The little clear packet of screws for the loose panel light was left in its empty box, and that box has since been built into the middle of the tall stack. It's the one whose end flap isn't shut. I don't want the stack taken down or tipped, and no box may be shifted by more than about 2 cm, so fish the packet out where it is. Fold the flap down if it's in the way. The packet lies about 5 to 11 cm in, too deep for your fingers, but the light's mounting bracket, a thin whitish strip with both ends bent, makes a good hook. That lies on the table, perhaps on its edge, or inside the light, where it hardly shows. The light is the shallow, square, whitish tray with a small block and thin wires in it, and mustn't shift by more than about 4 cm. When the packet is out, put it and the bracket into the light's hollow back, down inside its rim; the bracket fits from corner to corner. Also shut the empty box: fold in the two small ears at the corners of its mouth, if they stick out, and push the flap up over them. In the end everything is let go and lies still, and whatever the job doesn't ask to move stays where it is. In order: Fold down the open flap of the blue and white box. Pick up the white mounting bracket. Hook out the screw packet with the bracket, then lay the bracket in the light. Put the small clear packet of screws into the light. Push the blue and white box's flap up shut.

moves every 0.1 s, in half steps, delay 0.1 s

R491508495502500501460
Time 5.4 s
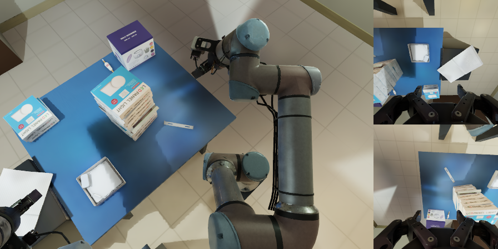C567 R515673383466587536428501431087 L379675263467587536426499433087

R484514492503500503460
R475522487505500504460
R470526483505500504490
R467528480506500505460
R467530480505500507460
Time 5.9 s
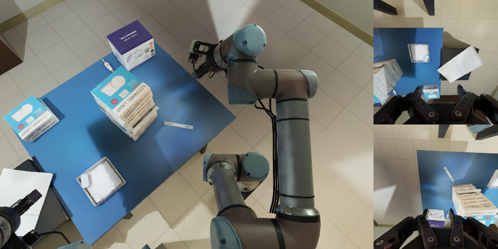C567 R512675382465586538427501431052 L379675263467587536426499433087

R467530480505498507460
R470526483503498505460
R470526483505498504467
R470526483505500504482
R469528482506500505492
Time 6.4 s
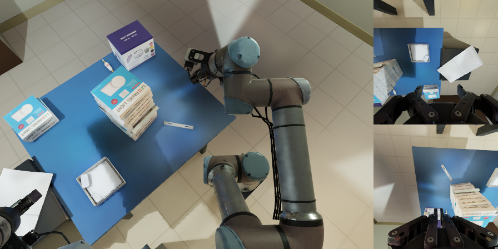C567 R507680379463584539428500431008 L379675263467587536426499433087

R469528482506500505493
R467530480506500505500
R467530480506500505500
R465530479506500505500
R470526483505500504500
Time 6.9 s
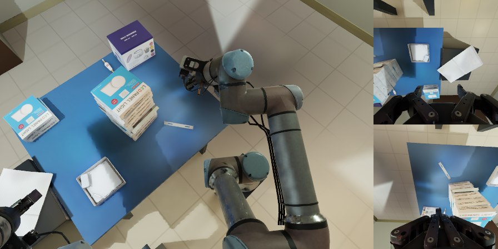C567 R503684376461582542428501431000 L379675263467587536426499433087

R470526483505498504500
R470526483503498505500
R469528482503498505500
R467528480505500507500
R467530480506500505500
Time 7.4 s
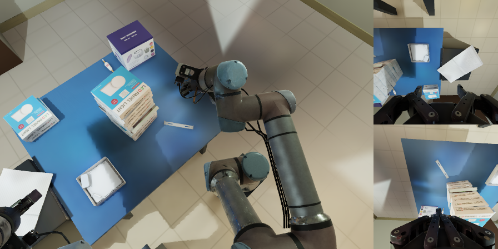C567 R498688374458580543428500430000 L379675263467587536426499433087

R467530480506500505500
R467530480506500505500
R470526483505500504500
R470526483505500504500
R470526483505500504500
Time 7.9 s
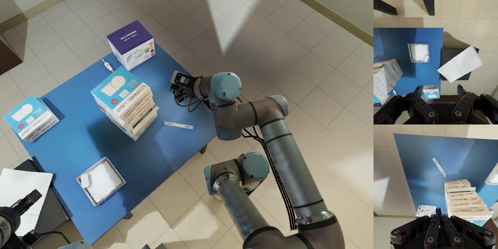C567 R493692371456577546428500430000 L379675263467587536426499433087

R469528482505498507500
R469530482505498507500
R467530480505498507500
R467532480506500505500
R465532479506500505500
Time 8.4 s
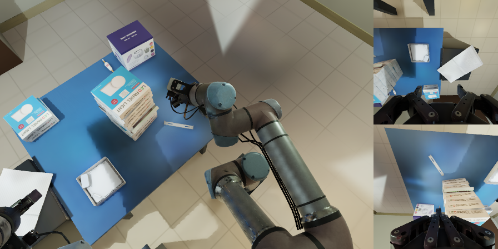C567 R489696368454575547429500430000 L379675263467587536426499433087

R469530482505500504500
R469530482505500504500
R469530484503500505500
R467530483503500505500
R467532483505500507500
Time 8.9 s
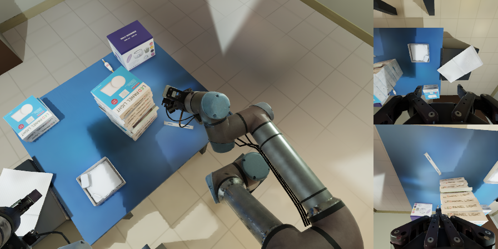C567 R484701366452572549429500430000 L379675263467587536426499433087

R467532483506498505500
R467534483506498505500
R467534483506498505500
R466534482506500505500
R473526485
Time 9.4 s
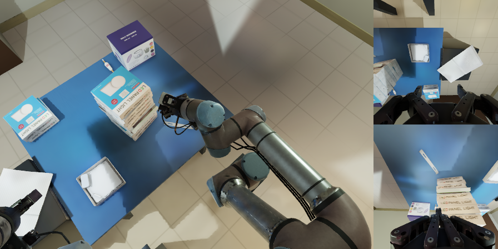C567 R479706363450569551429500430000 L379675263467587536426499433087

R475528487503500505500
R473528488
R472532487503500505500
R471534488505500504500
R469536487506500505500
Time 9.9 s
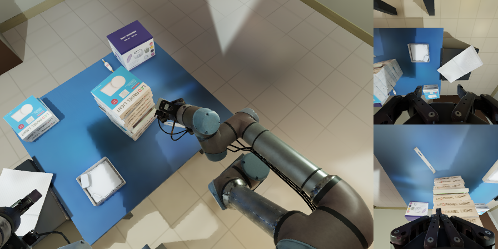C567 R475710361448567553429500430000 L379675263467587536426499433087

R469536487506500505500
R469538487506498505500
R475528489505498504500
R476530491503498505500
R477532494503500505500
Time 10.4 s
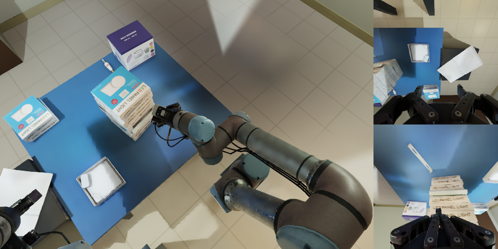C567 R470715360446564554429500429000 L379675263467587536426499433087

R474534494503500505500
R474538494506500505500
R472538493506500505500
R474538494506500505500
R475534495505500504500
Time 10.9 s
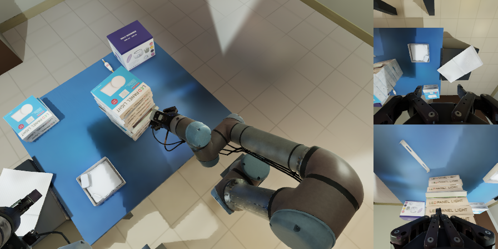C567 R466720359444561556429500429000 L379675263467587536426499433087

R478534495505500504500
R480532496
R481530497503500505500
R481526497
R484524497
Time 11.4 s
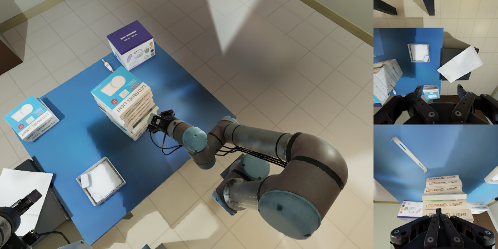C567 R463725358443559557429500429000 L379675263467587536426499433087

R484522497503498503500
R487520497
R488518498
R488518498503500503500
R490516499
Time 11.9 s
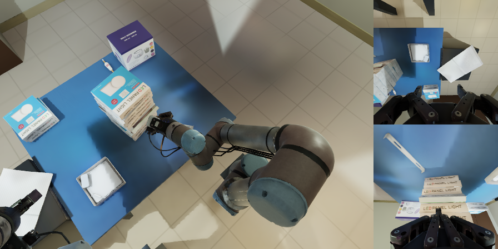C567 R461728358442557558430500429000 L379675263467587536426499433087

R491514498
R493512499
R494512498
R494510498
R494510498
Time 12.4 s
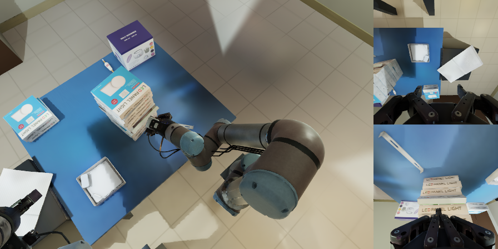C567 R460730358441556558429500429000 L379675263467587536426499433087

R494508498502500501500
R494508501
R494508501
R496508499
R496508499
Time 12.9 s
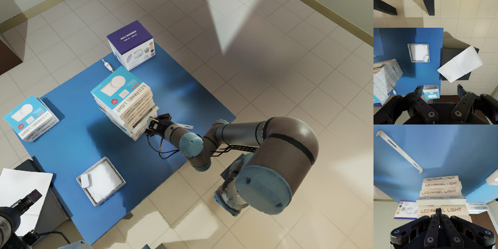C567 R459731358441556559429500429000 L379675263467587536426499433087

R496508499502498501500
R496508499
R496508499
R496508499
R496506499
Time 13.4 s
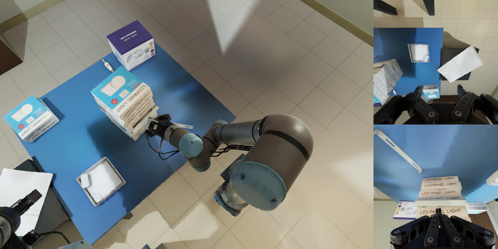C567 R458733358441555559430500429000 L379675263467587536426499433087

R496504499
hold
hold
hold
hold
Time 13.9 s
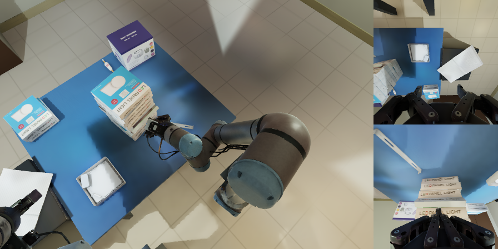C567 R458733358440555558430500429000 L379675263467587536426499433087

hold
R492504506
R484510513498502499500
R476516519
R472520524497502497500
R475518521
R476524519
R480528517497500497500
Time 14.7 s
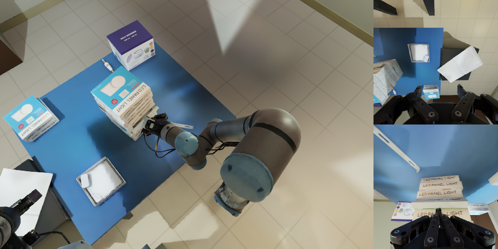C567 R454735360441556558430500429000 L379675263467587536426499433087

R482532516
R487526513
R491526508
R496526505
R500528503
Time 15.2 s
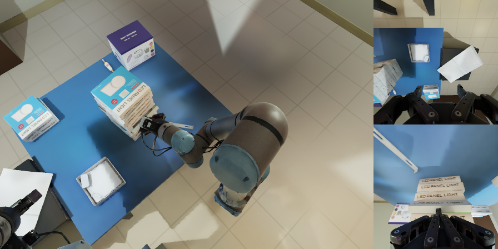C567 R452739362442557558430500429000 L379675263467587536426499433087

R502524501
R504524498
R505524497
R507524495
R507522495
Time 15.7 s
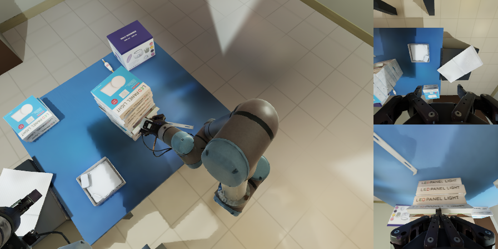C567 R452743362442557558430500429000 L379675263467587536426499433087

R505522497
R504520498
R503518500
R503516500
R502516501
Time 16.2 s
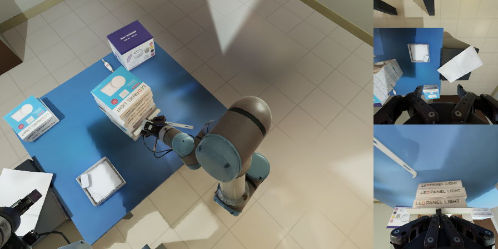C567 R452746362442557558430500429000 L379675263467587536426499433087

R502514501
R502512501
R502512501
R502510501
R502510501
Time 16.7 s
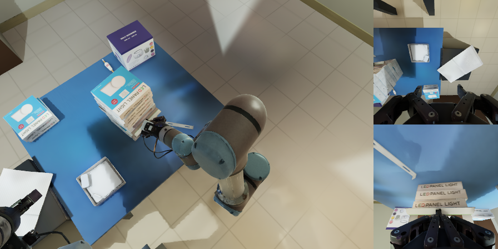C567 R452747362442557558430500429000 L379675263467587536426499433087

R502510501
R502510501
R502510501
R502510501
R500510500
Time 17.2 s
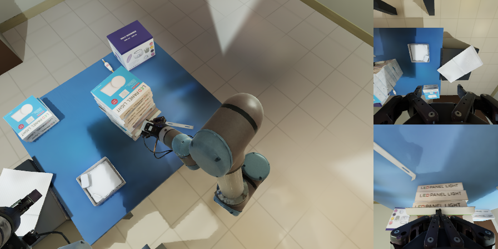C567 R452749362442557558430500429000 L379675263467587536426499433087

R500510500
R499510502
R499508502
R499504502
hold
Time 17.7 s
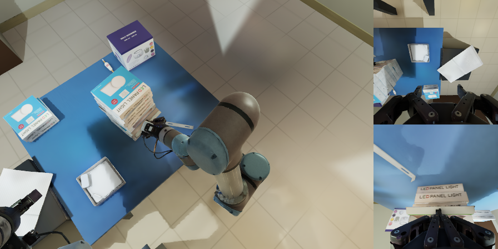C567 R452750362442557558430500429000 L379675263467587536426499433087

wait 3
R511474493
R519448487498500499500
R530446489494506498526
R539454491488510495526
R545468496485514496526
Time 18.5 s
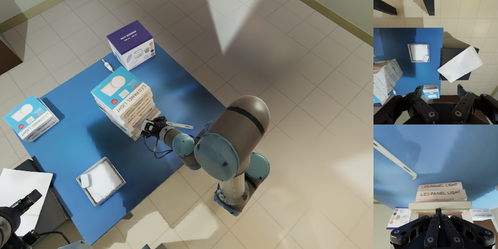C567 R453746361442558558429500429000 L379675263467587536426499433087

R548480499483516496526
R551486501481518495511
R553492502481520495500
R553494502480520493500
R547496503481518495500
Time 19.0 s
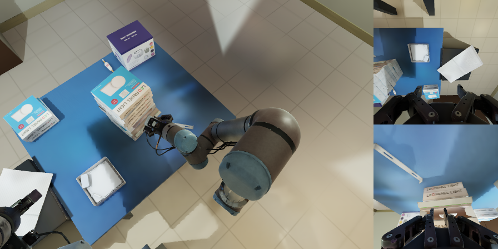C567 R460743361449564557424495436026 L379675263467587536426499433087

R547500503481518495500
R549502504480518493500
R550504503480520493500
R550504503480520493500
R549506504480520493500
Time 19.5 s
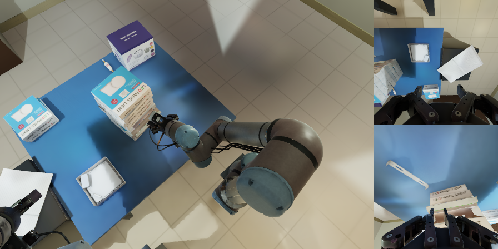C567 R467743362456572554417492444026 L379675263467587536426499433087

R549506504480520493500
R550508505480520493500
R550508505480520493500
R546508504481518495500
R544508503481518495500
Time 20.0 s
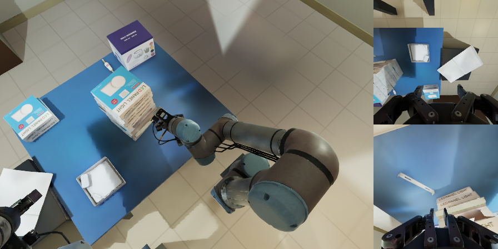C567 R474744362464579550412489454026 L379675263467587536426499433087

R544510503481518495500
R541510503483518496500
R541510503483518496500
R543510505481518495500
R540510505484516494500
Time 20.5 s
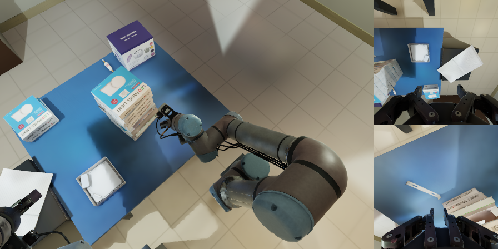C567 R481746363471584545408488464026 L379675263467587536426499433087

R541510503481518495500
R544512503481518495500
R539510504484516494500
R541512503483516496500
R541512503481518495500
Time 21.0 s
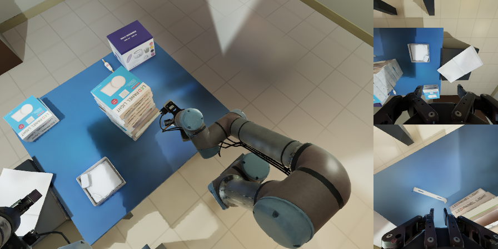C567 R487747363478589539404488473026 L379675263467587536426499433087

R537510502484516494500
R539512504484516494500
R541514503481518495500
R536514504484516494500
R539514504483518496500
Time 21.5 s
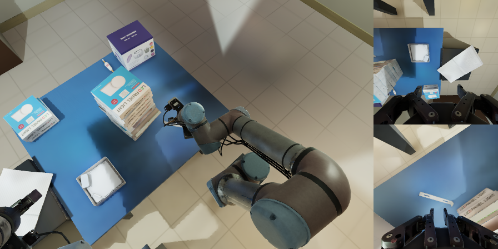C567 R493750364483593533402489482026 L379675263467587536426499433087

R539516504481518495500
R536514504483516496500
R537518502481518495500
R537520502481518495500
R537522502481520495500
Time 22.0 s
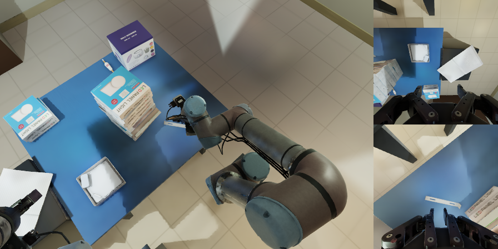C567 R499752364489596525401490492026 L379675263467587536426499433087

R537524502480520493500
R529518503485514496500
R524520502485514496500
R522520502485512496500
R520522501485512496500
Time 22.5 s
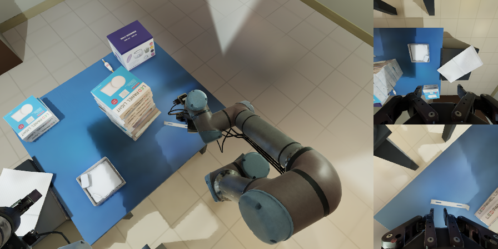C567 R504755365493598517400493502026 L379675263467587536426499433087

R520524501485512496500
R517522501487512497500
R514518502490510497500
R512516502491510498500
R510516501493508496500
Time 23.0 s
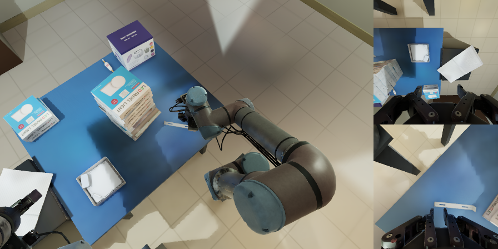C567 R506759365496599510400495508026 L379675263467587536426499433087

R509516502493508496500
R507514501494508498500
R507514501494506498500
R507512501494506498500
R507512501494506498500
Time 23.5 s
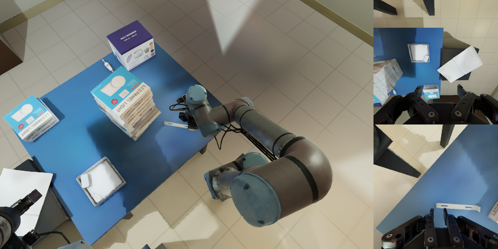C567 R507761365498600507401497512026 L379675263467587536426499433087

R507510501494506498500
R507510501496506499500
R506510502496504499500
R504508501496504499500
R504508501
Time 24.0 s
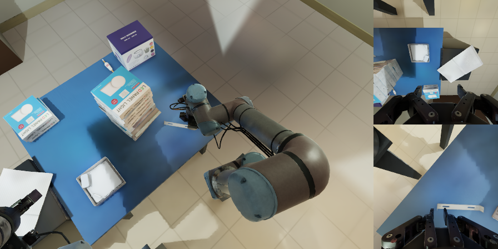C567 R508763365499600504401498515026 L379675263467587536426499433087

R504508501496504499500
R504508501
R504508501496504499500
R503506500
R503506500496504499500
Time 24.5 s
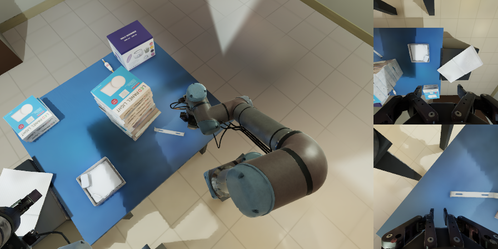C567 R509764365499600502401499516026 L379675263467587536426499433087

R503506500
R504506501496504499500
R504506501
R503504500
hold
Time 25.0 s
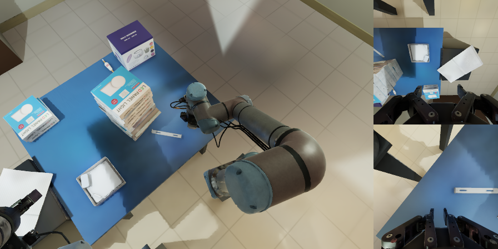C567 R509765365500600500402500518026 L379675263467587536426499433087

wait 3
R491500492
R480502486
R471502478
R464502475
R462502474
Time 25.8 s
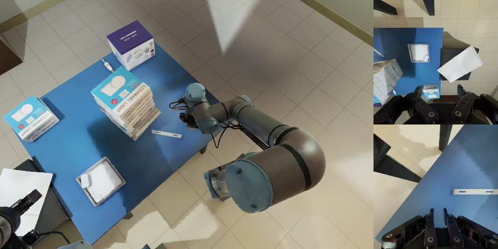C567 R508765364500600500402500519026 L379675263467587536426499433087

R465502476
R465502476
R464502475
R462502474
R461502472
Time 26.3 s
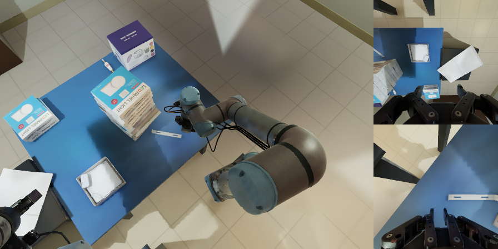C567 R503766360500600500402500519026 L379675263467587536426499433087

R461502472
R466502475
R468506476
R471508478
R473512480
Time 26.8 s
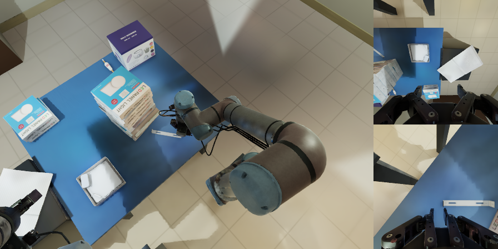C567 R497766356500600500402500519026 L379675263467587536426499433087

R474512481
R480516486
R485520490
R490522494
R494522495
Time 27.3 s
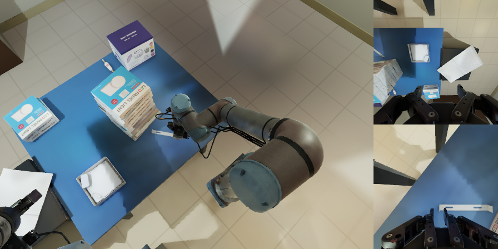C567 R494768354500600500402500519026 L379675263467587536426499433087

R497522495
R497520495
R498518496
R498518496
R498516496
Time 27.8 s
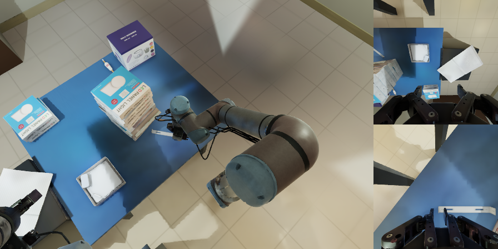C567 R493771354500600500402500519026 L379675263467587536426499433087

R500514497
R500514497
R500512497
R500512497
R500510497
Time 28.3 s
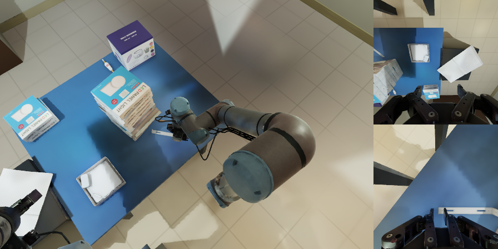C567 R493773353500600500402500519026 L379675263467587536426499433087

R500510497
R500510497
R500510497
R500510497
R500510497
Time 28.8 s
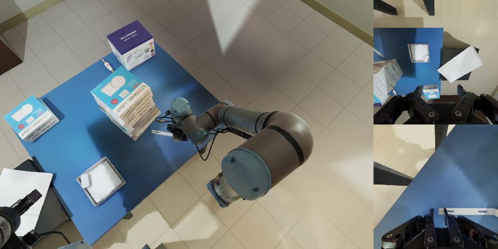C567 R493774353500600500402500519026 L379675263467587536426499433087

R500510497
R500510497
R500508497
R500506497
R500504497
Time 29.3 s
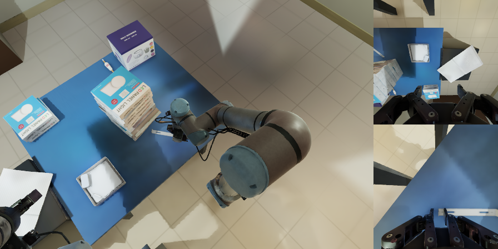C567 R493776353500600500402500519026 L379675263467587536426499433087

hold
hold
hold
hold
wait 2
R502500501500500500474
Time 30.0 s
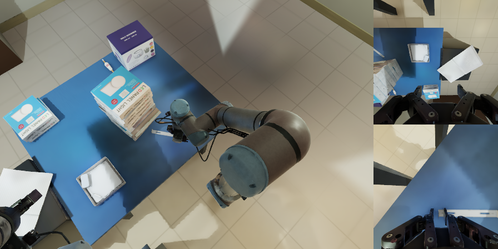C567 R493776353500600500402500519026 L379675263467587536426499433087

R502500501500500500474
R502500501500500500474
hold
R502500501500500500489
hold
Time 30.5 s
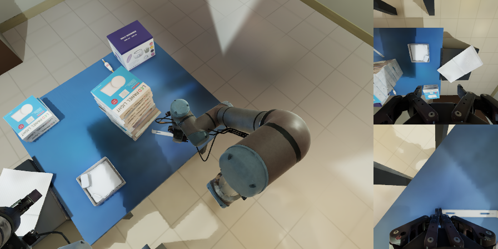C567 R493776353500600500402500519002 L379675263467587536426499433087

hold
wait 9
R501492498 L509500508500498497460
R503484497 L518500515499496492460
R504478495 L528500523499496489460
R504474495 L534498528499494486490
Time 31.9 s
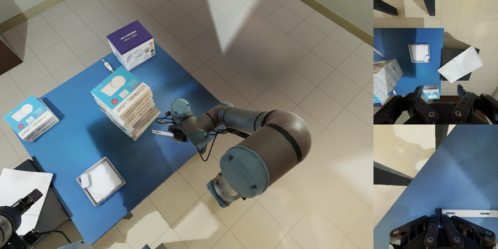C567 R494776353500600500402500519002 L380675264468588535427500432082

R505472497 L537498531499494486467
R505470497502500501498 L538498532497494485481
R505472497 L537498531499494486494
R509470495502498504498 L536498532499494486500
R511470493502498507498 L536500532499494486500
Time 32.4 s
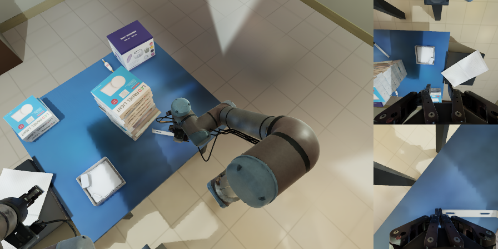C567 R494772352500600500402500519002 L385675268473590534429505430045

R515468489502498510498 L536500532499494486500
R517470486502496510498 L538500532497494485500
R517470486502496510498 L538498532497494485500
R517470486502496510498 L540498533497494485500
R517472486502496510498 L537498531499494486500
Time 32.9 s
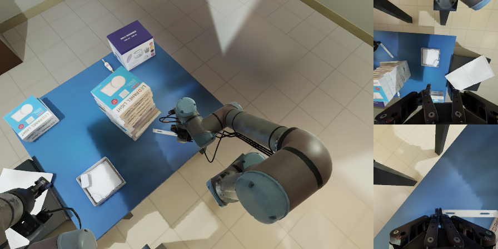C567 R496767351495600501402495517002 L391675273479592532432509428044

R513472487502496510498 L537498531499494486500
R511472491503496513498 L537498531499494486500
R508472494504496514498 L538498532497494485500
R505472497504496514498 L538498532497494485500
R505474497506494515498 L540500533497494485500
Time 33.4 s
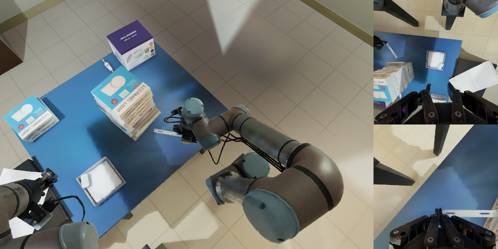C567 R498762349489599503402489515002 L396674278485594530435514425044

R504474498506494515498 L540500533497494485500
R504476498504494514498 L537500531499494486500
R503476500503494515498 L537498531499494486500
R499476502503494515498 L537498531499494486500
R497478503504494517498 L537498531499494486500
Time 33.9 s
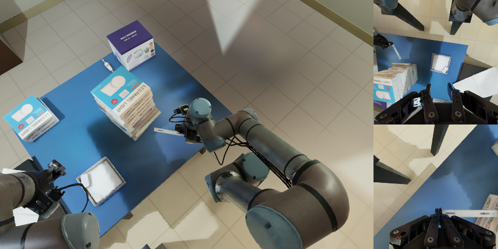C567 R499758349481598505402481511002 L402674282491595529439518423044

R496478505504494517498 L538498532498494483500
R495478506506494518498 L538498532498494483500
R495478506506494518498 L539498535498494483500
R495478506504494517498 L536498532499494486500
R495478506504494517498 L536498532499494486500
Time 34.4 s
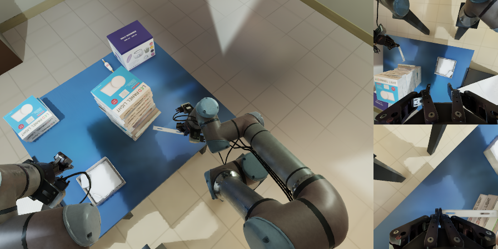C567 R498755349473596507404472508002 L407674287498596528443522421044

R495478506504494517498 L537498531499494486500
R495478506504494517498 L538498532497494485500
R495478506504494517498 L538498532497494485500
R495478506504494517498 L540498533497494485500
R495478506504494517498 L540498533497494485500
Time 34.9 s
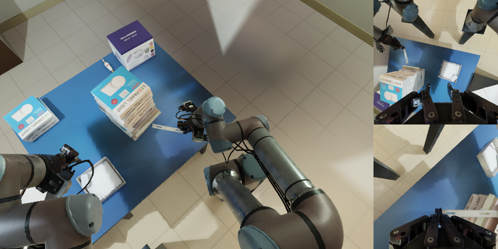C567 R497751350464593508407464504002 L413674292505596527447525419044

R495480506504494517498 L537498531499494486500
R495480506504494517498 L537498531499494486500
R495480506504494517498 L537498531499494486500
R495480506504494517498 L537498534499494486500
R495478506506494518498 L537498534497494485500
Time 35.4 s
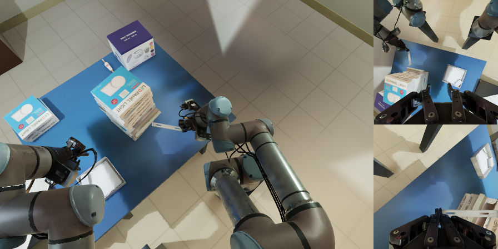C567 R496748351456589509410456500002 L418674296511596526452528417044

R494478508506494518498 L539498535497494485500
R494478508506494518498 L540498533498494483500
R495480506504496517498 L537498531499494486500
R495480506504496517498 L537498531499494486500
R495478506504494517498 L537498531499494486500
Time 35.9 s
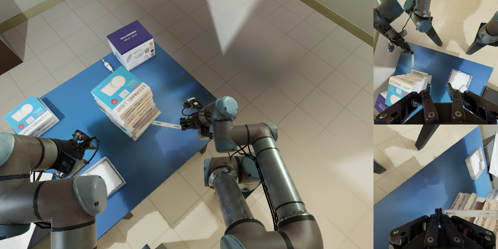C567 R495745352447585510415448496002 L424674301518595526457531415044

R495478506504494517498 L537498534499494486500
R495478506504494517498 L539498535500492484500
R494478508504494517498 L539496535498492483500
R494476508506494518498 L540496533498492483500
R494478508504494517498 L537496531499494486500
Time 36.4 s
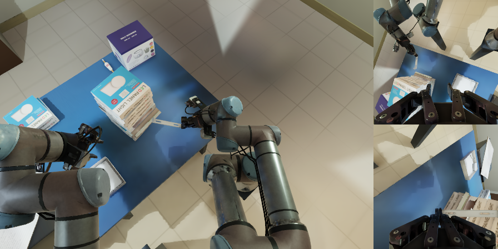C567 R495742353440579510420441492002 L430674306524594526462534414044

R494476508504494517498 L537498531499494486500
R495476506504494517498 L538498532499494486500
R495474509507494516498 L537498534499494486500
R495474509507494516498 L539498535497494485500
R495474509506494518498 L539496535497494485500
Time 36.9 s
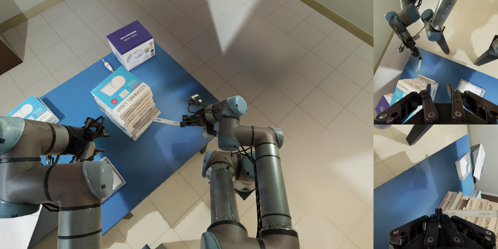C567 R494738354433574510426434488002 L435674311530592526468535412044

R495474509506494518498 L539496535497494485500
R495476509504496517498 L537496531499494486500
R495476509504496517498 L537498531499494486500
R495476509504496517498 L538498532499494486500
R495476509506494518498 L538498532500494484500
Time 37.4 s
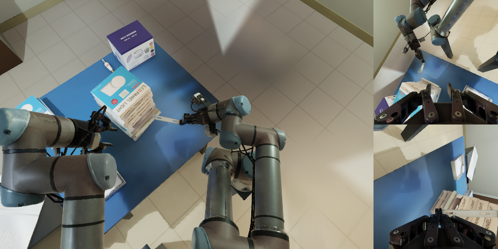C567 R493735355426567510432428484002 L441673315537589526474536411044

R495474509506494518498 L539498535500494484500
R495474509507494516498 L539496535500494484500
R495474509507494516498 L539498535497494485500
R496476507506494515498 L537498531497494485500
R496476507504494517498 L537498531497494485500
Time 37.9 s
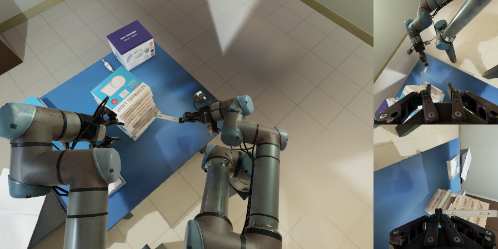C567 R492732356421560509439423480002 L446673320543586527479538410044

R496476507504494517498 L537498531499494486500
R496474507504494517498 L538498532499494486500
R495474509506494518498 L539498535499494486500
R495474509506494518498 L540498533497494485500
R495474509506494518498 L540498533497494485500
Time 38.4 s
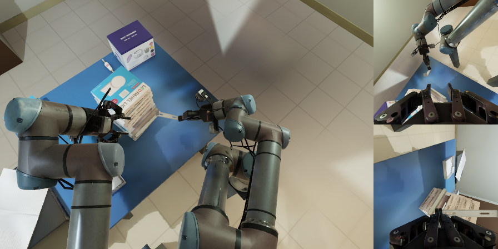C567 R491728357415553508447419476002 L452673325548583527485538409044

R495476509504496517498 L537498531499494486500
R496476507504496517498 L536498532499494486500
R496476507504496517498 L536498532499494486500
R496476507504494517498 L538498532497494485500
R495474509506494518498 L538500532497494485500
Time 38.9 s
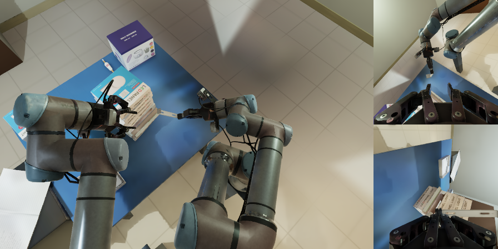C567 R491725358411545507455415472002 L457673330553580528491538408044

R495474509506494518498 L538500532497494485500
R495476509504494517498 L537500531497494485500
R496478507506496515498 L535500529499494486500
R498482506504496511498 L528500523499496489500
R498484506504496511498 L526500522499496489500
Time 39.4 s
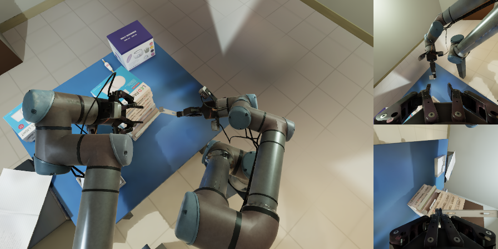C567 R490721359407537505464412469002 L463672335559576529497538407044

R498484506504496511498 L525500521499496492500
R498484506504496511498 L523500519499496492500
R498484506502498510498 L523502519499496492500
R498486506502498510498 L521502518499498492500
R498488506501498508498 L518502515499498492500
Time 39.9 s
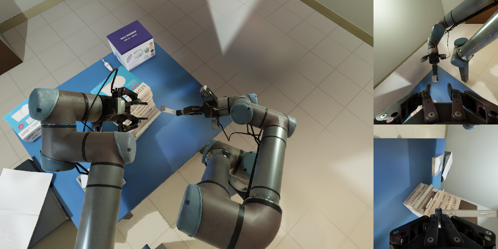C567 R489719359405531503469411466002 L466672338562573530501538407044

R501488506502498507498 L517502514498498493500
R501490506502498507498 L515500513498498493500
R499490504502498507498 L514500512499498494500
R499490504502498507498 L514500512
R499492504 L512500510498498496500
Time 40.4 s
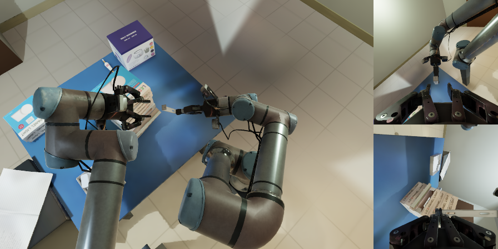C567 R489718360404528503473410465002 L468672340564571531503537407044

R499492504 L512502507
R500492503502498504498 L512502507498498496500
R500494503 L510500506
R500494503 L509500508
R500494503 L508500506
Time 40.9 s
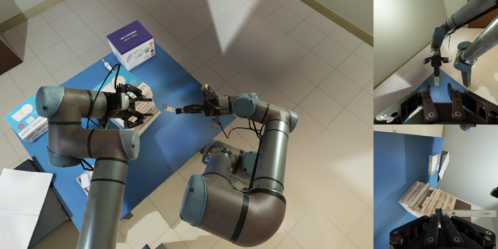C567 R489717360403525502476410464002 L470672341565570531505537407044

R500494503500500503498 L508502506500498497500
R499494502 L508502506
R499494502502500504498 L508500506
R499496502 L508502506498500496500
R500496503502498504498 L509502505
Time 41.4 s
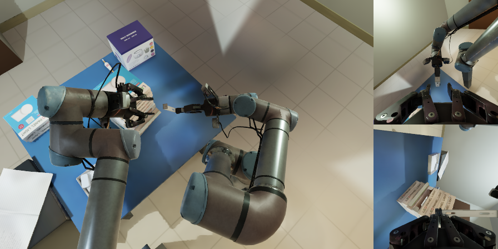C567 R489716360403524502477410464002 L471672342565569531506537407044

R500496503 L509502505
R500496503 L508500506500498497500
R500496503 L506498505
L505498504
hold
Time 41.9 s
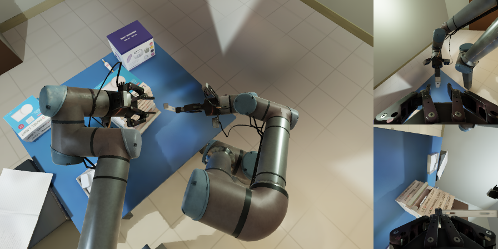C567 R489715361403523501479410463002 L472672343566568531507536407044

hold
hold
hold
hold
hold
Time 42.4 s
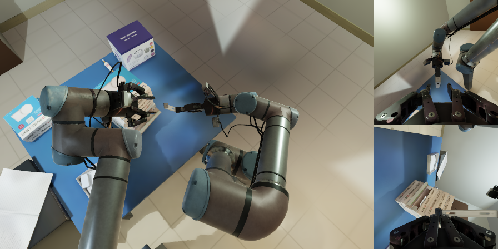C567 R489715361403522501479409463002 L472672343566568532507536407044

L507508504
L515514507
L522520511
L525524513
L525524513
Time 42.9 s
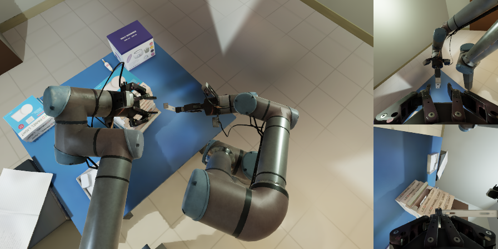C567 R489715361403523501478410463002 L474673343566568532507536407044

L524522512
L519518511
L518518510
L516516508
L515516507501500498500
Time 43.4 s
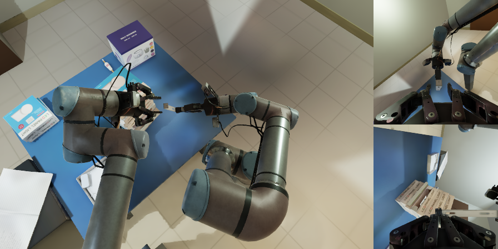C567 R489715361403523501479410463002 L477676345566568532507536407044

L515514507
L513512506
L512512507
L510510506
L509510505
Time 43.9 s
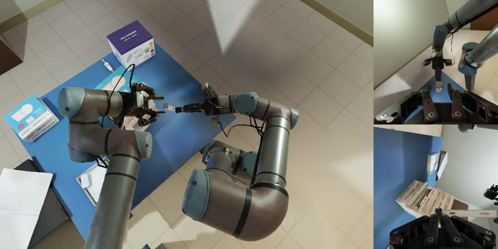C567 R489715361403523501479410463002 L479679346567567532508537407044

L509508505
L507508504
L507508504
L507508504
L505506504
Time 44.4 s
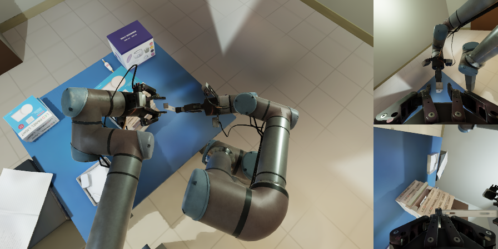C567 R489715361403523501479410463002 L481680347567567532508537407044

L505506504
L505506504
L505506504
L506506502
L506506502
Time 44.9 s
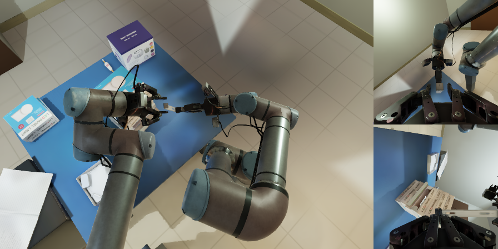C567 R489715361403523501479410463002 L482681347567567532508537407044

L506506502
L506506502
L505504504
L503504503
hold
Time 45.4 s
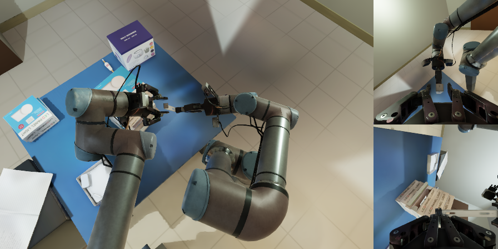C567 R489715361403523501479410463002 L482681348567567532508537407044

hold
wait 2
L500500500498500499460
L500500500498500499460
L500500500498500499460
hold
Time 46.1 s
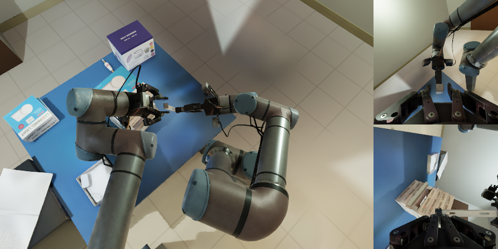C567 R489715361403523501479410463002 L483682348567567532508536407039

L500498500500500500464
L499496502500500500478
L499496502500500500480
L499498502502500501480
L500498500502500501480
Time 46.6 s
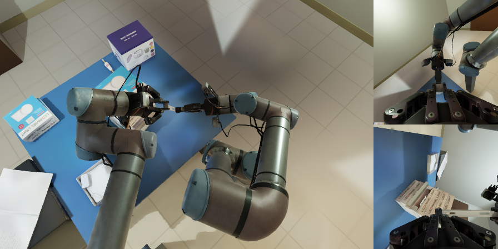C567 R489715361403523501479410463002 L483682348567567531508535407019

hold
hold
hold
hold
hold
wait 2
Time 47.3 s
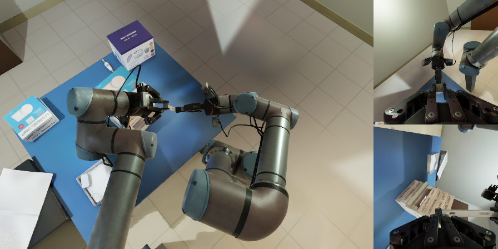C567 R489715361403523501479410463002 L483682348566568532508536407019

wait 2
R498502499499500502523
R498502499499500502523
R498502499499500502523
R500502500500500500523
R500502497500500500509
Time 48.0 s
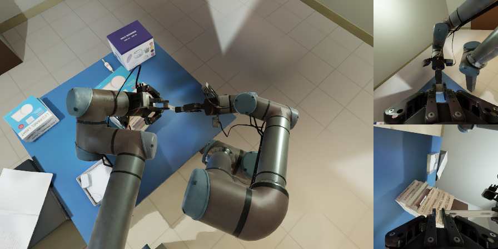C567 R489715361403522501479409463021 L483681348567567532507537407019

R500502497
hold
hold
hold
hold
hold
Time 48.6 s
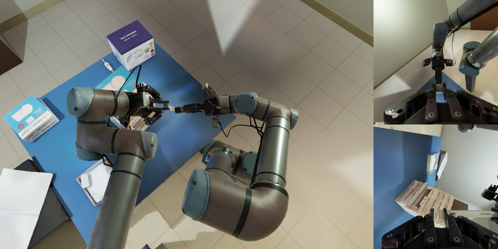C567 R489715360403522501479409463025 L483682348567567532507536407019

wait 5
R512496502
R523494501
R536490501
R543490502
R546488502
R538490501
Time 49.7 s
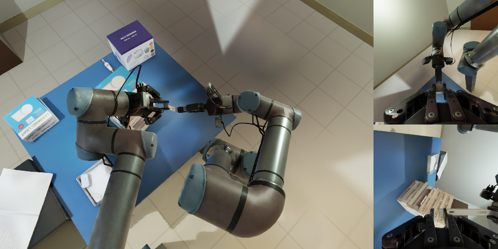C567 R492714361403522501479409463025 L483682348567567532508536407019

R539492504501500498540
R539494509503500497540
R542496512504500495540
R545496514505502494540
R547496516505502494540
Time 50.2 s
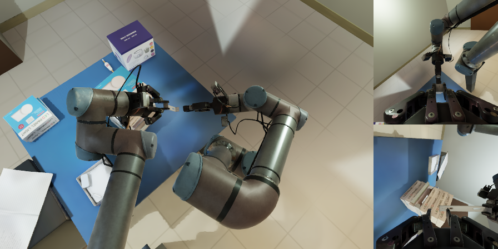C567 R498713361403523502478410463048 L483682348567567532508536407019

R547496516505502494531
R542496515505502494522
R541498516505500494522
R543498517504500493508
R544500519505500491500
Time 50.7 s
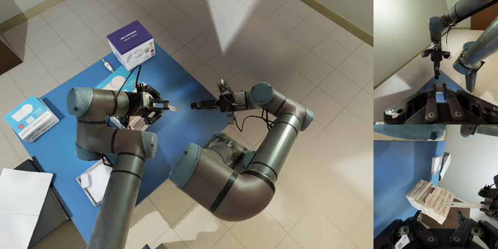C567 R505713364404526503475412461087 L483682348567567532508536407019

R546500520505502491500
R546500520508502491500
R545500522508502491500
R546500523508502491500
R546500523505502491500
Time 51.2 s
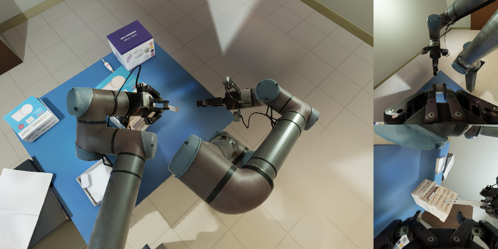C567 R511713366405531505470414458087 L483682348567567532508536407019

R546500523505502491500
R547500521505502491500
R547500521508502491500
R547500521508502491500
R547500521508502491500
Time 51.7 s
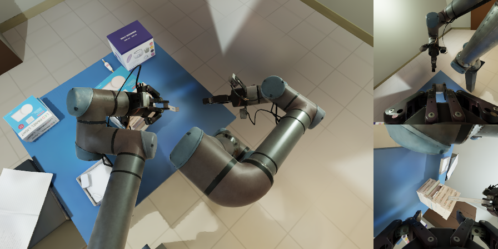C567 R518713370406535506466417456087 L483682348567567532508536407019

R547500521506502490500
R547500521506502490500
R546500520506502490500
R545500522505502491500 L500504500500502503490
R546500523506502492500 L501508498502502507490
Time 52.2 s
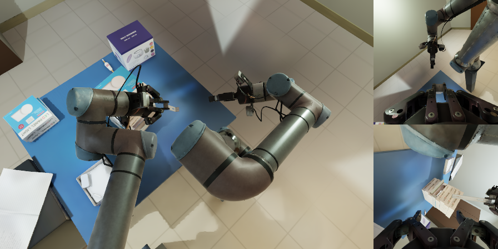C567 R525713373408539509461420454087 L483682348567567532508536407019

R546500523506502492500 L500512497502502510490
R547500521508500491500 L501514498504502514490
R547500521508500491500 L501514496503502515490
R547500521506500490500 L501516496504504517490
R547500521506502490500 L501516496504504517490
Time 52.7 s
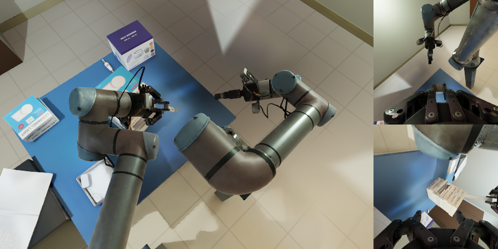C567 R532713376410543511458424451087 L483683348563570532505538407019

R547500521506502490500 L501516496504504517490
R547500521506502490500 L501518496504502517490
R547500521506502492500 L501518496504502517490
R546500523506502492500 L501518496504502517490
R546500523506502492500 L501518496504504517490
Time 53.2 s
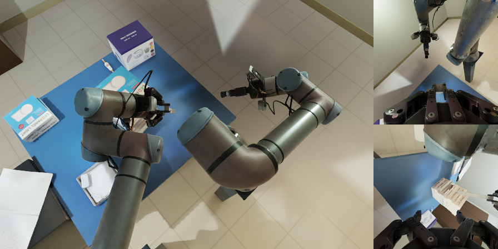C567 R539713379413547513454427450087 L483686347558575532500540408019

R546500523506502490500 L501516496504504517490
R547500521506502490500 L501516496504504517490
R547498521506502490500 L502516494503502515490
R547498521506502490500 L502516494503502515490
R547498521508502491500 L501516496503502515490
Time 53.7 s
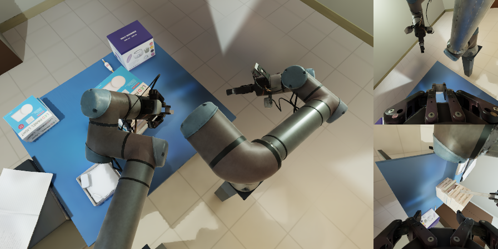C567 R546713382415551515450431448087 L483688346552579533495541409019

R547500521508502491500 L501518496504504517490
R547500521506502492500 L501518496504504517490
R547500521505502491500 L501518496504504517490
R547500521505502491500 L501516496504504517490
R547500521506500490500 L501516496504502517490
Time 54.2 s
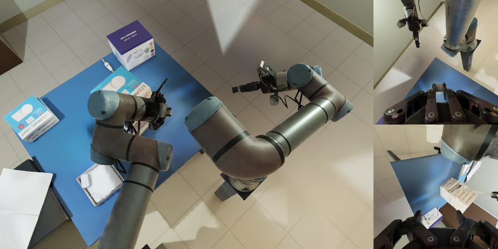C567 R552713385418554518446435446087 L483691346546582534490542410019

R547500521506500490500 L501516496504502517490
R547500521508500491500 L501516496504502517490
R549500520508502491500 L501516496504502517490
R547500518508502491500 L501516496504504517490
R547500518506502490500 L501518496504504517490
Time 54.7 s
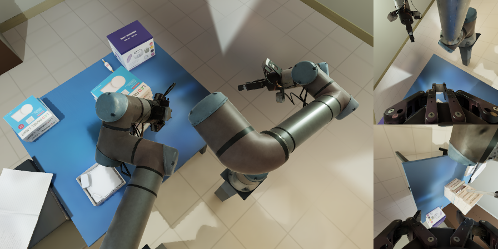C567 R559713388420557520443440444087 L484693345539585535485543411019

R548500517506502490500 L501518496504504517490
R548500517506502490500 L501518496504504517490
R550500518505502491500 L501516496504502517490
R550500518506502492500 L501516496504502517490
R548498517506502492500 L501516496503502515490
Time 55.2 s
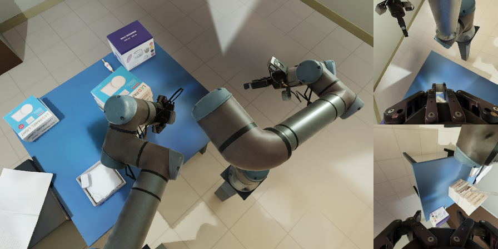C567 R566713391424560523439444443087 L484696345532588536480544412019

R548498517508502491500 L501516496503502515490
R550498515506502490500 L501516496503504515490
R550500515506502490500 L501516496504504517490
R551500514506502490500 L501516496504504517490
R549500513506502490500 L501516496504504517490
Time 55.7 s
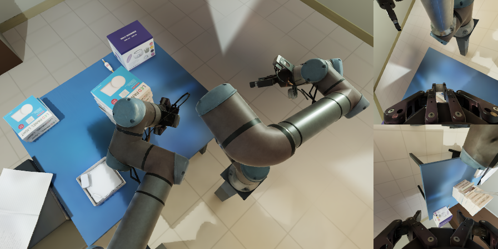C567 R574713393427563526436449442087 L484699344525589537475543413019

R549500513506502490500 L501516496504502517490
R549500513506502492500 L501516496504502517490
R549500513506500492500 L501516496504502517490
R549500513506500492500 L501516496504502517490
R549500513506500490500 L501516496504504517490
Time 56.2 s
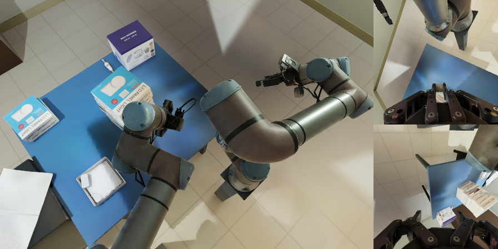C567 R581713395430565528433454441087 L484701344518590539470543415019

R551500511506502490500 L501516496504504517490
R551500511506502490500 L501516496504504517490
R552498510506502490500 L501516496504504517490
R552498510508502491500 L501516496504502517490
R552498510508502491500 L501516496503502515490
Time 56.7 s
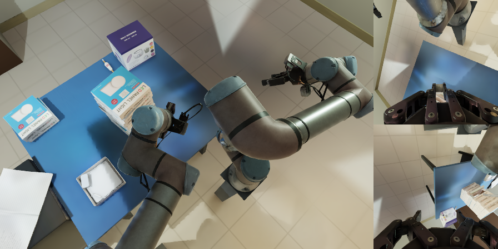C567 R588713397433568531431459440087 L484703343511591541465542416019

R552500510506502492500 L501516496503502515490
R551500511505502491500 L501516496503502515490
R550500508505502491500 L501516496504502517490
R550500508506502490500 L501516496504504517490
R550500508506502490500 L501516496504504517490
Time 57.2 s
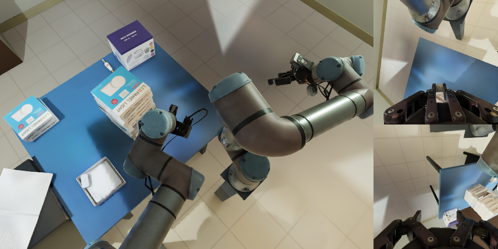C567 R596713398437570534429464440087 L485706342504591542461540417019

R552500510506502490500 L500516497504504517490
R552500510506502490500 L500516497504504517490
R552500510508502491500 L500516497504502517490
R552498510506502492500 L501516496504502517490
R552498510506500492500 L501516496504502517490
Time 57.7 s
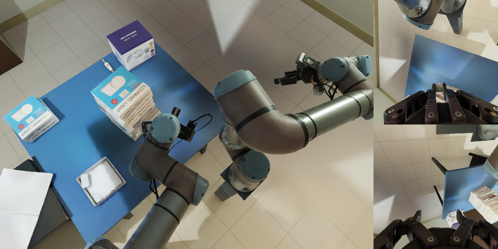C567 R603713399441572537426470440087 L485708342497590544456538419019

R552498510506502492500 L501516496504502517490
R552498510506502490500 L501516496504502517490
R552500510506502490500 L501516496504502517490
R552500510506502490500 L501516496503504515490
R552500510506502490500 L501516496503504515490
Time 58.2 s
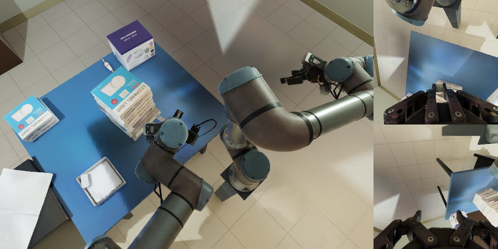C567 R611713400444573540424475439087 L485711341490588546452536420019

R552500510506502490500 L501518496503504515490
R549498510508502491500 L501518496504504517490
R549498510508502491500 L501518496504502517490
R549498510506500492500 L500516497504502517490
R552498510506500492500 L500516497504502517490
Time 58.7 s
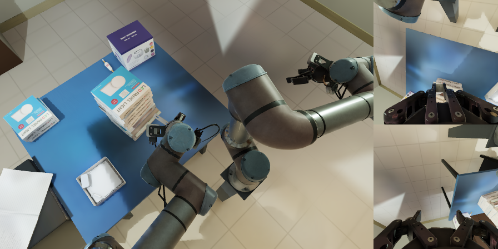C567 R618713402448574543423481439087 L485713341484586548447534422019

R552500510505502491500 L500516497503502518490
R552500510506502490500 L501518496503502518490
R552500510506502490500 L501518496503502518490
R552498510506502490500 L501518496504504517490
R552498510508502491500 L503516497504504517490
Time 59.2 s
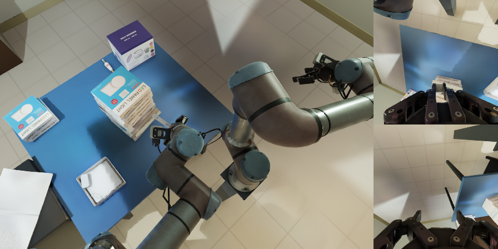C567 R625713403452575545422486439087 L485715340477584550444530423019

R552498510508502491500 L503516497504504517490
R552498510508502491500 L503516497504504517490
R552500510506502490500 L503516497503502515490
R552500510505502491500 L501516496503502515490
R552500510505502491500 L501516496503502515490
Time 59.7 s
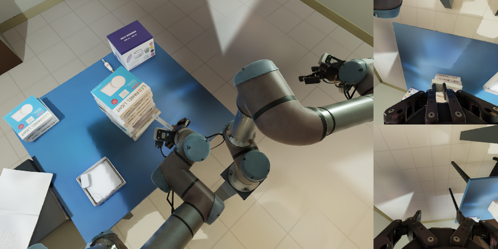C567 R633713404456576548420492440087 L485718340471580552440527425019

R552498510505502491500 L501516496504502517490
R552498510508502491500 L501518496504502517490
R550498508508502491500 L500516497504502517490
R539498506506500492500 L500514497503502513490
R527500505504500495500 L501518496503504518490
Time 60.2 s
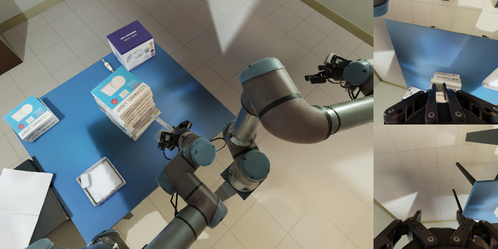C567 R640713405460576551420498441087 L486720339465577554437523426019

R516500503 L501522496505504522490
R509500502 L502526494507506526490
R504500501 L502528494507506529490
L502528494508506528490
L502526494507504526490
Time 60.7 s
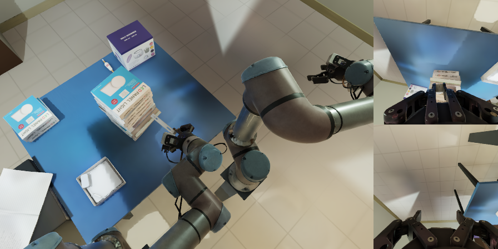C567 R643713406461576552420500441087 L486723338458571556433517428019

L502524494505504525490
L504522495506504524490
L504520495506504521490
L503518497505504519490
L503516497504502517490
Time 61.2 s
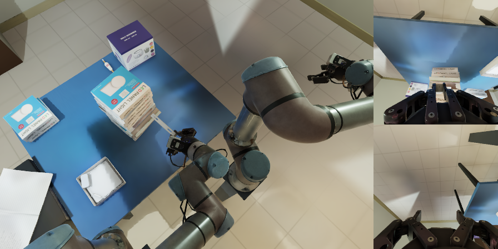C567 R643713406461576552420500441087 L486727337451563560429511430019

L501514496504502514490
L501512496503502513490
L500512497503502513490
L501510498503502513490
L501510498502502510490
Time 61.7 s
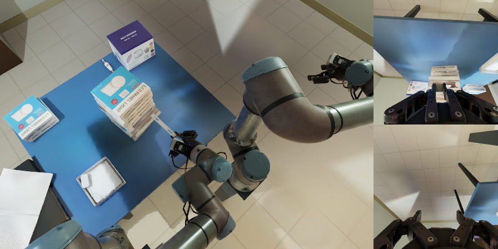C567 R643713406461576552420500441087 L486729337447558561428507431019

L501510498502502510490
L501508498502502510490
L501508498502502510490
L501508498504502508490
L501508498504502508490
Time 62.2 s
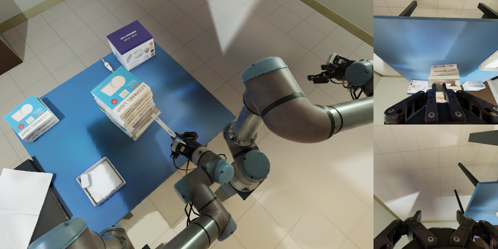C567 R643713406461576552420500441087 L486730337444555562427504432019

L501508498502502507490
L501508498502502507490
L501508498501502508490
L501508498501502508490
L501508498501502508490
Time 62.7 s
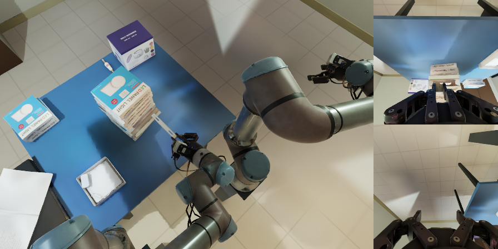C567 R643713406461576552420500441087 L487731336443552563426502432019

L501506498502500507490
L501504498
hold
hold
hold
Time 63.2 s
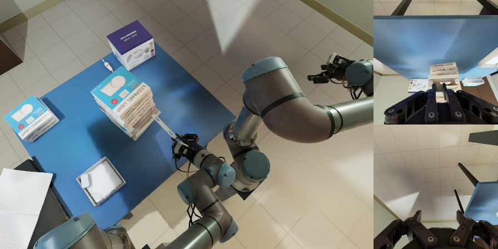C567 R643713406461576552420500441087 L487732336441550564426500433019

hold
hold
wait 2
L499510504
L501522508
L500532513
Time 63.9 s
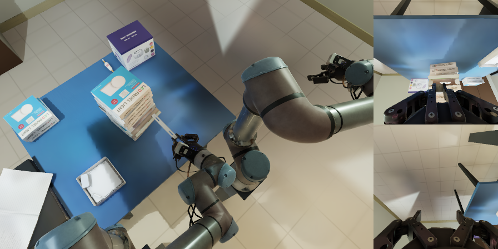C567 R643713406461576552420500441087 L487732336441550564426500433019

L498540514
L497546516502502501490
L499546517
L497538513
L494536516
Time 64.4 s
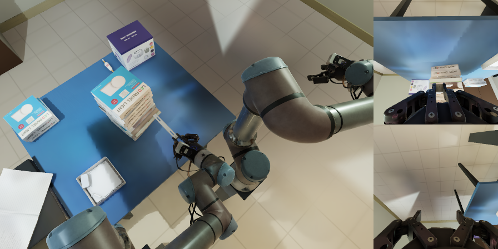C567 R643713406461576552420500441087 L487738339442549565426500433019

L490536518
L488538521
L488536521
L481528523
L474520525
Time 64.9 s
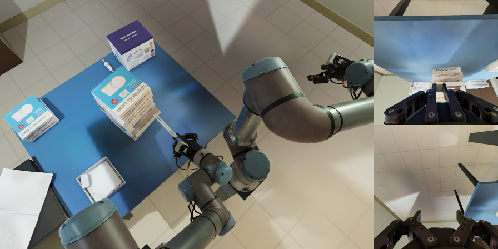C567 R643713406461576552420500441087 L487743341442549565425500433019

L470512524
L465508526
L463504529
L462502530
L466502529499498502490
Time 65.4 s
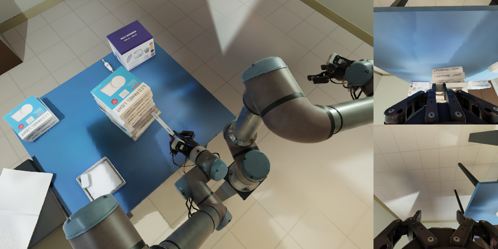C567 R643713406461576552420500441087 L483745345442549565425500433019

L464502530
L466502531500496500490
L465500533
L465500533
L463500535
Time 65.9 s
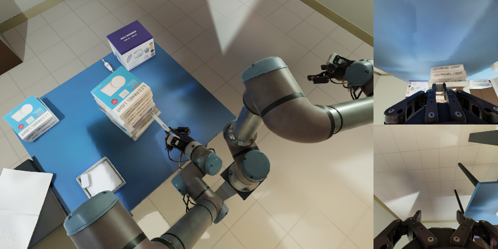C567 R643713406461576552420500441087 L478745350441549564426500432019

L462500533500496500490
L462500533
L462500533
L463500535
L463500535500496500490
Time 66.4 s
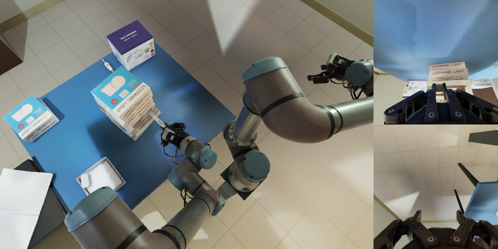C567 R643713406461576552420500441087 L472745355440549564427500431019

L463502535
L463502535
L463502535
L463502535500496500490
L462502533
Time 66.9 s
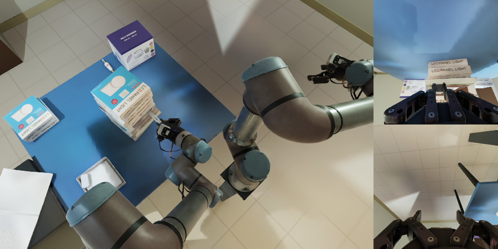C567 R643713406461576552420500441087 L467745360439548563428500430019

L462502533
L459502531500496500490
L457500527500494500490
L458500522
L461500506498494499490
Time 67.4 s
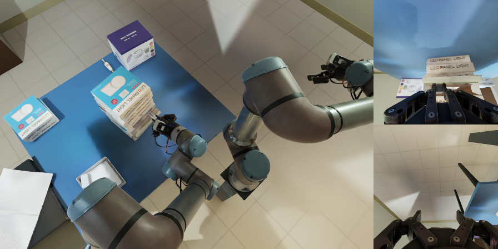C567 R643713406461576552420500441087 L462745365438548562430500429019

L464500490498494499490
L465500476498492499490
L471500473498494499490
L470500467498492499490
L471500466498492499490
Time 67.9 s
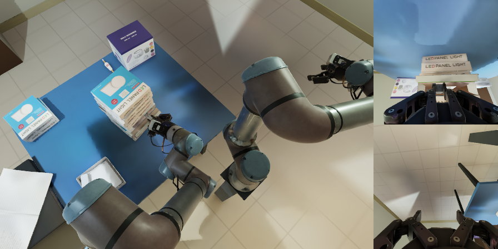C567 R643713406461576552420500441087 L457745364436549559432500426019

L470500462498492499490
L473500467498494499490
L481502473
L488504483497496497490
L495506488
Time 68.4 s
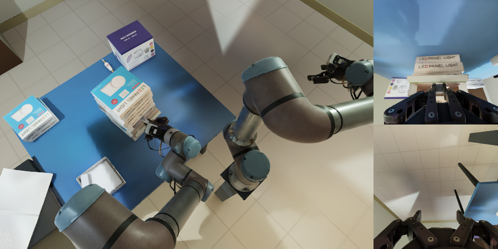C567 R643713406461576552420500441087 L453745359434549557435500424019

L499506492495498496490
L509506495497492497490
L520504498498486496490
L530500502500480497490
L537500502501476498490
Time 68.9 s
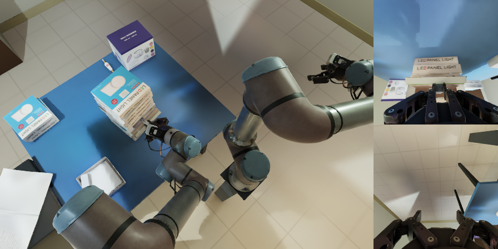C567 R643713406461576552420500441087 L454746358433551554437500422019

L541500501500476500490
L543500499500478500490
L544500495500482500490
L542500491500486500490
L540500486500490500490
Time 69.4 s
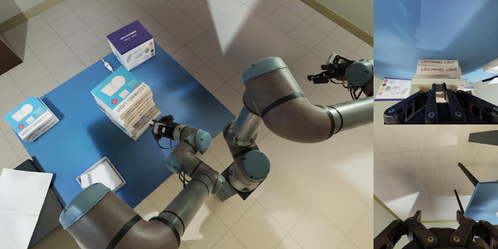C567 R643713406461576552420500441087 L460746359427551546447500415019

L538500482500494500490
L530502486
L528502485
L526502485
L523500485
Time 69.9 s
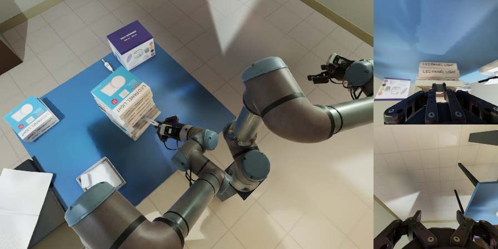C567 R643713406461576552420500441087 L465746357426551544449500414019

L523500485
L520498485
L520498485
L517498486498502499490
L513498485498504499490
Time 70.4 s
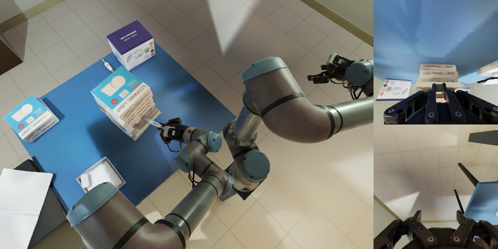C567 R643713406461576552420500441087 L468746354426551543449500414019

L507500485500508500490
L503500484500510500490
L502500486500510500490
L502500486500510500490
L500500487500508500490
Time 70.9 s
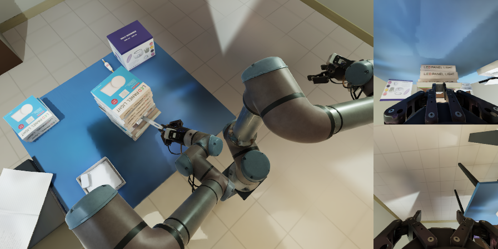C567 R643713406461576552420500441087 L470746352428551546446500416019

L499500489500508500490
L499500489500506500490
L498498490500506500490
L499498492500506500490
L499498492500506500490
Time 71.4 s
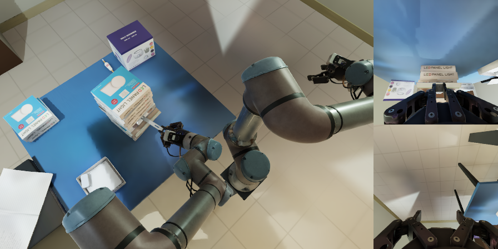C567 R643713406461576552420500441087 L470746351429551549443500418019

L499500492500506500490
L499500492500506500490
L498500490500506500490
L498500490500506500490
L498500490500506500490
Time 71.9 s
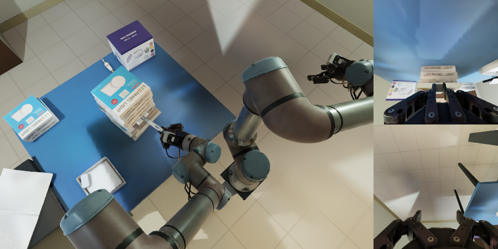C567 R643713406461576552420500441087 L470746350431551551441500419019

L501500490500506500490
L499498492500506500490
L501498493
L499498494
hold
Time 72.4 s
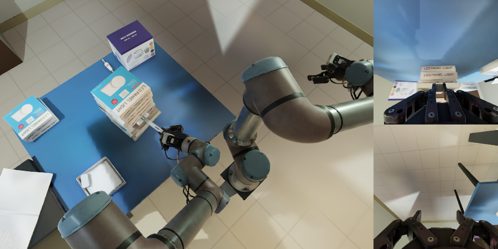C567 R643713406461576552420500441087 L470746349432551553438500421019

hold
hold
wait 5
L488496498502500501490
L478492495502502504490
L477492496
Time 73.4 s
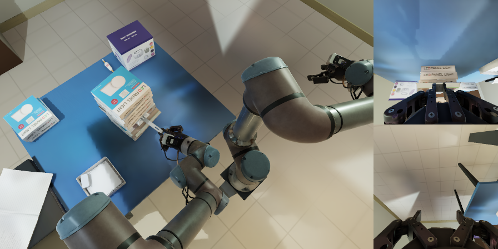C567 R643713406461576552420500441087 L470746348433551554438500422019

L472494487
L470496480503502503490
L468498473
L466498469503502503490
L470498464502504501490
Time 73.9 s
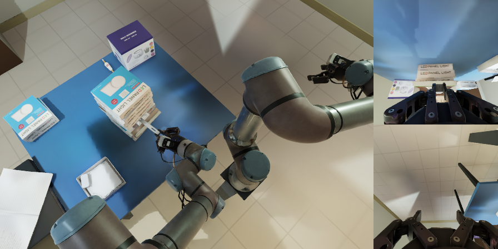C567 R643713406461576552420500441087 L466745346433549555437500422019

L472498461
L475498458502506501490
L478500464
L493500465
L507500467502504501490
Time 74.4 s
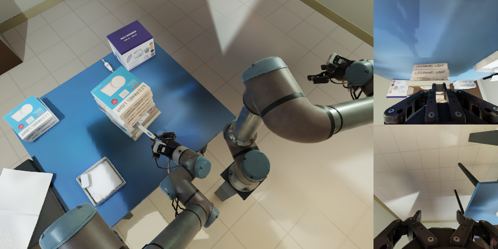C567 R643713406461576552420500441087 L461745340433548557435500424019

L518498466500504500490
L525498464500506500490
L528498466
L529500465500506500490
L529500465
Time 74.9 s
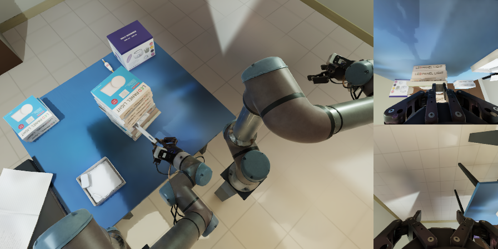C567 R643713406461576552420500441087 L464744335435548559433500426019

L531500463500506500490
L532500464
L530500468500506500490
L525498464499506502490
L522498461497508500490
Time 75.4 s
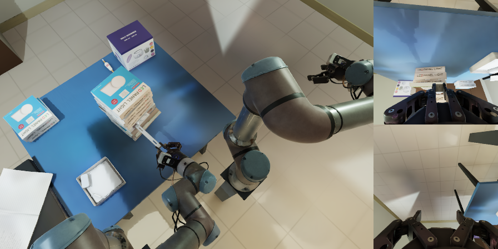C567 R643713406461576552420500441087 L469744330437548561431500428019

L517496457497510500490
L516494456496510499490
L512496463498508499490
L501494467497510497490
L489492470494510498490
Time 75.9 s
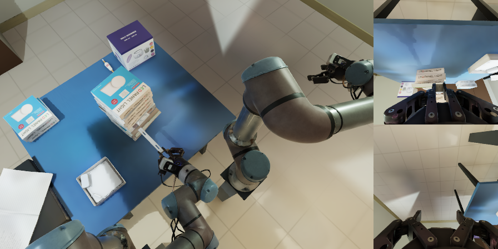C567 R643713406461576552420500441087 L471743324439549563428499431019

L479490469494512498490
L473488470493514496490
L470486467493514496490
L469486469493516496490
L467486467493516496490
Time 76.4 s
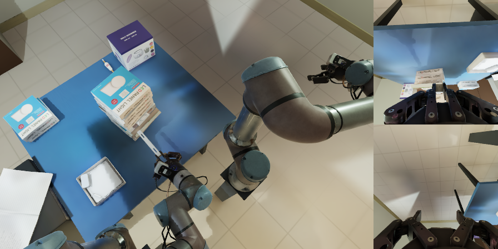C567 R643713406461576552420500441087 L468742319444552565423499436019

L469486469493514496490
L469486469493514496490
L469486469491514498490
L469486469491514498490
L467486467491514498490
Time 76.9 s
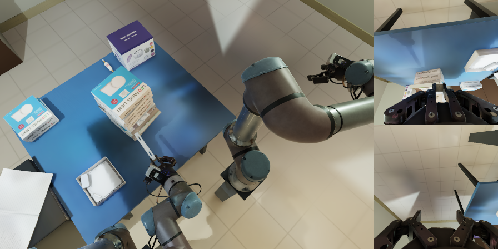C567 R643713406461576552420500441087 L464739315450555567419497442019

L467486467493514496490
L467486467493516496490
L467486467493516496490
L467488467493516496490
L467488467493514496490
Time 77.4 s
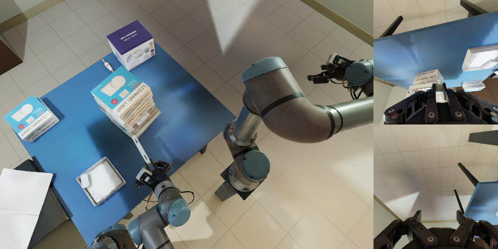C567 R643713406461576552420500441087 L459737310457559568414497449019

L467488467491514498490
L467486467491514498490
L467486467491514498490
L466486466491514498490
L466486466493514496490
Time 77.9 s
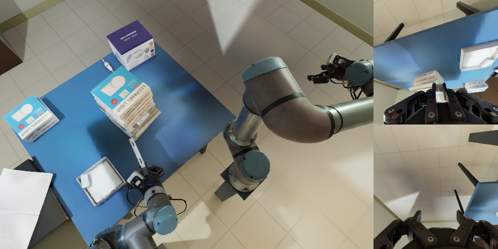C567 R643713406461576552420500441087 L454735305463562569411496455019

L466486466493514496490
L466488466494514498490
L466488466494514498490
L467488467491516498490
L467486467491516498490
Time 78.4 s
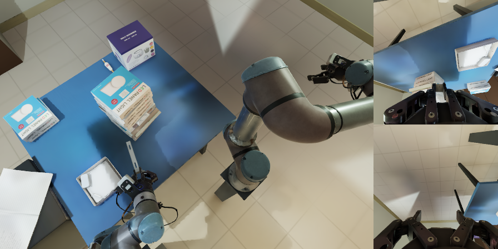C567 R643713406461576552420500441087 L449732300469565569407496462019

L466486469491516498490
L466486466491514498490
L466486466493514496490
L466486466493514496490
L466486466493514496490
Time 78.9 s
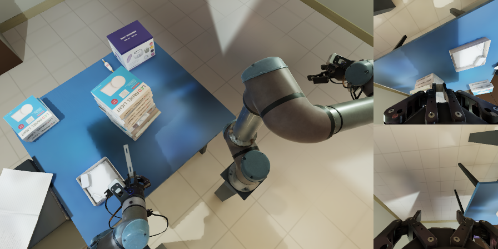C567 R643713406461576552420500441087 L444730295476568569405496470019

L467486467493514496490
L466486469493514496490
L466484469494516498490
L466484469494516498490
L466484469494516498490
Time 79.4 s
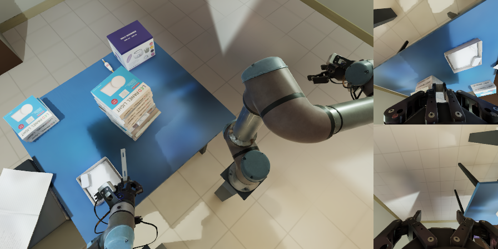C567 R643713406461576552420500441087 L439729290482571568403496478019

L464484468494514498490
L464484468493514496490
L471486473495512496490
L469490474495512496490
L468494476497514497490
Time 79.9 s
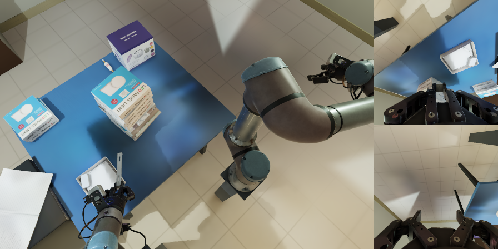C567 R643713406461576552420500441087 L434727285488574566401497485019

L464498475497514497490
L461500475498514499490
L459502474498514499490
L458502475500514497490
L469502482500512497490
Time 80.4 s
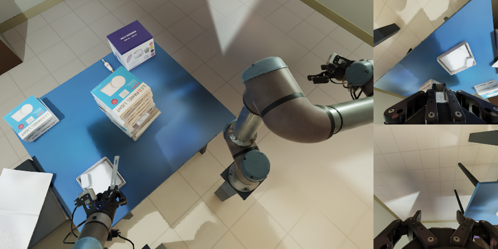C567 R643713406461576552420500441087 L428726282494575566400498492019

L469508484500510497490
L466512487501510498490
L463518488504510498490
L461520488504510498490
L458522488504510498490
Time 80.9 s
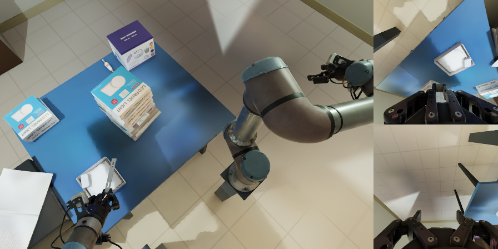C567 R643713406461576552420500441087 L423727279498575566400499498019

L461522488504510498490
L462524492506510499490
L464528496507508498490
L464532499508508499490
L466534500510506498490
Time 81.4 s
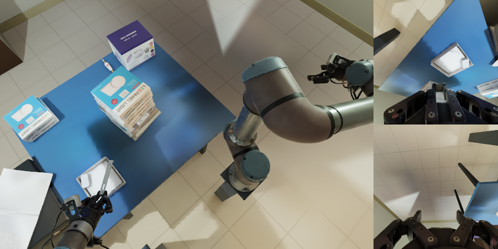C567 R643713406461576552420500441087 L417731278502573568400500504019

L465536502510506498490
L465536502510506498490
L466534500508506499490
L467536502510504501490
L469536503511504499490
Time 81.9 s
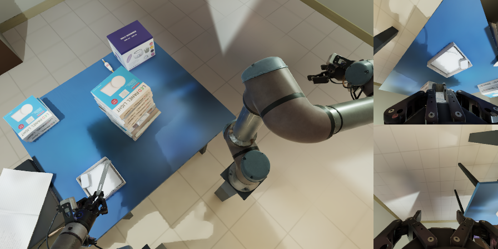C567 R643713406461576552420500441087 L412736278505569572400501507019

L469538506511504499490
L471538507511504499490
L471540507511504499490
L472540508511504499490
L472540508511502499490
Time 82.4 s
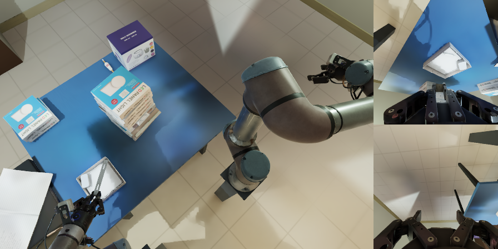C567 R643713406461576552420500441087 L408741279507565576400500509019

L472538508511502499490
L478530505508502499490
L481528505508502499490
L481526505508502499490
L479526506508502499490
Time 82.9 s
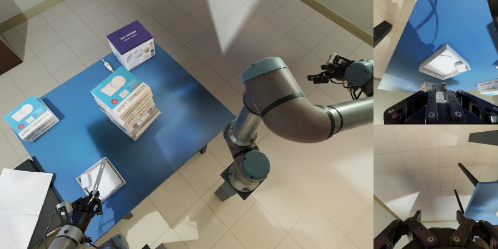C567 R643713406461576552420500441087 L404747280508561579401500510019

L479524506508502499490
L482524506507502498490
L482522506506502499490
L485520506
L486518504506502499490
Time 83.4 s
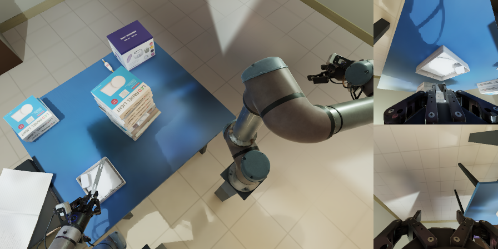C567 R643713406461576552420500441087 L401750281510558581401500512019

L486516504
L489516504
L489514504504500498490
L489512504
L490512502503500500490
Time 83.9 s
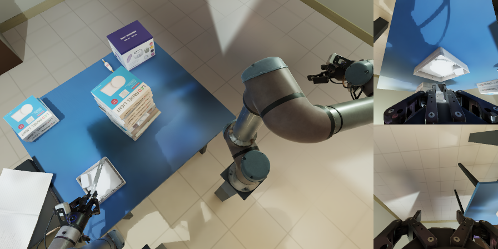C567 R643713406461576552420500441087 L400753282510556582401500512019

L492510504
L493510502503502500490
L493508502
L493508502
L493508502503500500490
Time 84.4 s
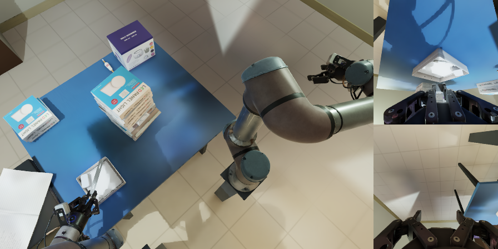C567 R643713406461576552420500441087 L398754282511555583401500513019

L493506502
L493506502
L493506502503500500490
L493508502
L495508503
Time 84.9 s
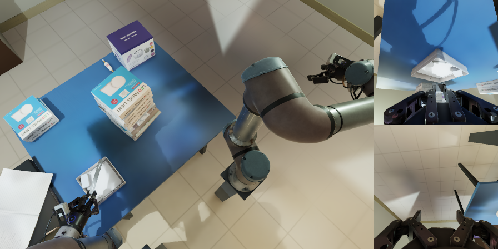C567 R643713406461576552420500441087 L398755282511554584401500513019

L495508503
L496506502503500500490
L496506502
L497504500
hold
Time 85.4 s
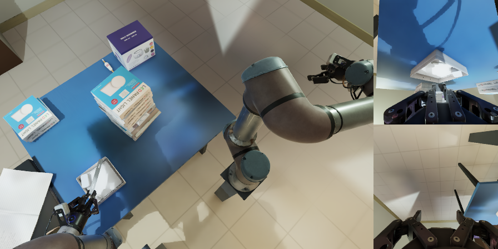C567 R643713406461576552420500441087 L397756282511553584401500513019

hold
hold
hold
hold
hold
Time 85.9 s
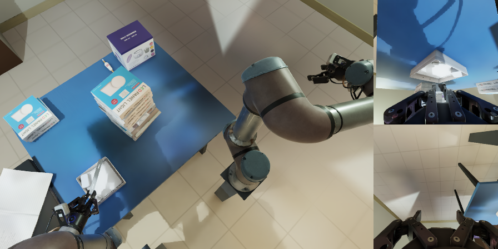C567 R643713406461576552420500441087 L397756282511553584401500513019

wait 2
L500510500
L502520501
L502528501
L502532501
L502532501501498498490
L502530501
L502528501
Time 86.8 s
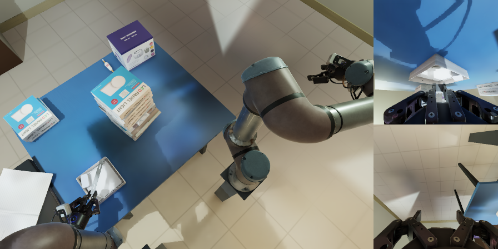C567 R643713406461576552420500441087 L397760283511552584401500513019

L502526501
L502524501
L502522501
L502520501502498501490
L502518501
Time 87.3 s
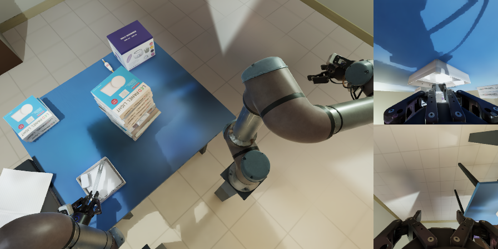C567 R643713406461576552420500441087 L397764283511552585401501512019

L503516500
L503514500
L503512500
L502512501
L502510501
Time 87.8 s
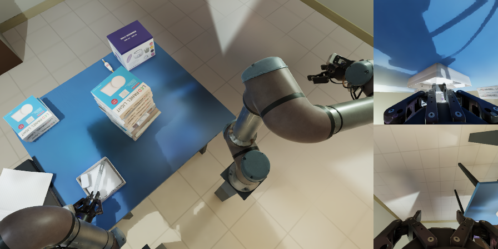C567 R643713406461576552420500441087 L397766283510551585401500511019

L502510501
L502510501
L500510500
L500510500
L500508500
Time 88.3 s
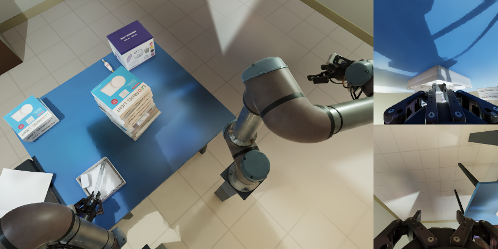C567 R643713406461576552420500441087 L397768283510551585401500511019

L500508500
L502508501
L502508501
L502508501
L502508501
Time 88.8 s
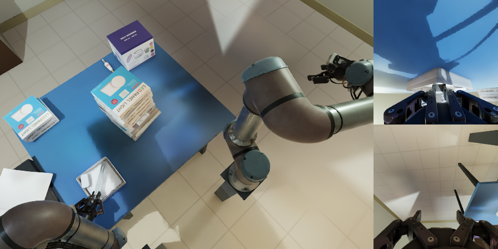C567 R643713406461576552420500441087 L397769283510551585401500511019

L500506500
L500504500
hold
hold
hold
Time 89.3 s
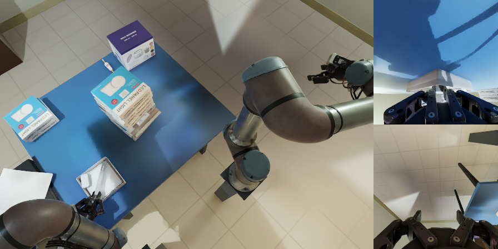C567 R643713406461576552420500441087 L397770283510551585401500511019

hold
L500500500500498500514
L500500500500498500511
L500500500500498500511
L503500500500500500511
L503500500500500500511
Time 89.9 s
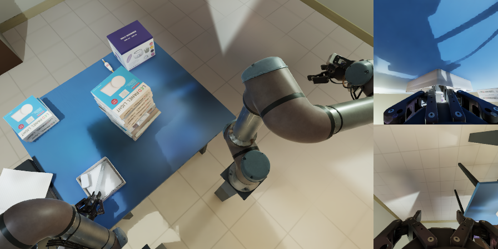C567 R643713406461576552420500441087 L397770283509551585401500511026

hold
hold
hold
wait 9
L496456505501496498500
L495412509501494498500
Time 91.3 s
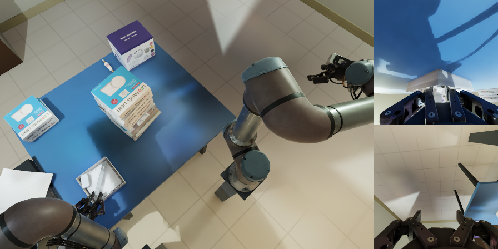C567 R643713406461576552420500441087 L398770283509551585401500511030

L507392535503488500540
L524386559503484500540
L530412564503484500540
L532438561503486500540
L530460554503488500540
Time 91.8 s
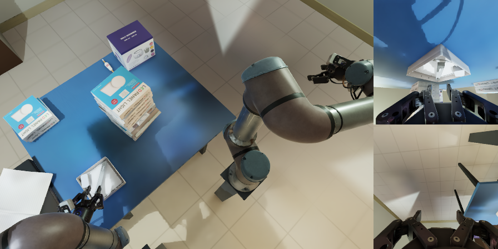C567 R643713406461576552420500441087 L399756289504551586400500505047

L527474549503490500534
L525482545503492500520
L524486543503492500516
L524488543502492501511
L522488539500494500500
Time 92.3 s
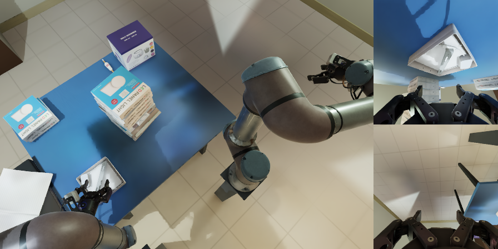C567 R643713406461576552420500441087 L403752296500550587400500500085

L522488539500494500500
L523488538501492498500
L523490538501492498500
L525490539503490500500
L525490539503490500500
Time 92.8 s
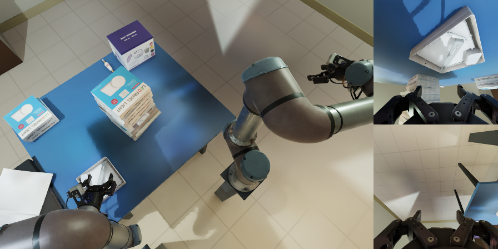C567 R643713406461576552420500441087 L407751302497549587400500496087

L526488540502490501500
L526488540502490501500
L526488540502490501500
L528490539502490501500
L529490537503488500500
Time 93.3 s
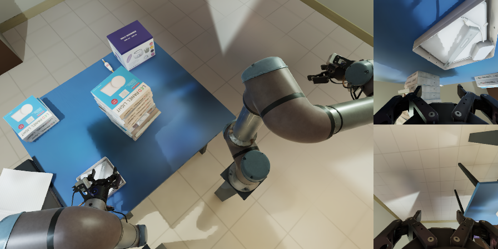C567 R643713406461576552420500441087 L410749308492549587400500491087

L530490538503488500500
L530490538503488500500
L530490538503488500500
L530490538503488500500
L527490533502490501500
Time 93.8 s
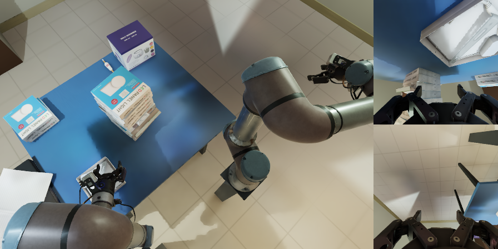C567 R643713406461576552420500441087 L415748314487548587401499485087

L527490533502488501500
L528490532502488501500
L530490533503486500500
L531490534503486500500
L533490535503486500500
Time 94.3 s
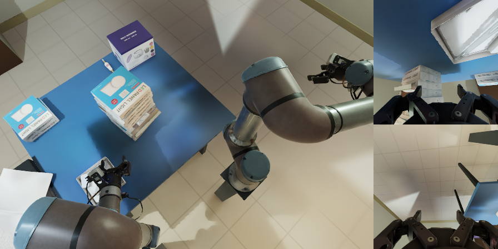C567 R643713406461576552420500441087 L419747319481547586402499479087

L533488535503486500500
L533488535502486501500
L533488535502484501500
L527490527502488501500
L527492527503488500500
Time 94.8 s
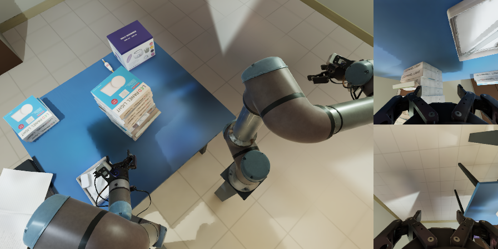C567 R643713406461576552420500441087 L424745324474546585404499472087

L529492527503488500500
L531492528503486500500
L534490531503484500500
L536490532502484501500
L536490532503484503500
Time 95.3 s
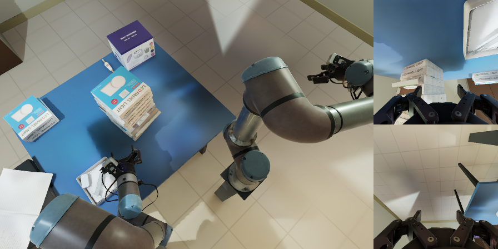C567 R643713406461576552420500441087 L428745328469546583406499465087

L536488532503484503500
L536488532504484501500
L528490526503488500500
L528490526503488500500
L528492526503486500500
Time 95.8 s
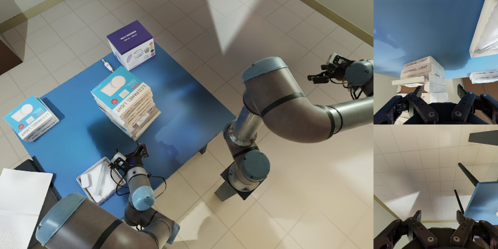C567 R643713406461576552420500441087 L433743333462544581409499458087

L531492528503486500500
L534490531502484501500
L536490532502484501500
L536490532502484501500
L536488532504484501500
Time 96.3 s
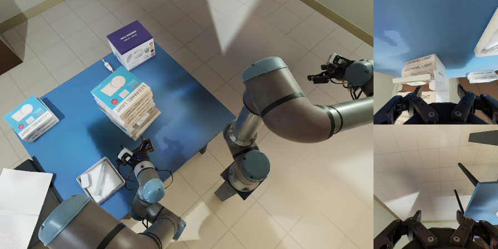C567 R643713406461576552420500441087 L438742337455544578413499451087

L532490530504484501500
L534490531504484501500
L534490531503484500500
L536490532503484500500
L536488532503484500500
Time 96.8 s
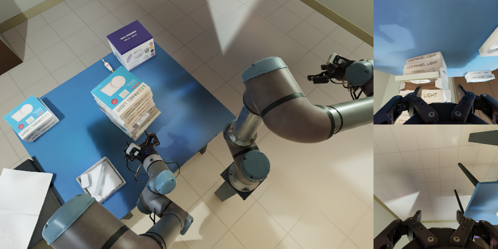C567 R643713406461576552420500441087 L442741342449542575417499444087

L536488532503484503500
L537488531503484503500
L537488531503484503500
L535490529503486500500
L532490527503486500500
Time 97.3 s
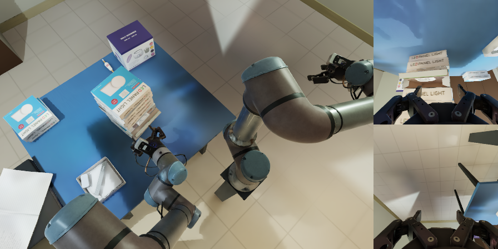C567 R643713406461576552420500441087 L448740347442541570422499437087

L529490527503488500500
L526490525503488500500
L525492523502490501500
L523494519502490501500
L521494518502490501500
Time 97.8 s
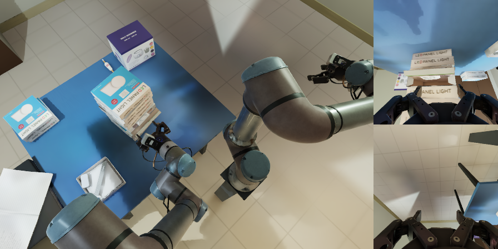C567 R643713406461576552420500441087 L452739351438541567427499432087

L520496517502492501500
L518496515502492501500
L517496514502494501500
L515496513502494501500
L514496512
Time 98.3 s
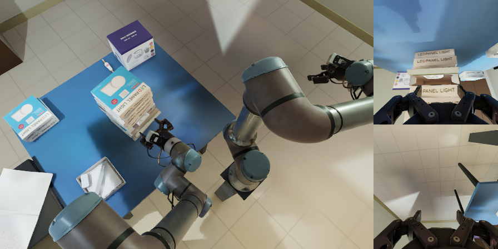C567 R643713406461576552420500441087 L455738353435540564430499429087

L512496510503496500500
L511496509
L509498508501496498500
L509498508
L508498506
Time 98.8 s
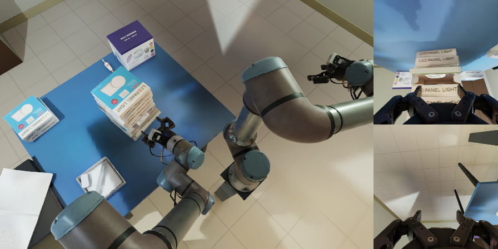C567 R643713406461576552420500441087 L456738355433539563431500427087

L508498506500496500500
L509498505
L509498505
L509498505
L508498506502498501500
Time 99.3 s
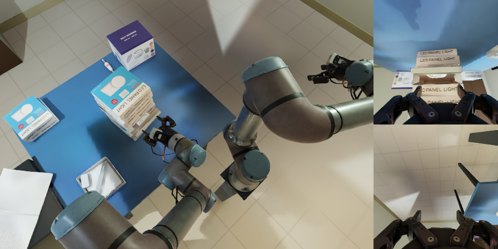C567 R643713406461576552420500441087 L457737355432540562432500426087

L508498506
L508498506502496501500
L508498506
L508498506
L506500505
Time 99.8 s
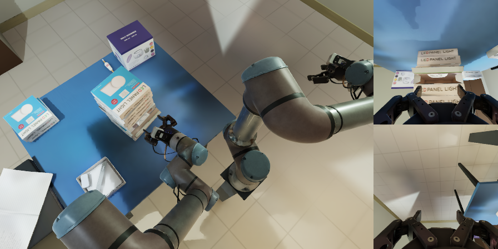C567 R643713406461576552420500441087 L458737356431539561433500425087

L505500504
hold
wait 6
L495510503505498504500
L491520508508496509500
L485528511511494512500
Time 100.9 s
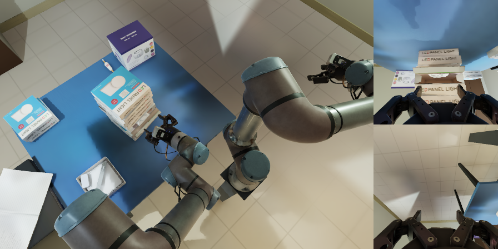C567 R643713406461576552420500441087 L459737357430538561434500425087

L483534514513492516500
L484530513511494515500
L482530516511492515500
L479532516511494515500
L476532519511492515500
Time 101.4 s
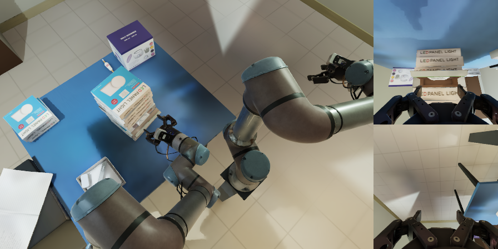C567 R643713406461576552420500441087 L457742359426529561437500423087

L480526515509494511500
L477520518508496506500
L475514518505498504500
L473510519
L476506516
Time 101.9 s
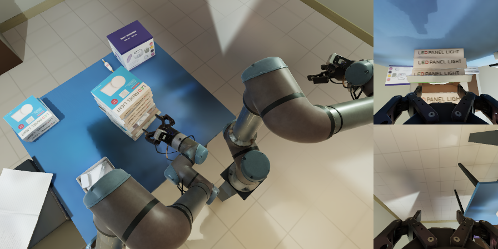C567 R643713406461576552420500441087 L454746361423523560439500421087

L476504516
L477504515
L477504515
L477502515
L483502512
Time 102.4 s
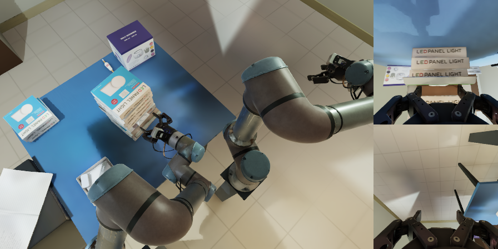C567 R643713406461576552420500441087 L450746364423522560439500421087

L483502512
L484502510
L484502510
L485502508
L485502508
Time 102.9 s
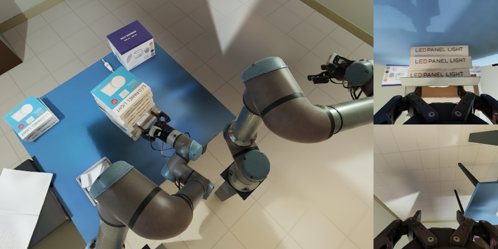C567 R643713406461576552420500441087 L448746366423522560439500421087

L488502508
L489502507
L489502507
L489502507
L491502505
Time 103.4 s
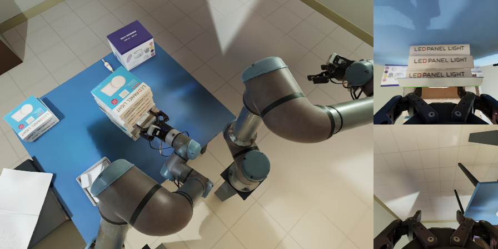C567 R643713406461576552420500441087 L447747367423522560439500421087

L491502505
L491502505
L491502505
L491502505
L491502505
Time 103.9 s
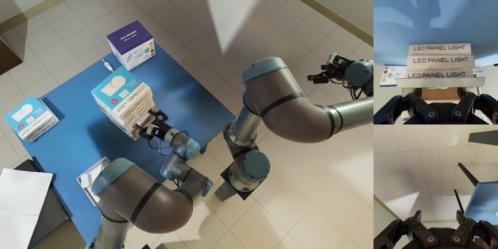C567 R643713406461576552420500441087 L446747368423522560439500421087

L491502505
L491502505
L491502505
L492502504
L495502503
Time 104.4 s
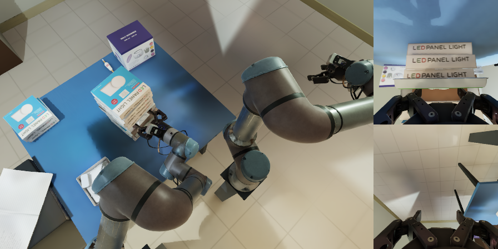C567 R643713406461576552420500441087 L444747369423522560439500421087

L496502502
L496500502
hold
hold
hold
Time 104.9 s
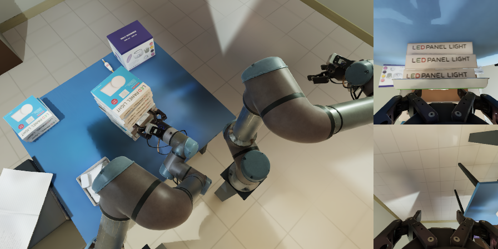C567 R643713406461576552420500441087 L444747369423522560439500421087

hold
hold
hold
L500500500500500500460
L500500500500500500460
L500500500500500500460
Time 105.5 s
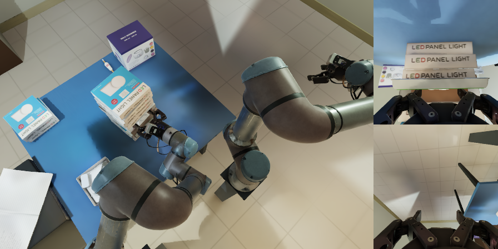C567 R643713406461576552420500441087 L444747369423522560439500421087

hold
L500500500500500500460
L500500500500500500460
L500500500500500500460
L500500500500500500460
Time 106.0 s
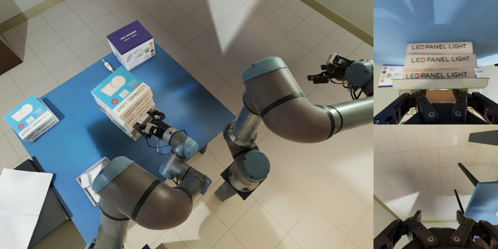C567 R643713406461576552420500441087 L444747369423522560439500421068

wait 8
L509498492
L517494486
L527490481
L533488476
L536486473
L538488470
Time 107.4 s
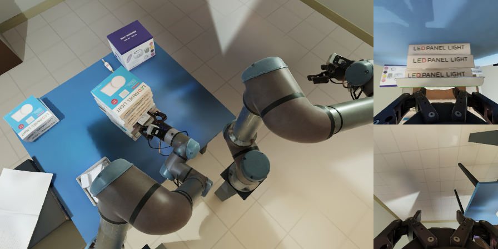C567 R643713406461576552420500441087 L446746367423523560439500421068

L534488471
L534490471
L534488471
L537488471
L538488470
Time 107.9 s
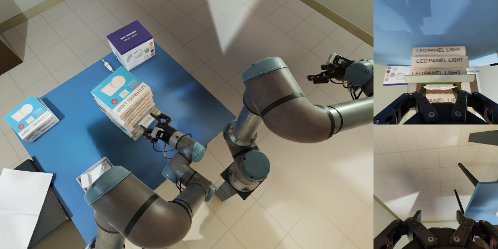C567 R643713406461576552420500441087 L451745363423523560439500421068

L537488471
L531490466500498500490
L525492461498496499490
L519494456498496496490
L516494456498496496490
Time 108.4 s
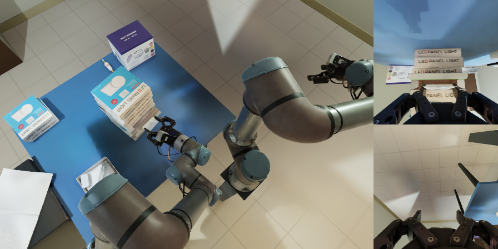C567 R643713406461576552420500441087 L456744358423523559439500420068

L502498457498494493490
L491502458498492493490
L479504459498492493490
L474506460496490492490
L471506460496490492490
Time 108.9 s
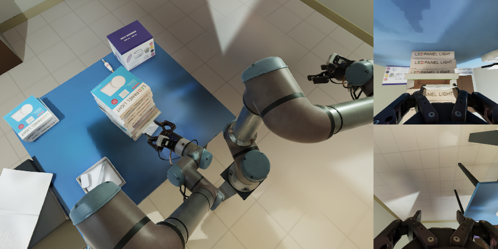C567 R643713406461576552420500441087 L456744352421526556442501418068

L470506462496490492490
L468506463496490492490
L468506463496490492490
L468508463496490492490
L467508462496490492490
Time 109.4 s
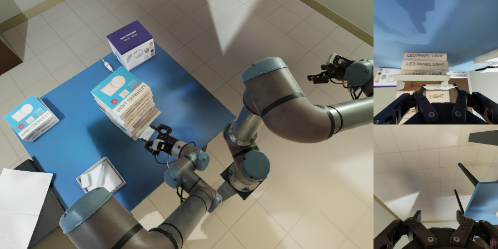C567 R643713406461576552420500441087 L452745346420530551446502416068

L467508462498490493490
L465508461498490493490
L465508461498490490490
L464508462498490490490
L470506467498492493490
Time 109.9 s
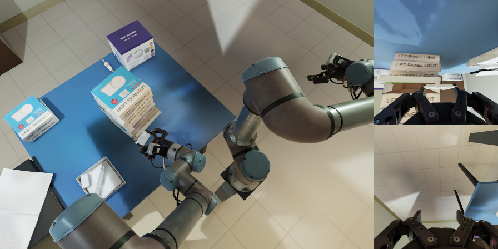C567 R643713406461576552420500441087 L447746341419534547451502413068

L470506467498492493490
L470506467498492493490
L469508466496490492490
L468508463496490492490
L467508462496490492490
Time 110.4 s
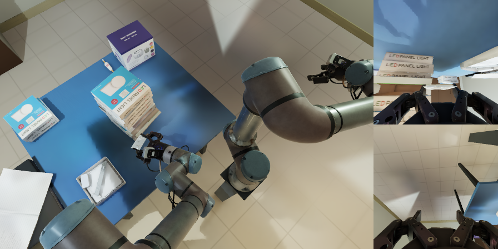C567 R643713406461576552420500441087 L442747336418538543455503411068

L467508462496490492490
L467508462496490492490
L470506467498490493490
L470506467498490493490
L470508467498490493490
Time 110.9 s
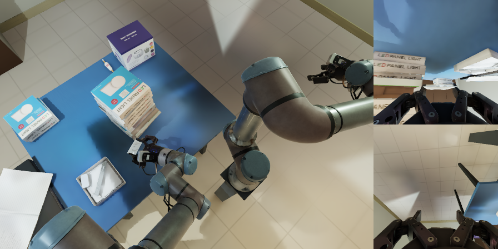C567 R643713406461576552420500441087 L438748331418542538460503408068

L470508464496490492490
L468508463496490492490
L467508462496490492490
L467508462496490492490
L465508461498490490490
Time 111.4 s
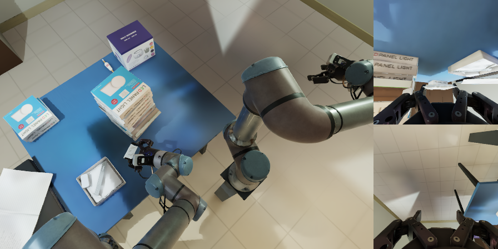C567 R643713406461576552420500441087 L433749325418546533465503406068

L470506467498492493490
L470506467498492493490
L471506466498492493490
L470508464496490492490
L468508463496490492490
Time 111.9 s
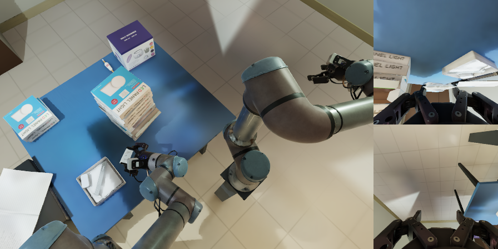C567 R643713406461576552420500441087 L429750320418550528469503405068

L467508462496490492490
L467508462496490492490
L467508462498490490490
L472508468498492493490
L472508468498492493490
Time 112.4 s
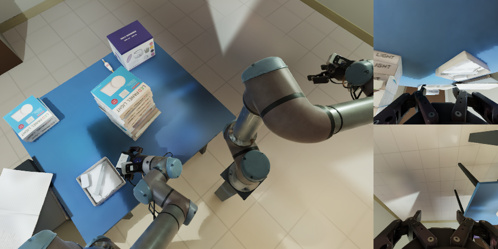C567 R643713406461576552420500441087 L424752315419554523475503403068

L470508467496492492490
L470508464496490492490
L468508463496490492490
L467508462496490492490
L467508462496490492490
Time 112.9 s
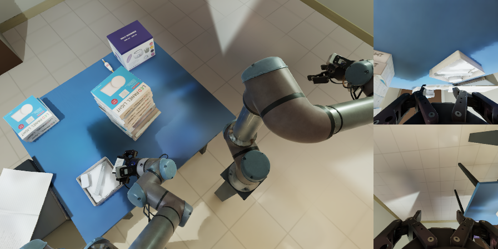C567 R643713406461576552420500441087 L419753310420558518479502402068

L468508463496490492490
L473506467498492493490
L473506470498492493490
L475506471498492493490
L476506472498494493490
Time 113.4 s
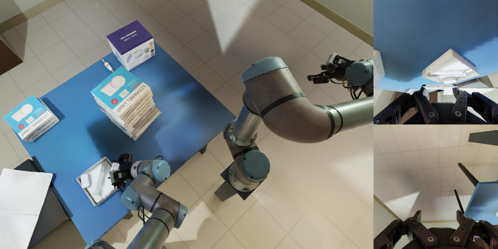C567 R643713406461576552420500441087 L415754305422561514484502401068

L479506475498494493490
L481504476498494496490
L483504480498494496490
L484504482498496496490
L486504483
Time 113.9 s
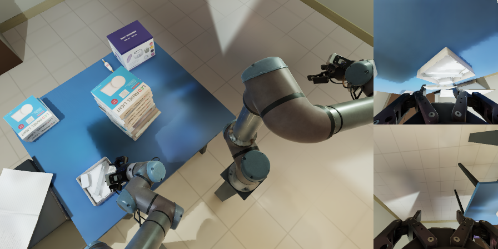C567 R643713406461576552420500441087 L412755301423563510487501401068

L486504483498496496490
L489504485
L487502487
L489502488
L491502489500496497490
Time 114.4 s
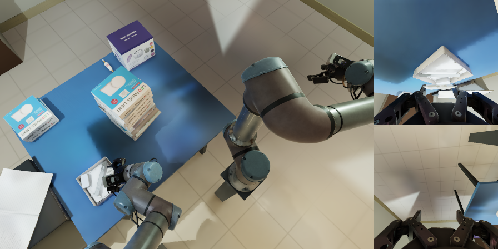C567 R643713406461576552420500441087 L410755299424565509489501401068

L492502491
L492502491
L494502492
L494502492
L494502492
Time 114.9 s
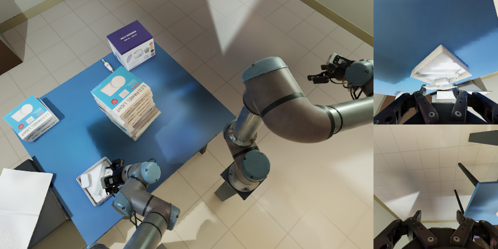C567 R643713406461576552420500441087 L409756298425566507491501400068

L494502492498498499490
L494502492
L494500492
L495500493
L495500493500498497490
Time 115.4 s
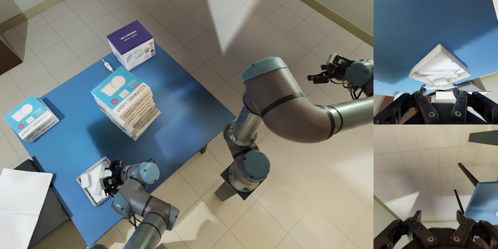C567 R643713406461576552420500441087 L408756297425566506492500400068

L494502492
L495502493
L497502495
L498500496
hold
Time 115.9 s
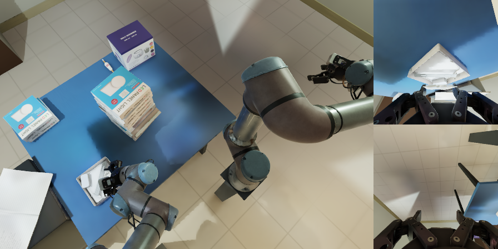C567 R643713406461576552420500441087 L407756296426567506492500400068

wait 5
L497512500
L496524502
L493532502
L493536502
L493536502
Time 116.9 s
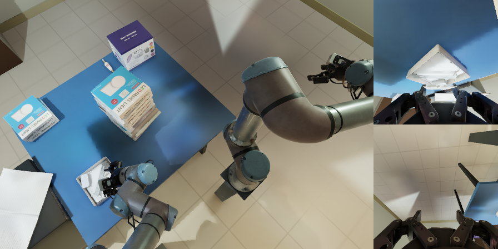C567 R643713406461576552420500441087 L407758296426567506492500400068

L493534502
L493532502
L495528503
L495526503
L495524503
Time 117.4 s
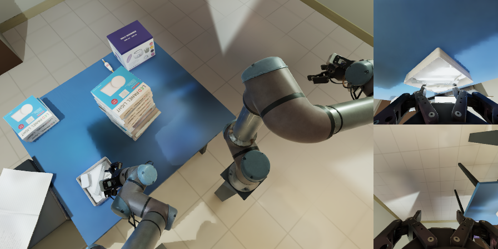C567 R643713406461576552420500441087 L406763296426567506492500400068

L496520502
L496518502
L496516502
L496516502
L496514502
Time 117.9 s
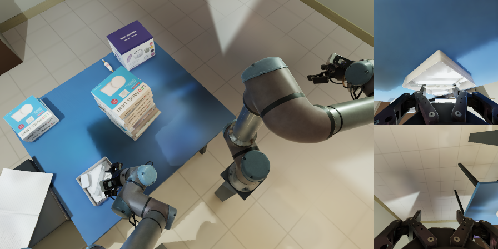C567 R643713406461576552420500441087 L405766296426567506492500400068

L496514502
L499512502
L499512502
L499510502
L499510502
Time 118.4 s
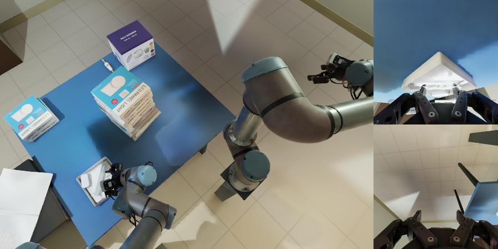C567 R643713406461576552420500441087 L405768296426567506492500400068

L499508502
L499508502
L497508500
L497508500
L497508500
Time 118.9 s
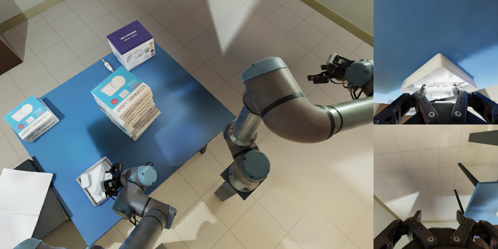C567 R643713406461576552420500441087 L405769296426567506492500400068

L499508502
L497508503
L497508503
L499506502
L499504502
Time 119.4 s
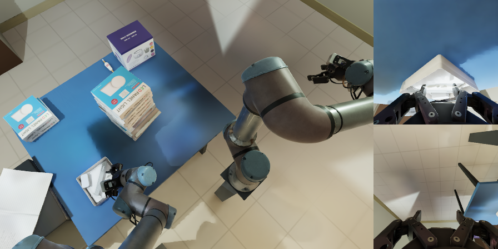C567 R643713406461576552420500441087 L404770296426567506492500400068

hold
hold
hold
L499502502500500500515
L500500500500500500515
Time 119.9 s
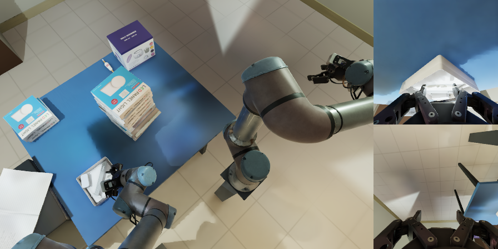C567 R643713406461576552420500441087 L404771296426567506492500400068

L500500500500500500515
L500500500500500500515
L500500500500500500515
hold
hold
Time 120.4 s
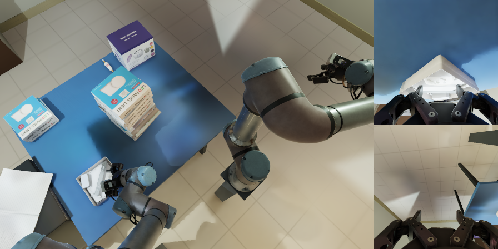C567 R643713406461576552420500441087 L404771296426567506492500400082

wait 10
L510458501
L518416500
L535392514502502501505
L549384525502506504505
L551412532502510504505
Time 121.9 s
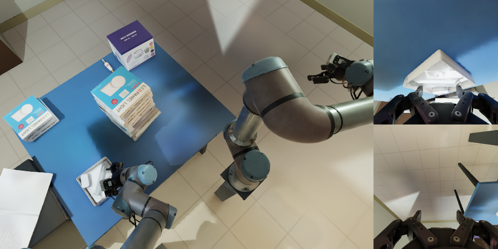C567 R643713406461576552420500441087 L406764297426567506492500400082

L547440537502512504505
L542466537502512504500
L538484539502512504500
L538492539502512504500
L535498539502512504500
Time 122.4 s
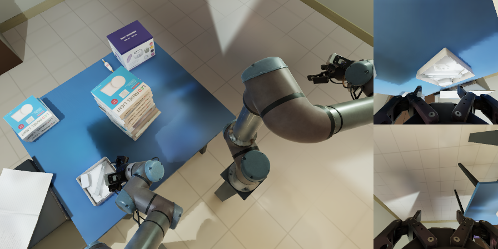C567 R643713406461576552420500441087 L413755302425565510487500401087

L533500535502510504500
L532500537502510504500
L532502537502510504500
L533502538502512504500
L535502539502512504500
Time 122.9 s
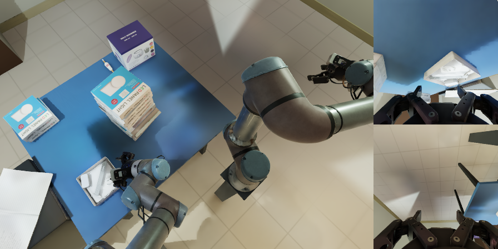C567 R643713406461576552420500441087 L417755307424563515481501402087

L535502539502512504500
L535502539502512504500
L535502539502512504500
L528502532503510503500
L528502532503510503500
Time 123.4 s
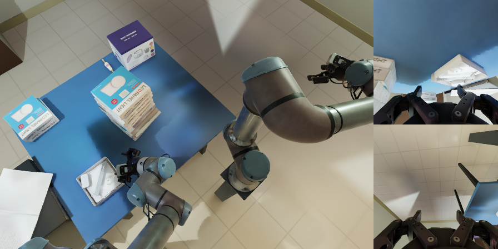C567 R643713406461576552420500441087 L422755313424562520475501403087

L530502533503510503500
L531504534502510504500
L533504538502510504500
L533504538502510504500
L535504539502512504500
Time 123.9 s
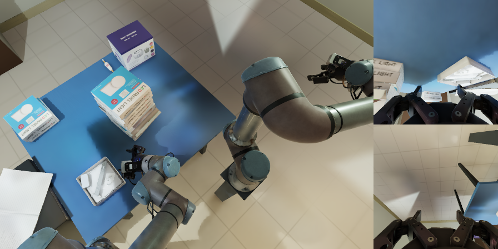C567 R643713406461576552420500441087 L426756317424560524471502404087

L535502539502512504500
L528502532502510504500
L528502532502510504500
L528502532502510504500
L531502534502510504500
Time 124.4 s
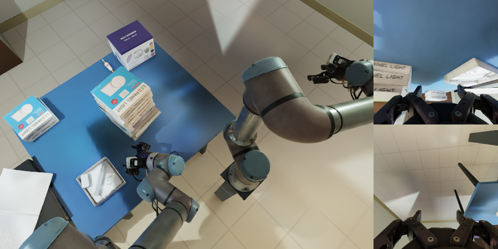C567 R643713406461576552420500441087 L431757322424558529465502406087

L533502538502510504500
L535504539502510504500
L535504539502512504500
L535504539502512504500
L528502532503510503500
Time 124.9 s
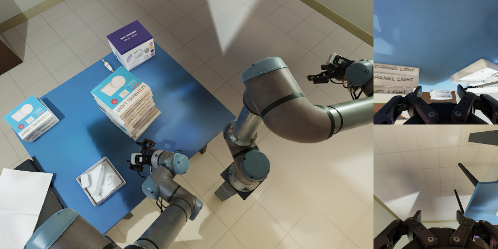C567 R643713406461576552420500441087 L435757328424556533461501408087

L528502532503510503500
L528502532503510503500
L531502534502510504500
L535502537502510504500
L536502538502512504500
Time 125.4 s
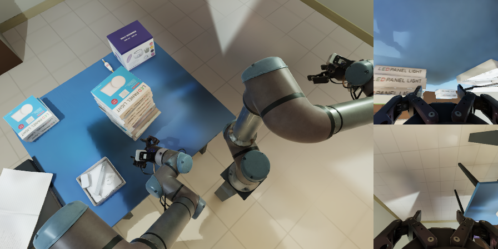C567 R643713406461576552420500441087 L440758332425555538456502410087

L535504539502512504500
L535504539502512504500
L528502532500510503500
L528502532500508503500
L528502532500510503500
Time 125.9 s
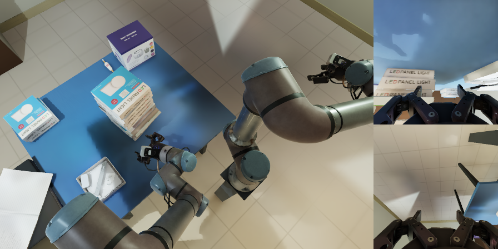C567 R643713406461576552420500441087 L444758338427553542451501413087

L531502534502510504500
L535504537502510504500
L536504538502512504500
L536504538502512504500
L535502537502512504500
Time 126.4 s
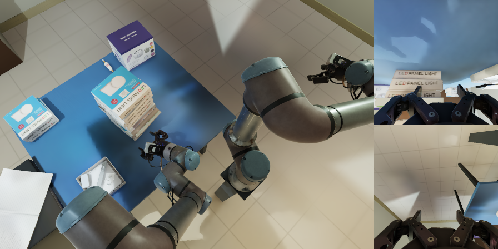C567 R643713406461576552420500441087 L449759343428551546446501416087

L528502532503510503500
L525502529503508503500
L525502526503508503500
L524502525502508501500
L522502524500506503500
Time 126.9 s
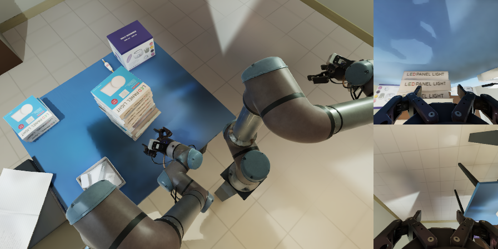C567 R643713406461576552420500441087 L453760347429550550442501418087

L520500522500506503500
L519500521500506503500
L519500518502506501500
L517500517
L516500516502504501500
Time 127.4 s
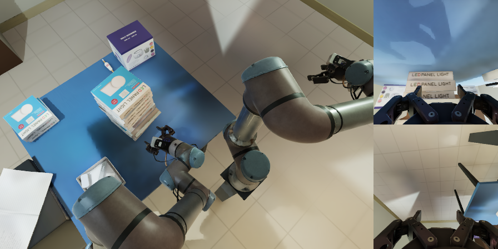C567 R643713406461576552420500441087 L455760350430549553440500420087

L514500514
L513500513502504501500
L511500512
L511500512
L511500509502504501500
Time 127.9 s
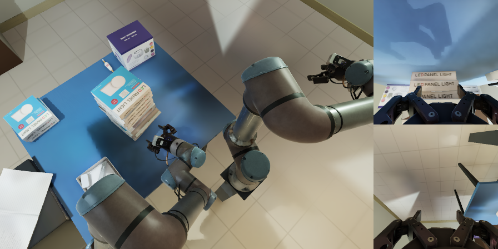C567 R643713406461576552420500441087 L457760352431548554438500421087

L511500509
L509500508
L509500508
L509500508
L509500508499502502500
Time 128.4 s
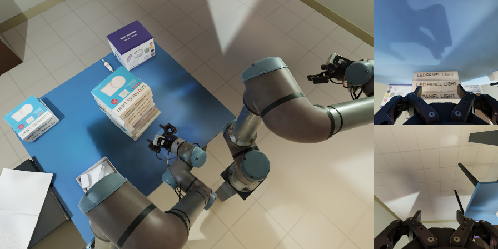C567 R643713406461576552420500441087 L458760354432547555437500422087

L506500508
L506500508
L506500508502504501500
L506500508
L508500506
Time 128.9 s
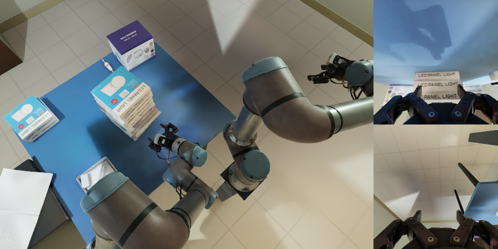C567 R643713406461576552420500441087 L459760355432547556437500423087

L506500505
L506500502
L504500501
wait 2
L492500509
L483500517
L474500525
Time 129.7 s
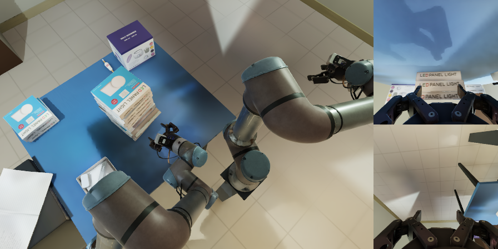C567 R643713406461576552420500441087 L460760355432547557436500423087

L467500530
L471500525
L471496525
L470494527
L470492527497500500500
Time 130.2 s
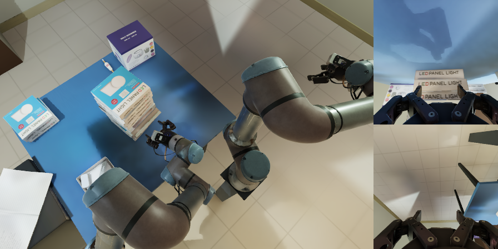C567 R643713406461576552420500441087 L456760359432547557436500424087

L478480520
L487468513
L492458506
L497448503
L493446505
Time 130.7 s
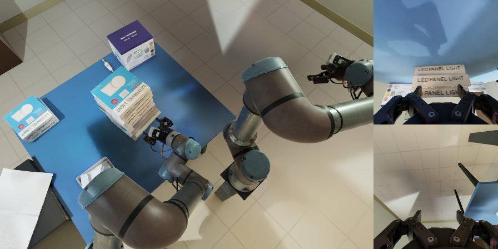C567 R643713406461576552420500441087 L453757362432547557436499424087

L491446508
L483452514
L476458519
L479470516
L484480513
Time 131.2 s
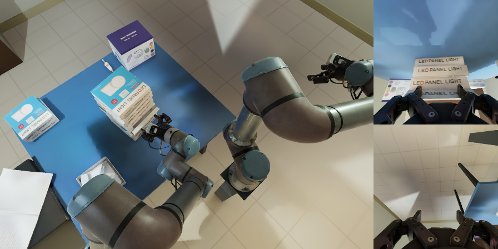C567 R643713406461576552420500441087 L451750363432547556436499424087

L491488508
L493492505
L497494503
L499496502
hold
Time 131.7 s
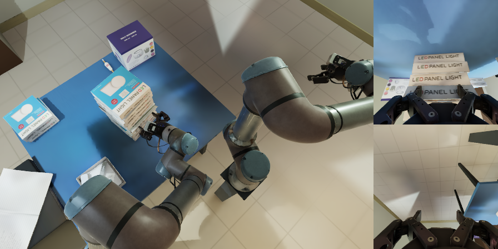C567 R643713406461576552420500441087 L450748365432547556436499424087

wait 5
L497500500
L496500502
L495500503
L495500503
L495500503
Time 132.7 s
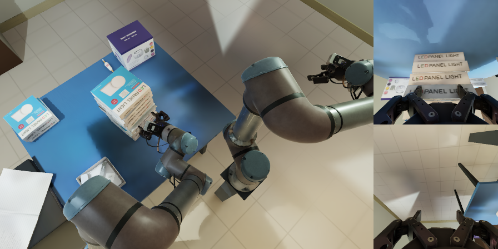C567 R643713406461576552420500441087 L449748365432547556436499423087

L495500503
L495502503
L495502503
L495502503
L495502503
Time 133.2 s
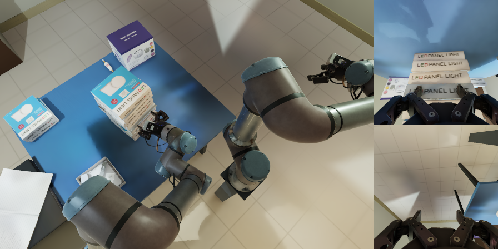C567 R643713406461576552420500441087 L449747365432547557436499423087

L493500505
L495502503
L495502503
L495502503
L493502505
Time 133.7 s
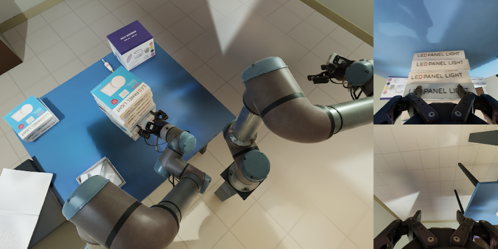C567 R643713406461576552420500441087 L448747366432547557436499423087

L495502503
L495500503
L495500503
L493500505
L500500500
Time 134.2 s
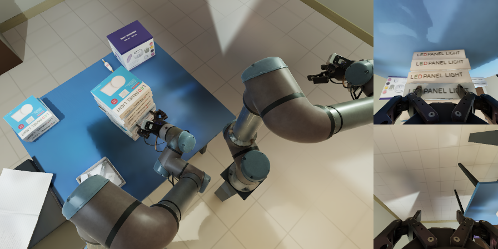C567 R643713406461576552420500441087 L447747366432547557436499423087

L500500500
hold
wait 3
L511498493
L520496485
L526494478
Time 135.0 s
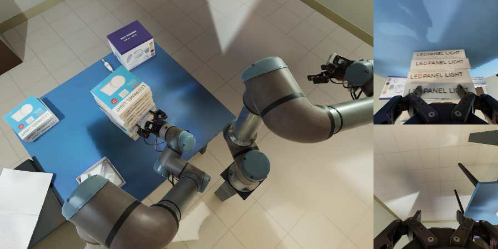C567 R643713406461576552420500441087 L447747366432547556436499423087

L532494472
L529496475
L542480462
L555466452
L570444438
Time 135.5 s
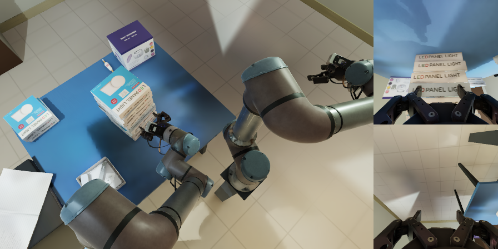C567 R643713406461576552420500441087 L452745362432547556436499423087

L583428429
L564440442
L546458458
L525476474
L513488487
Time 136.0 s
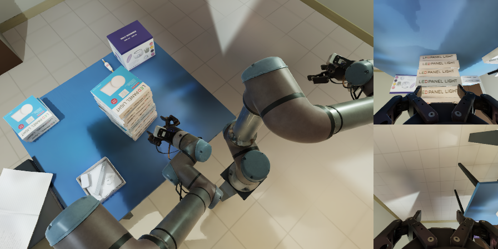C567 R643713406461576552420500441087 L462737354432547556436499423087

L505494494
hold
hold
hold
hold
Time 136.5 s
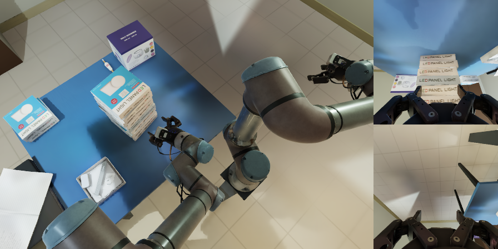C567 R643713406461576552420500441087 L463736353432547556436499423087

hold
hold
hold
hold
hold
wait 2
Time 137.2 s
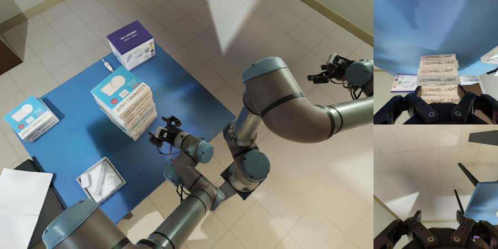C567 R643713406461576552420500441087 L463736353432547557436499424087

hold
hold
hold
hold
hold
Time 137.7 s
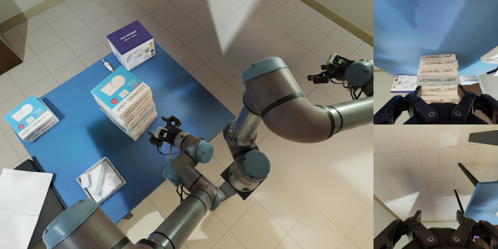C567 R643713406461576552420500441087 L463736353432547557436499424087

done
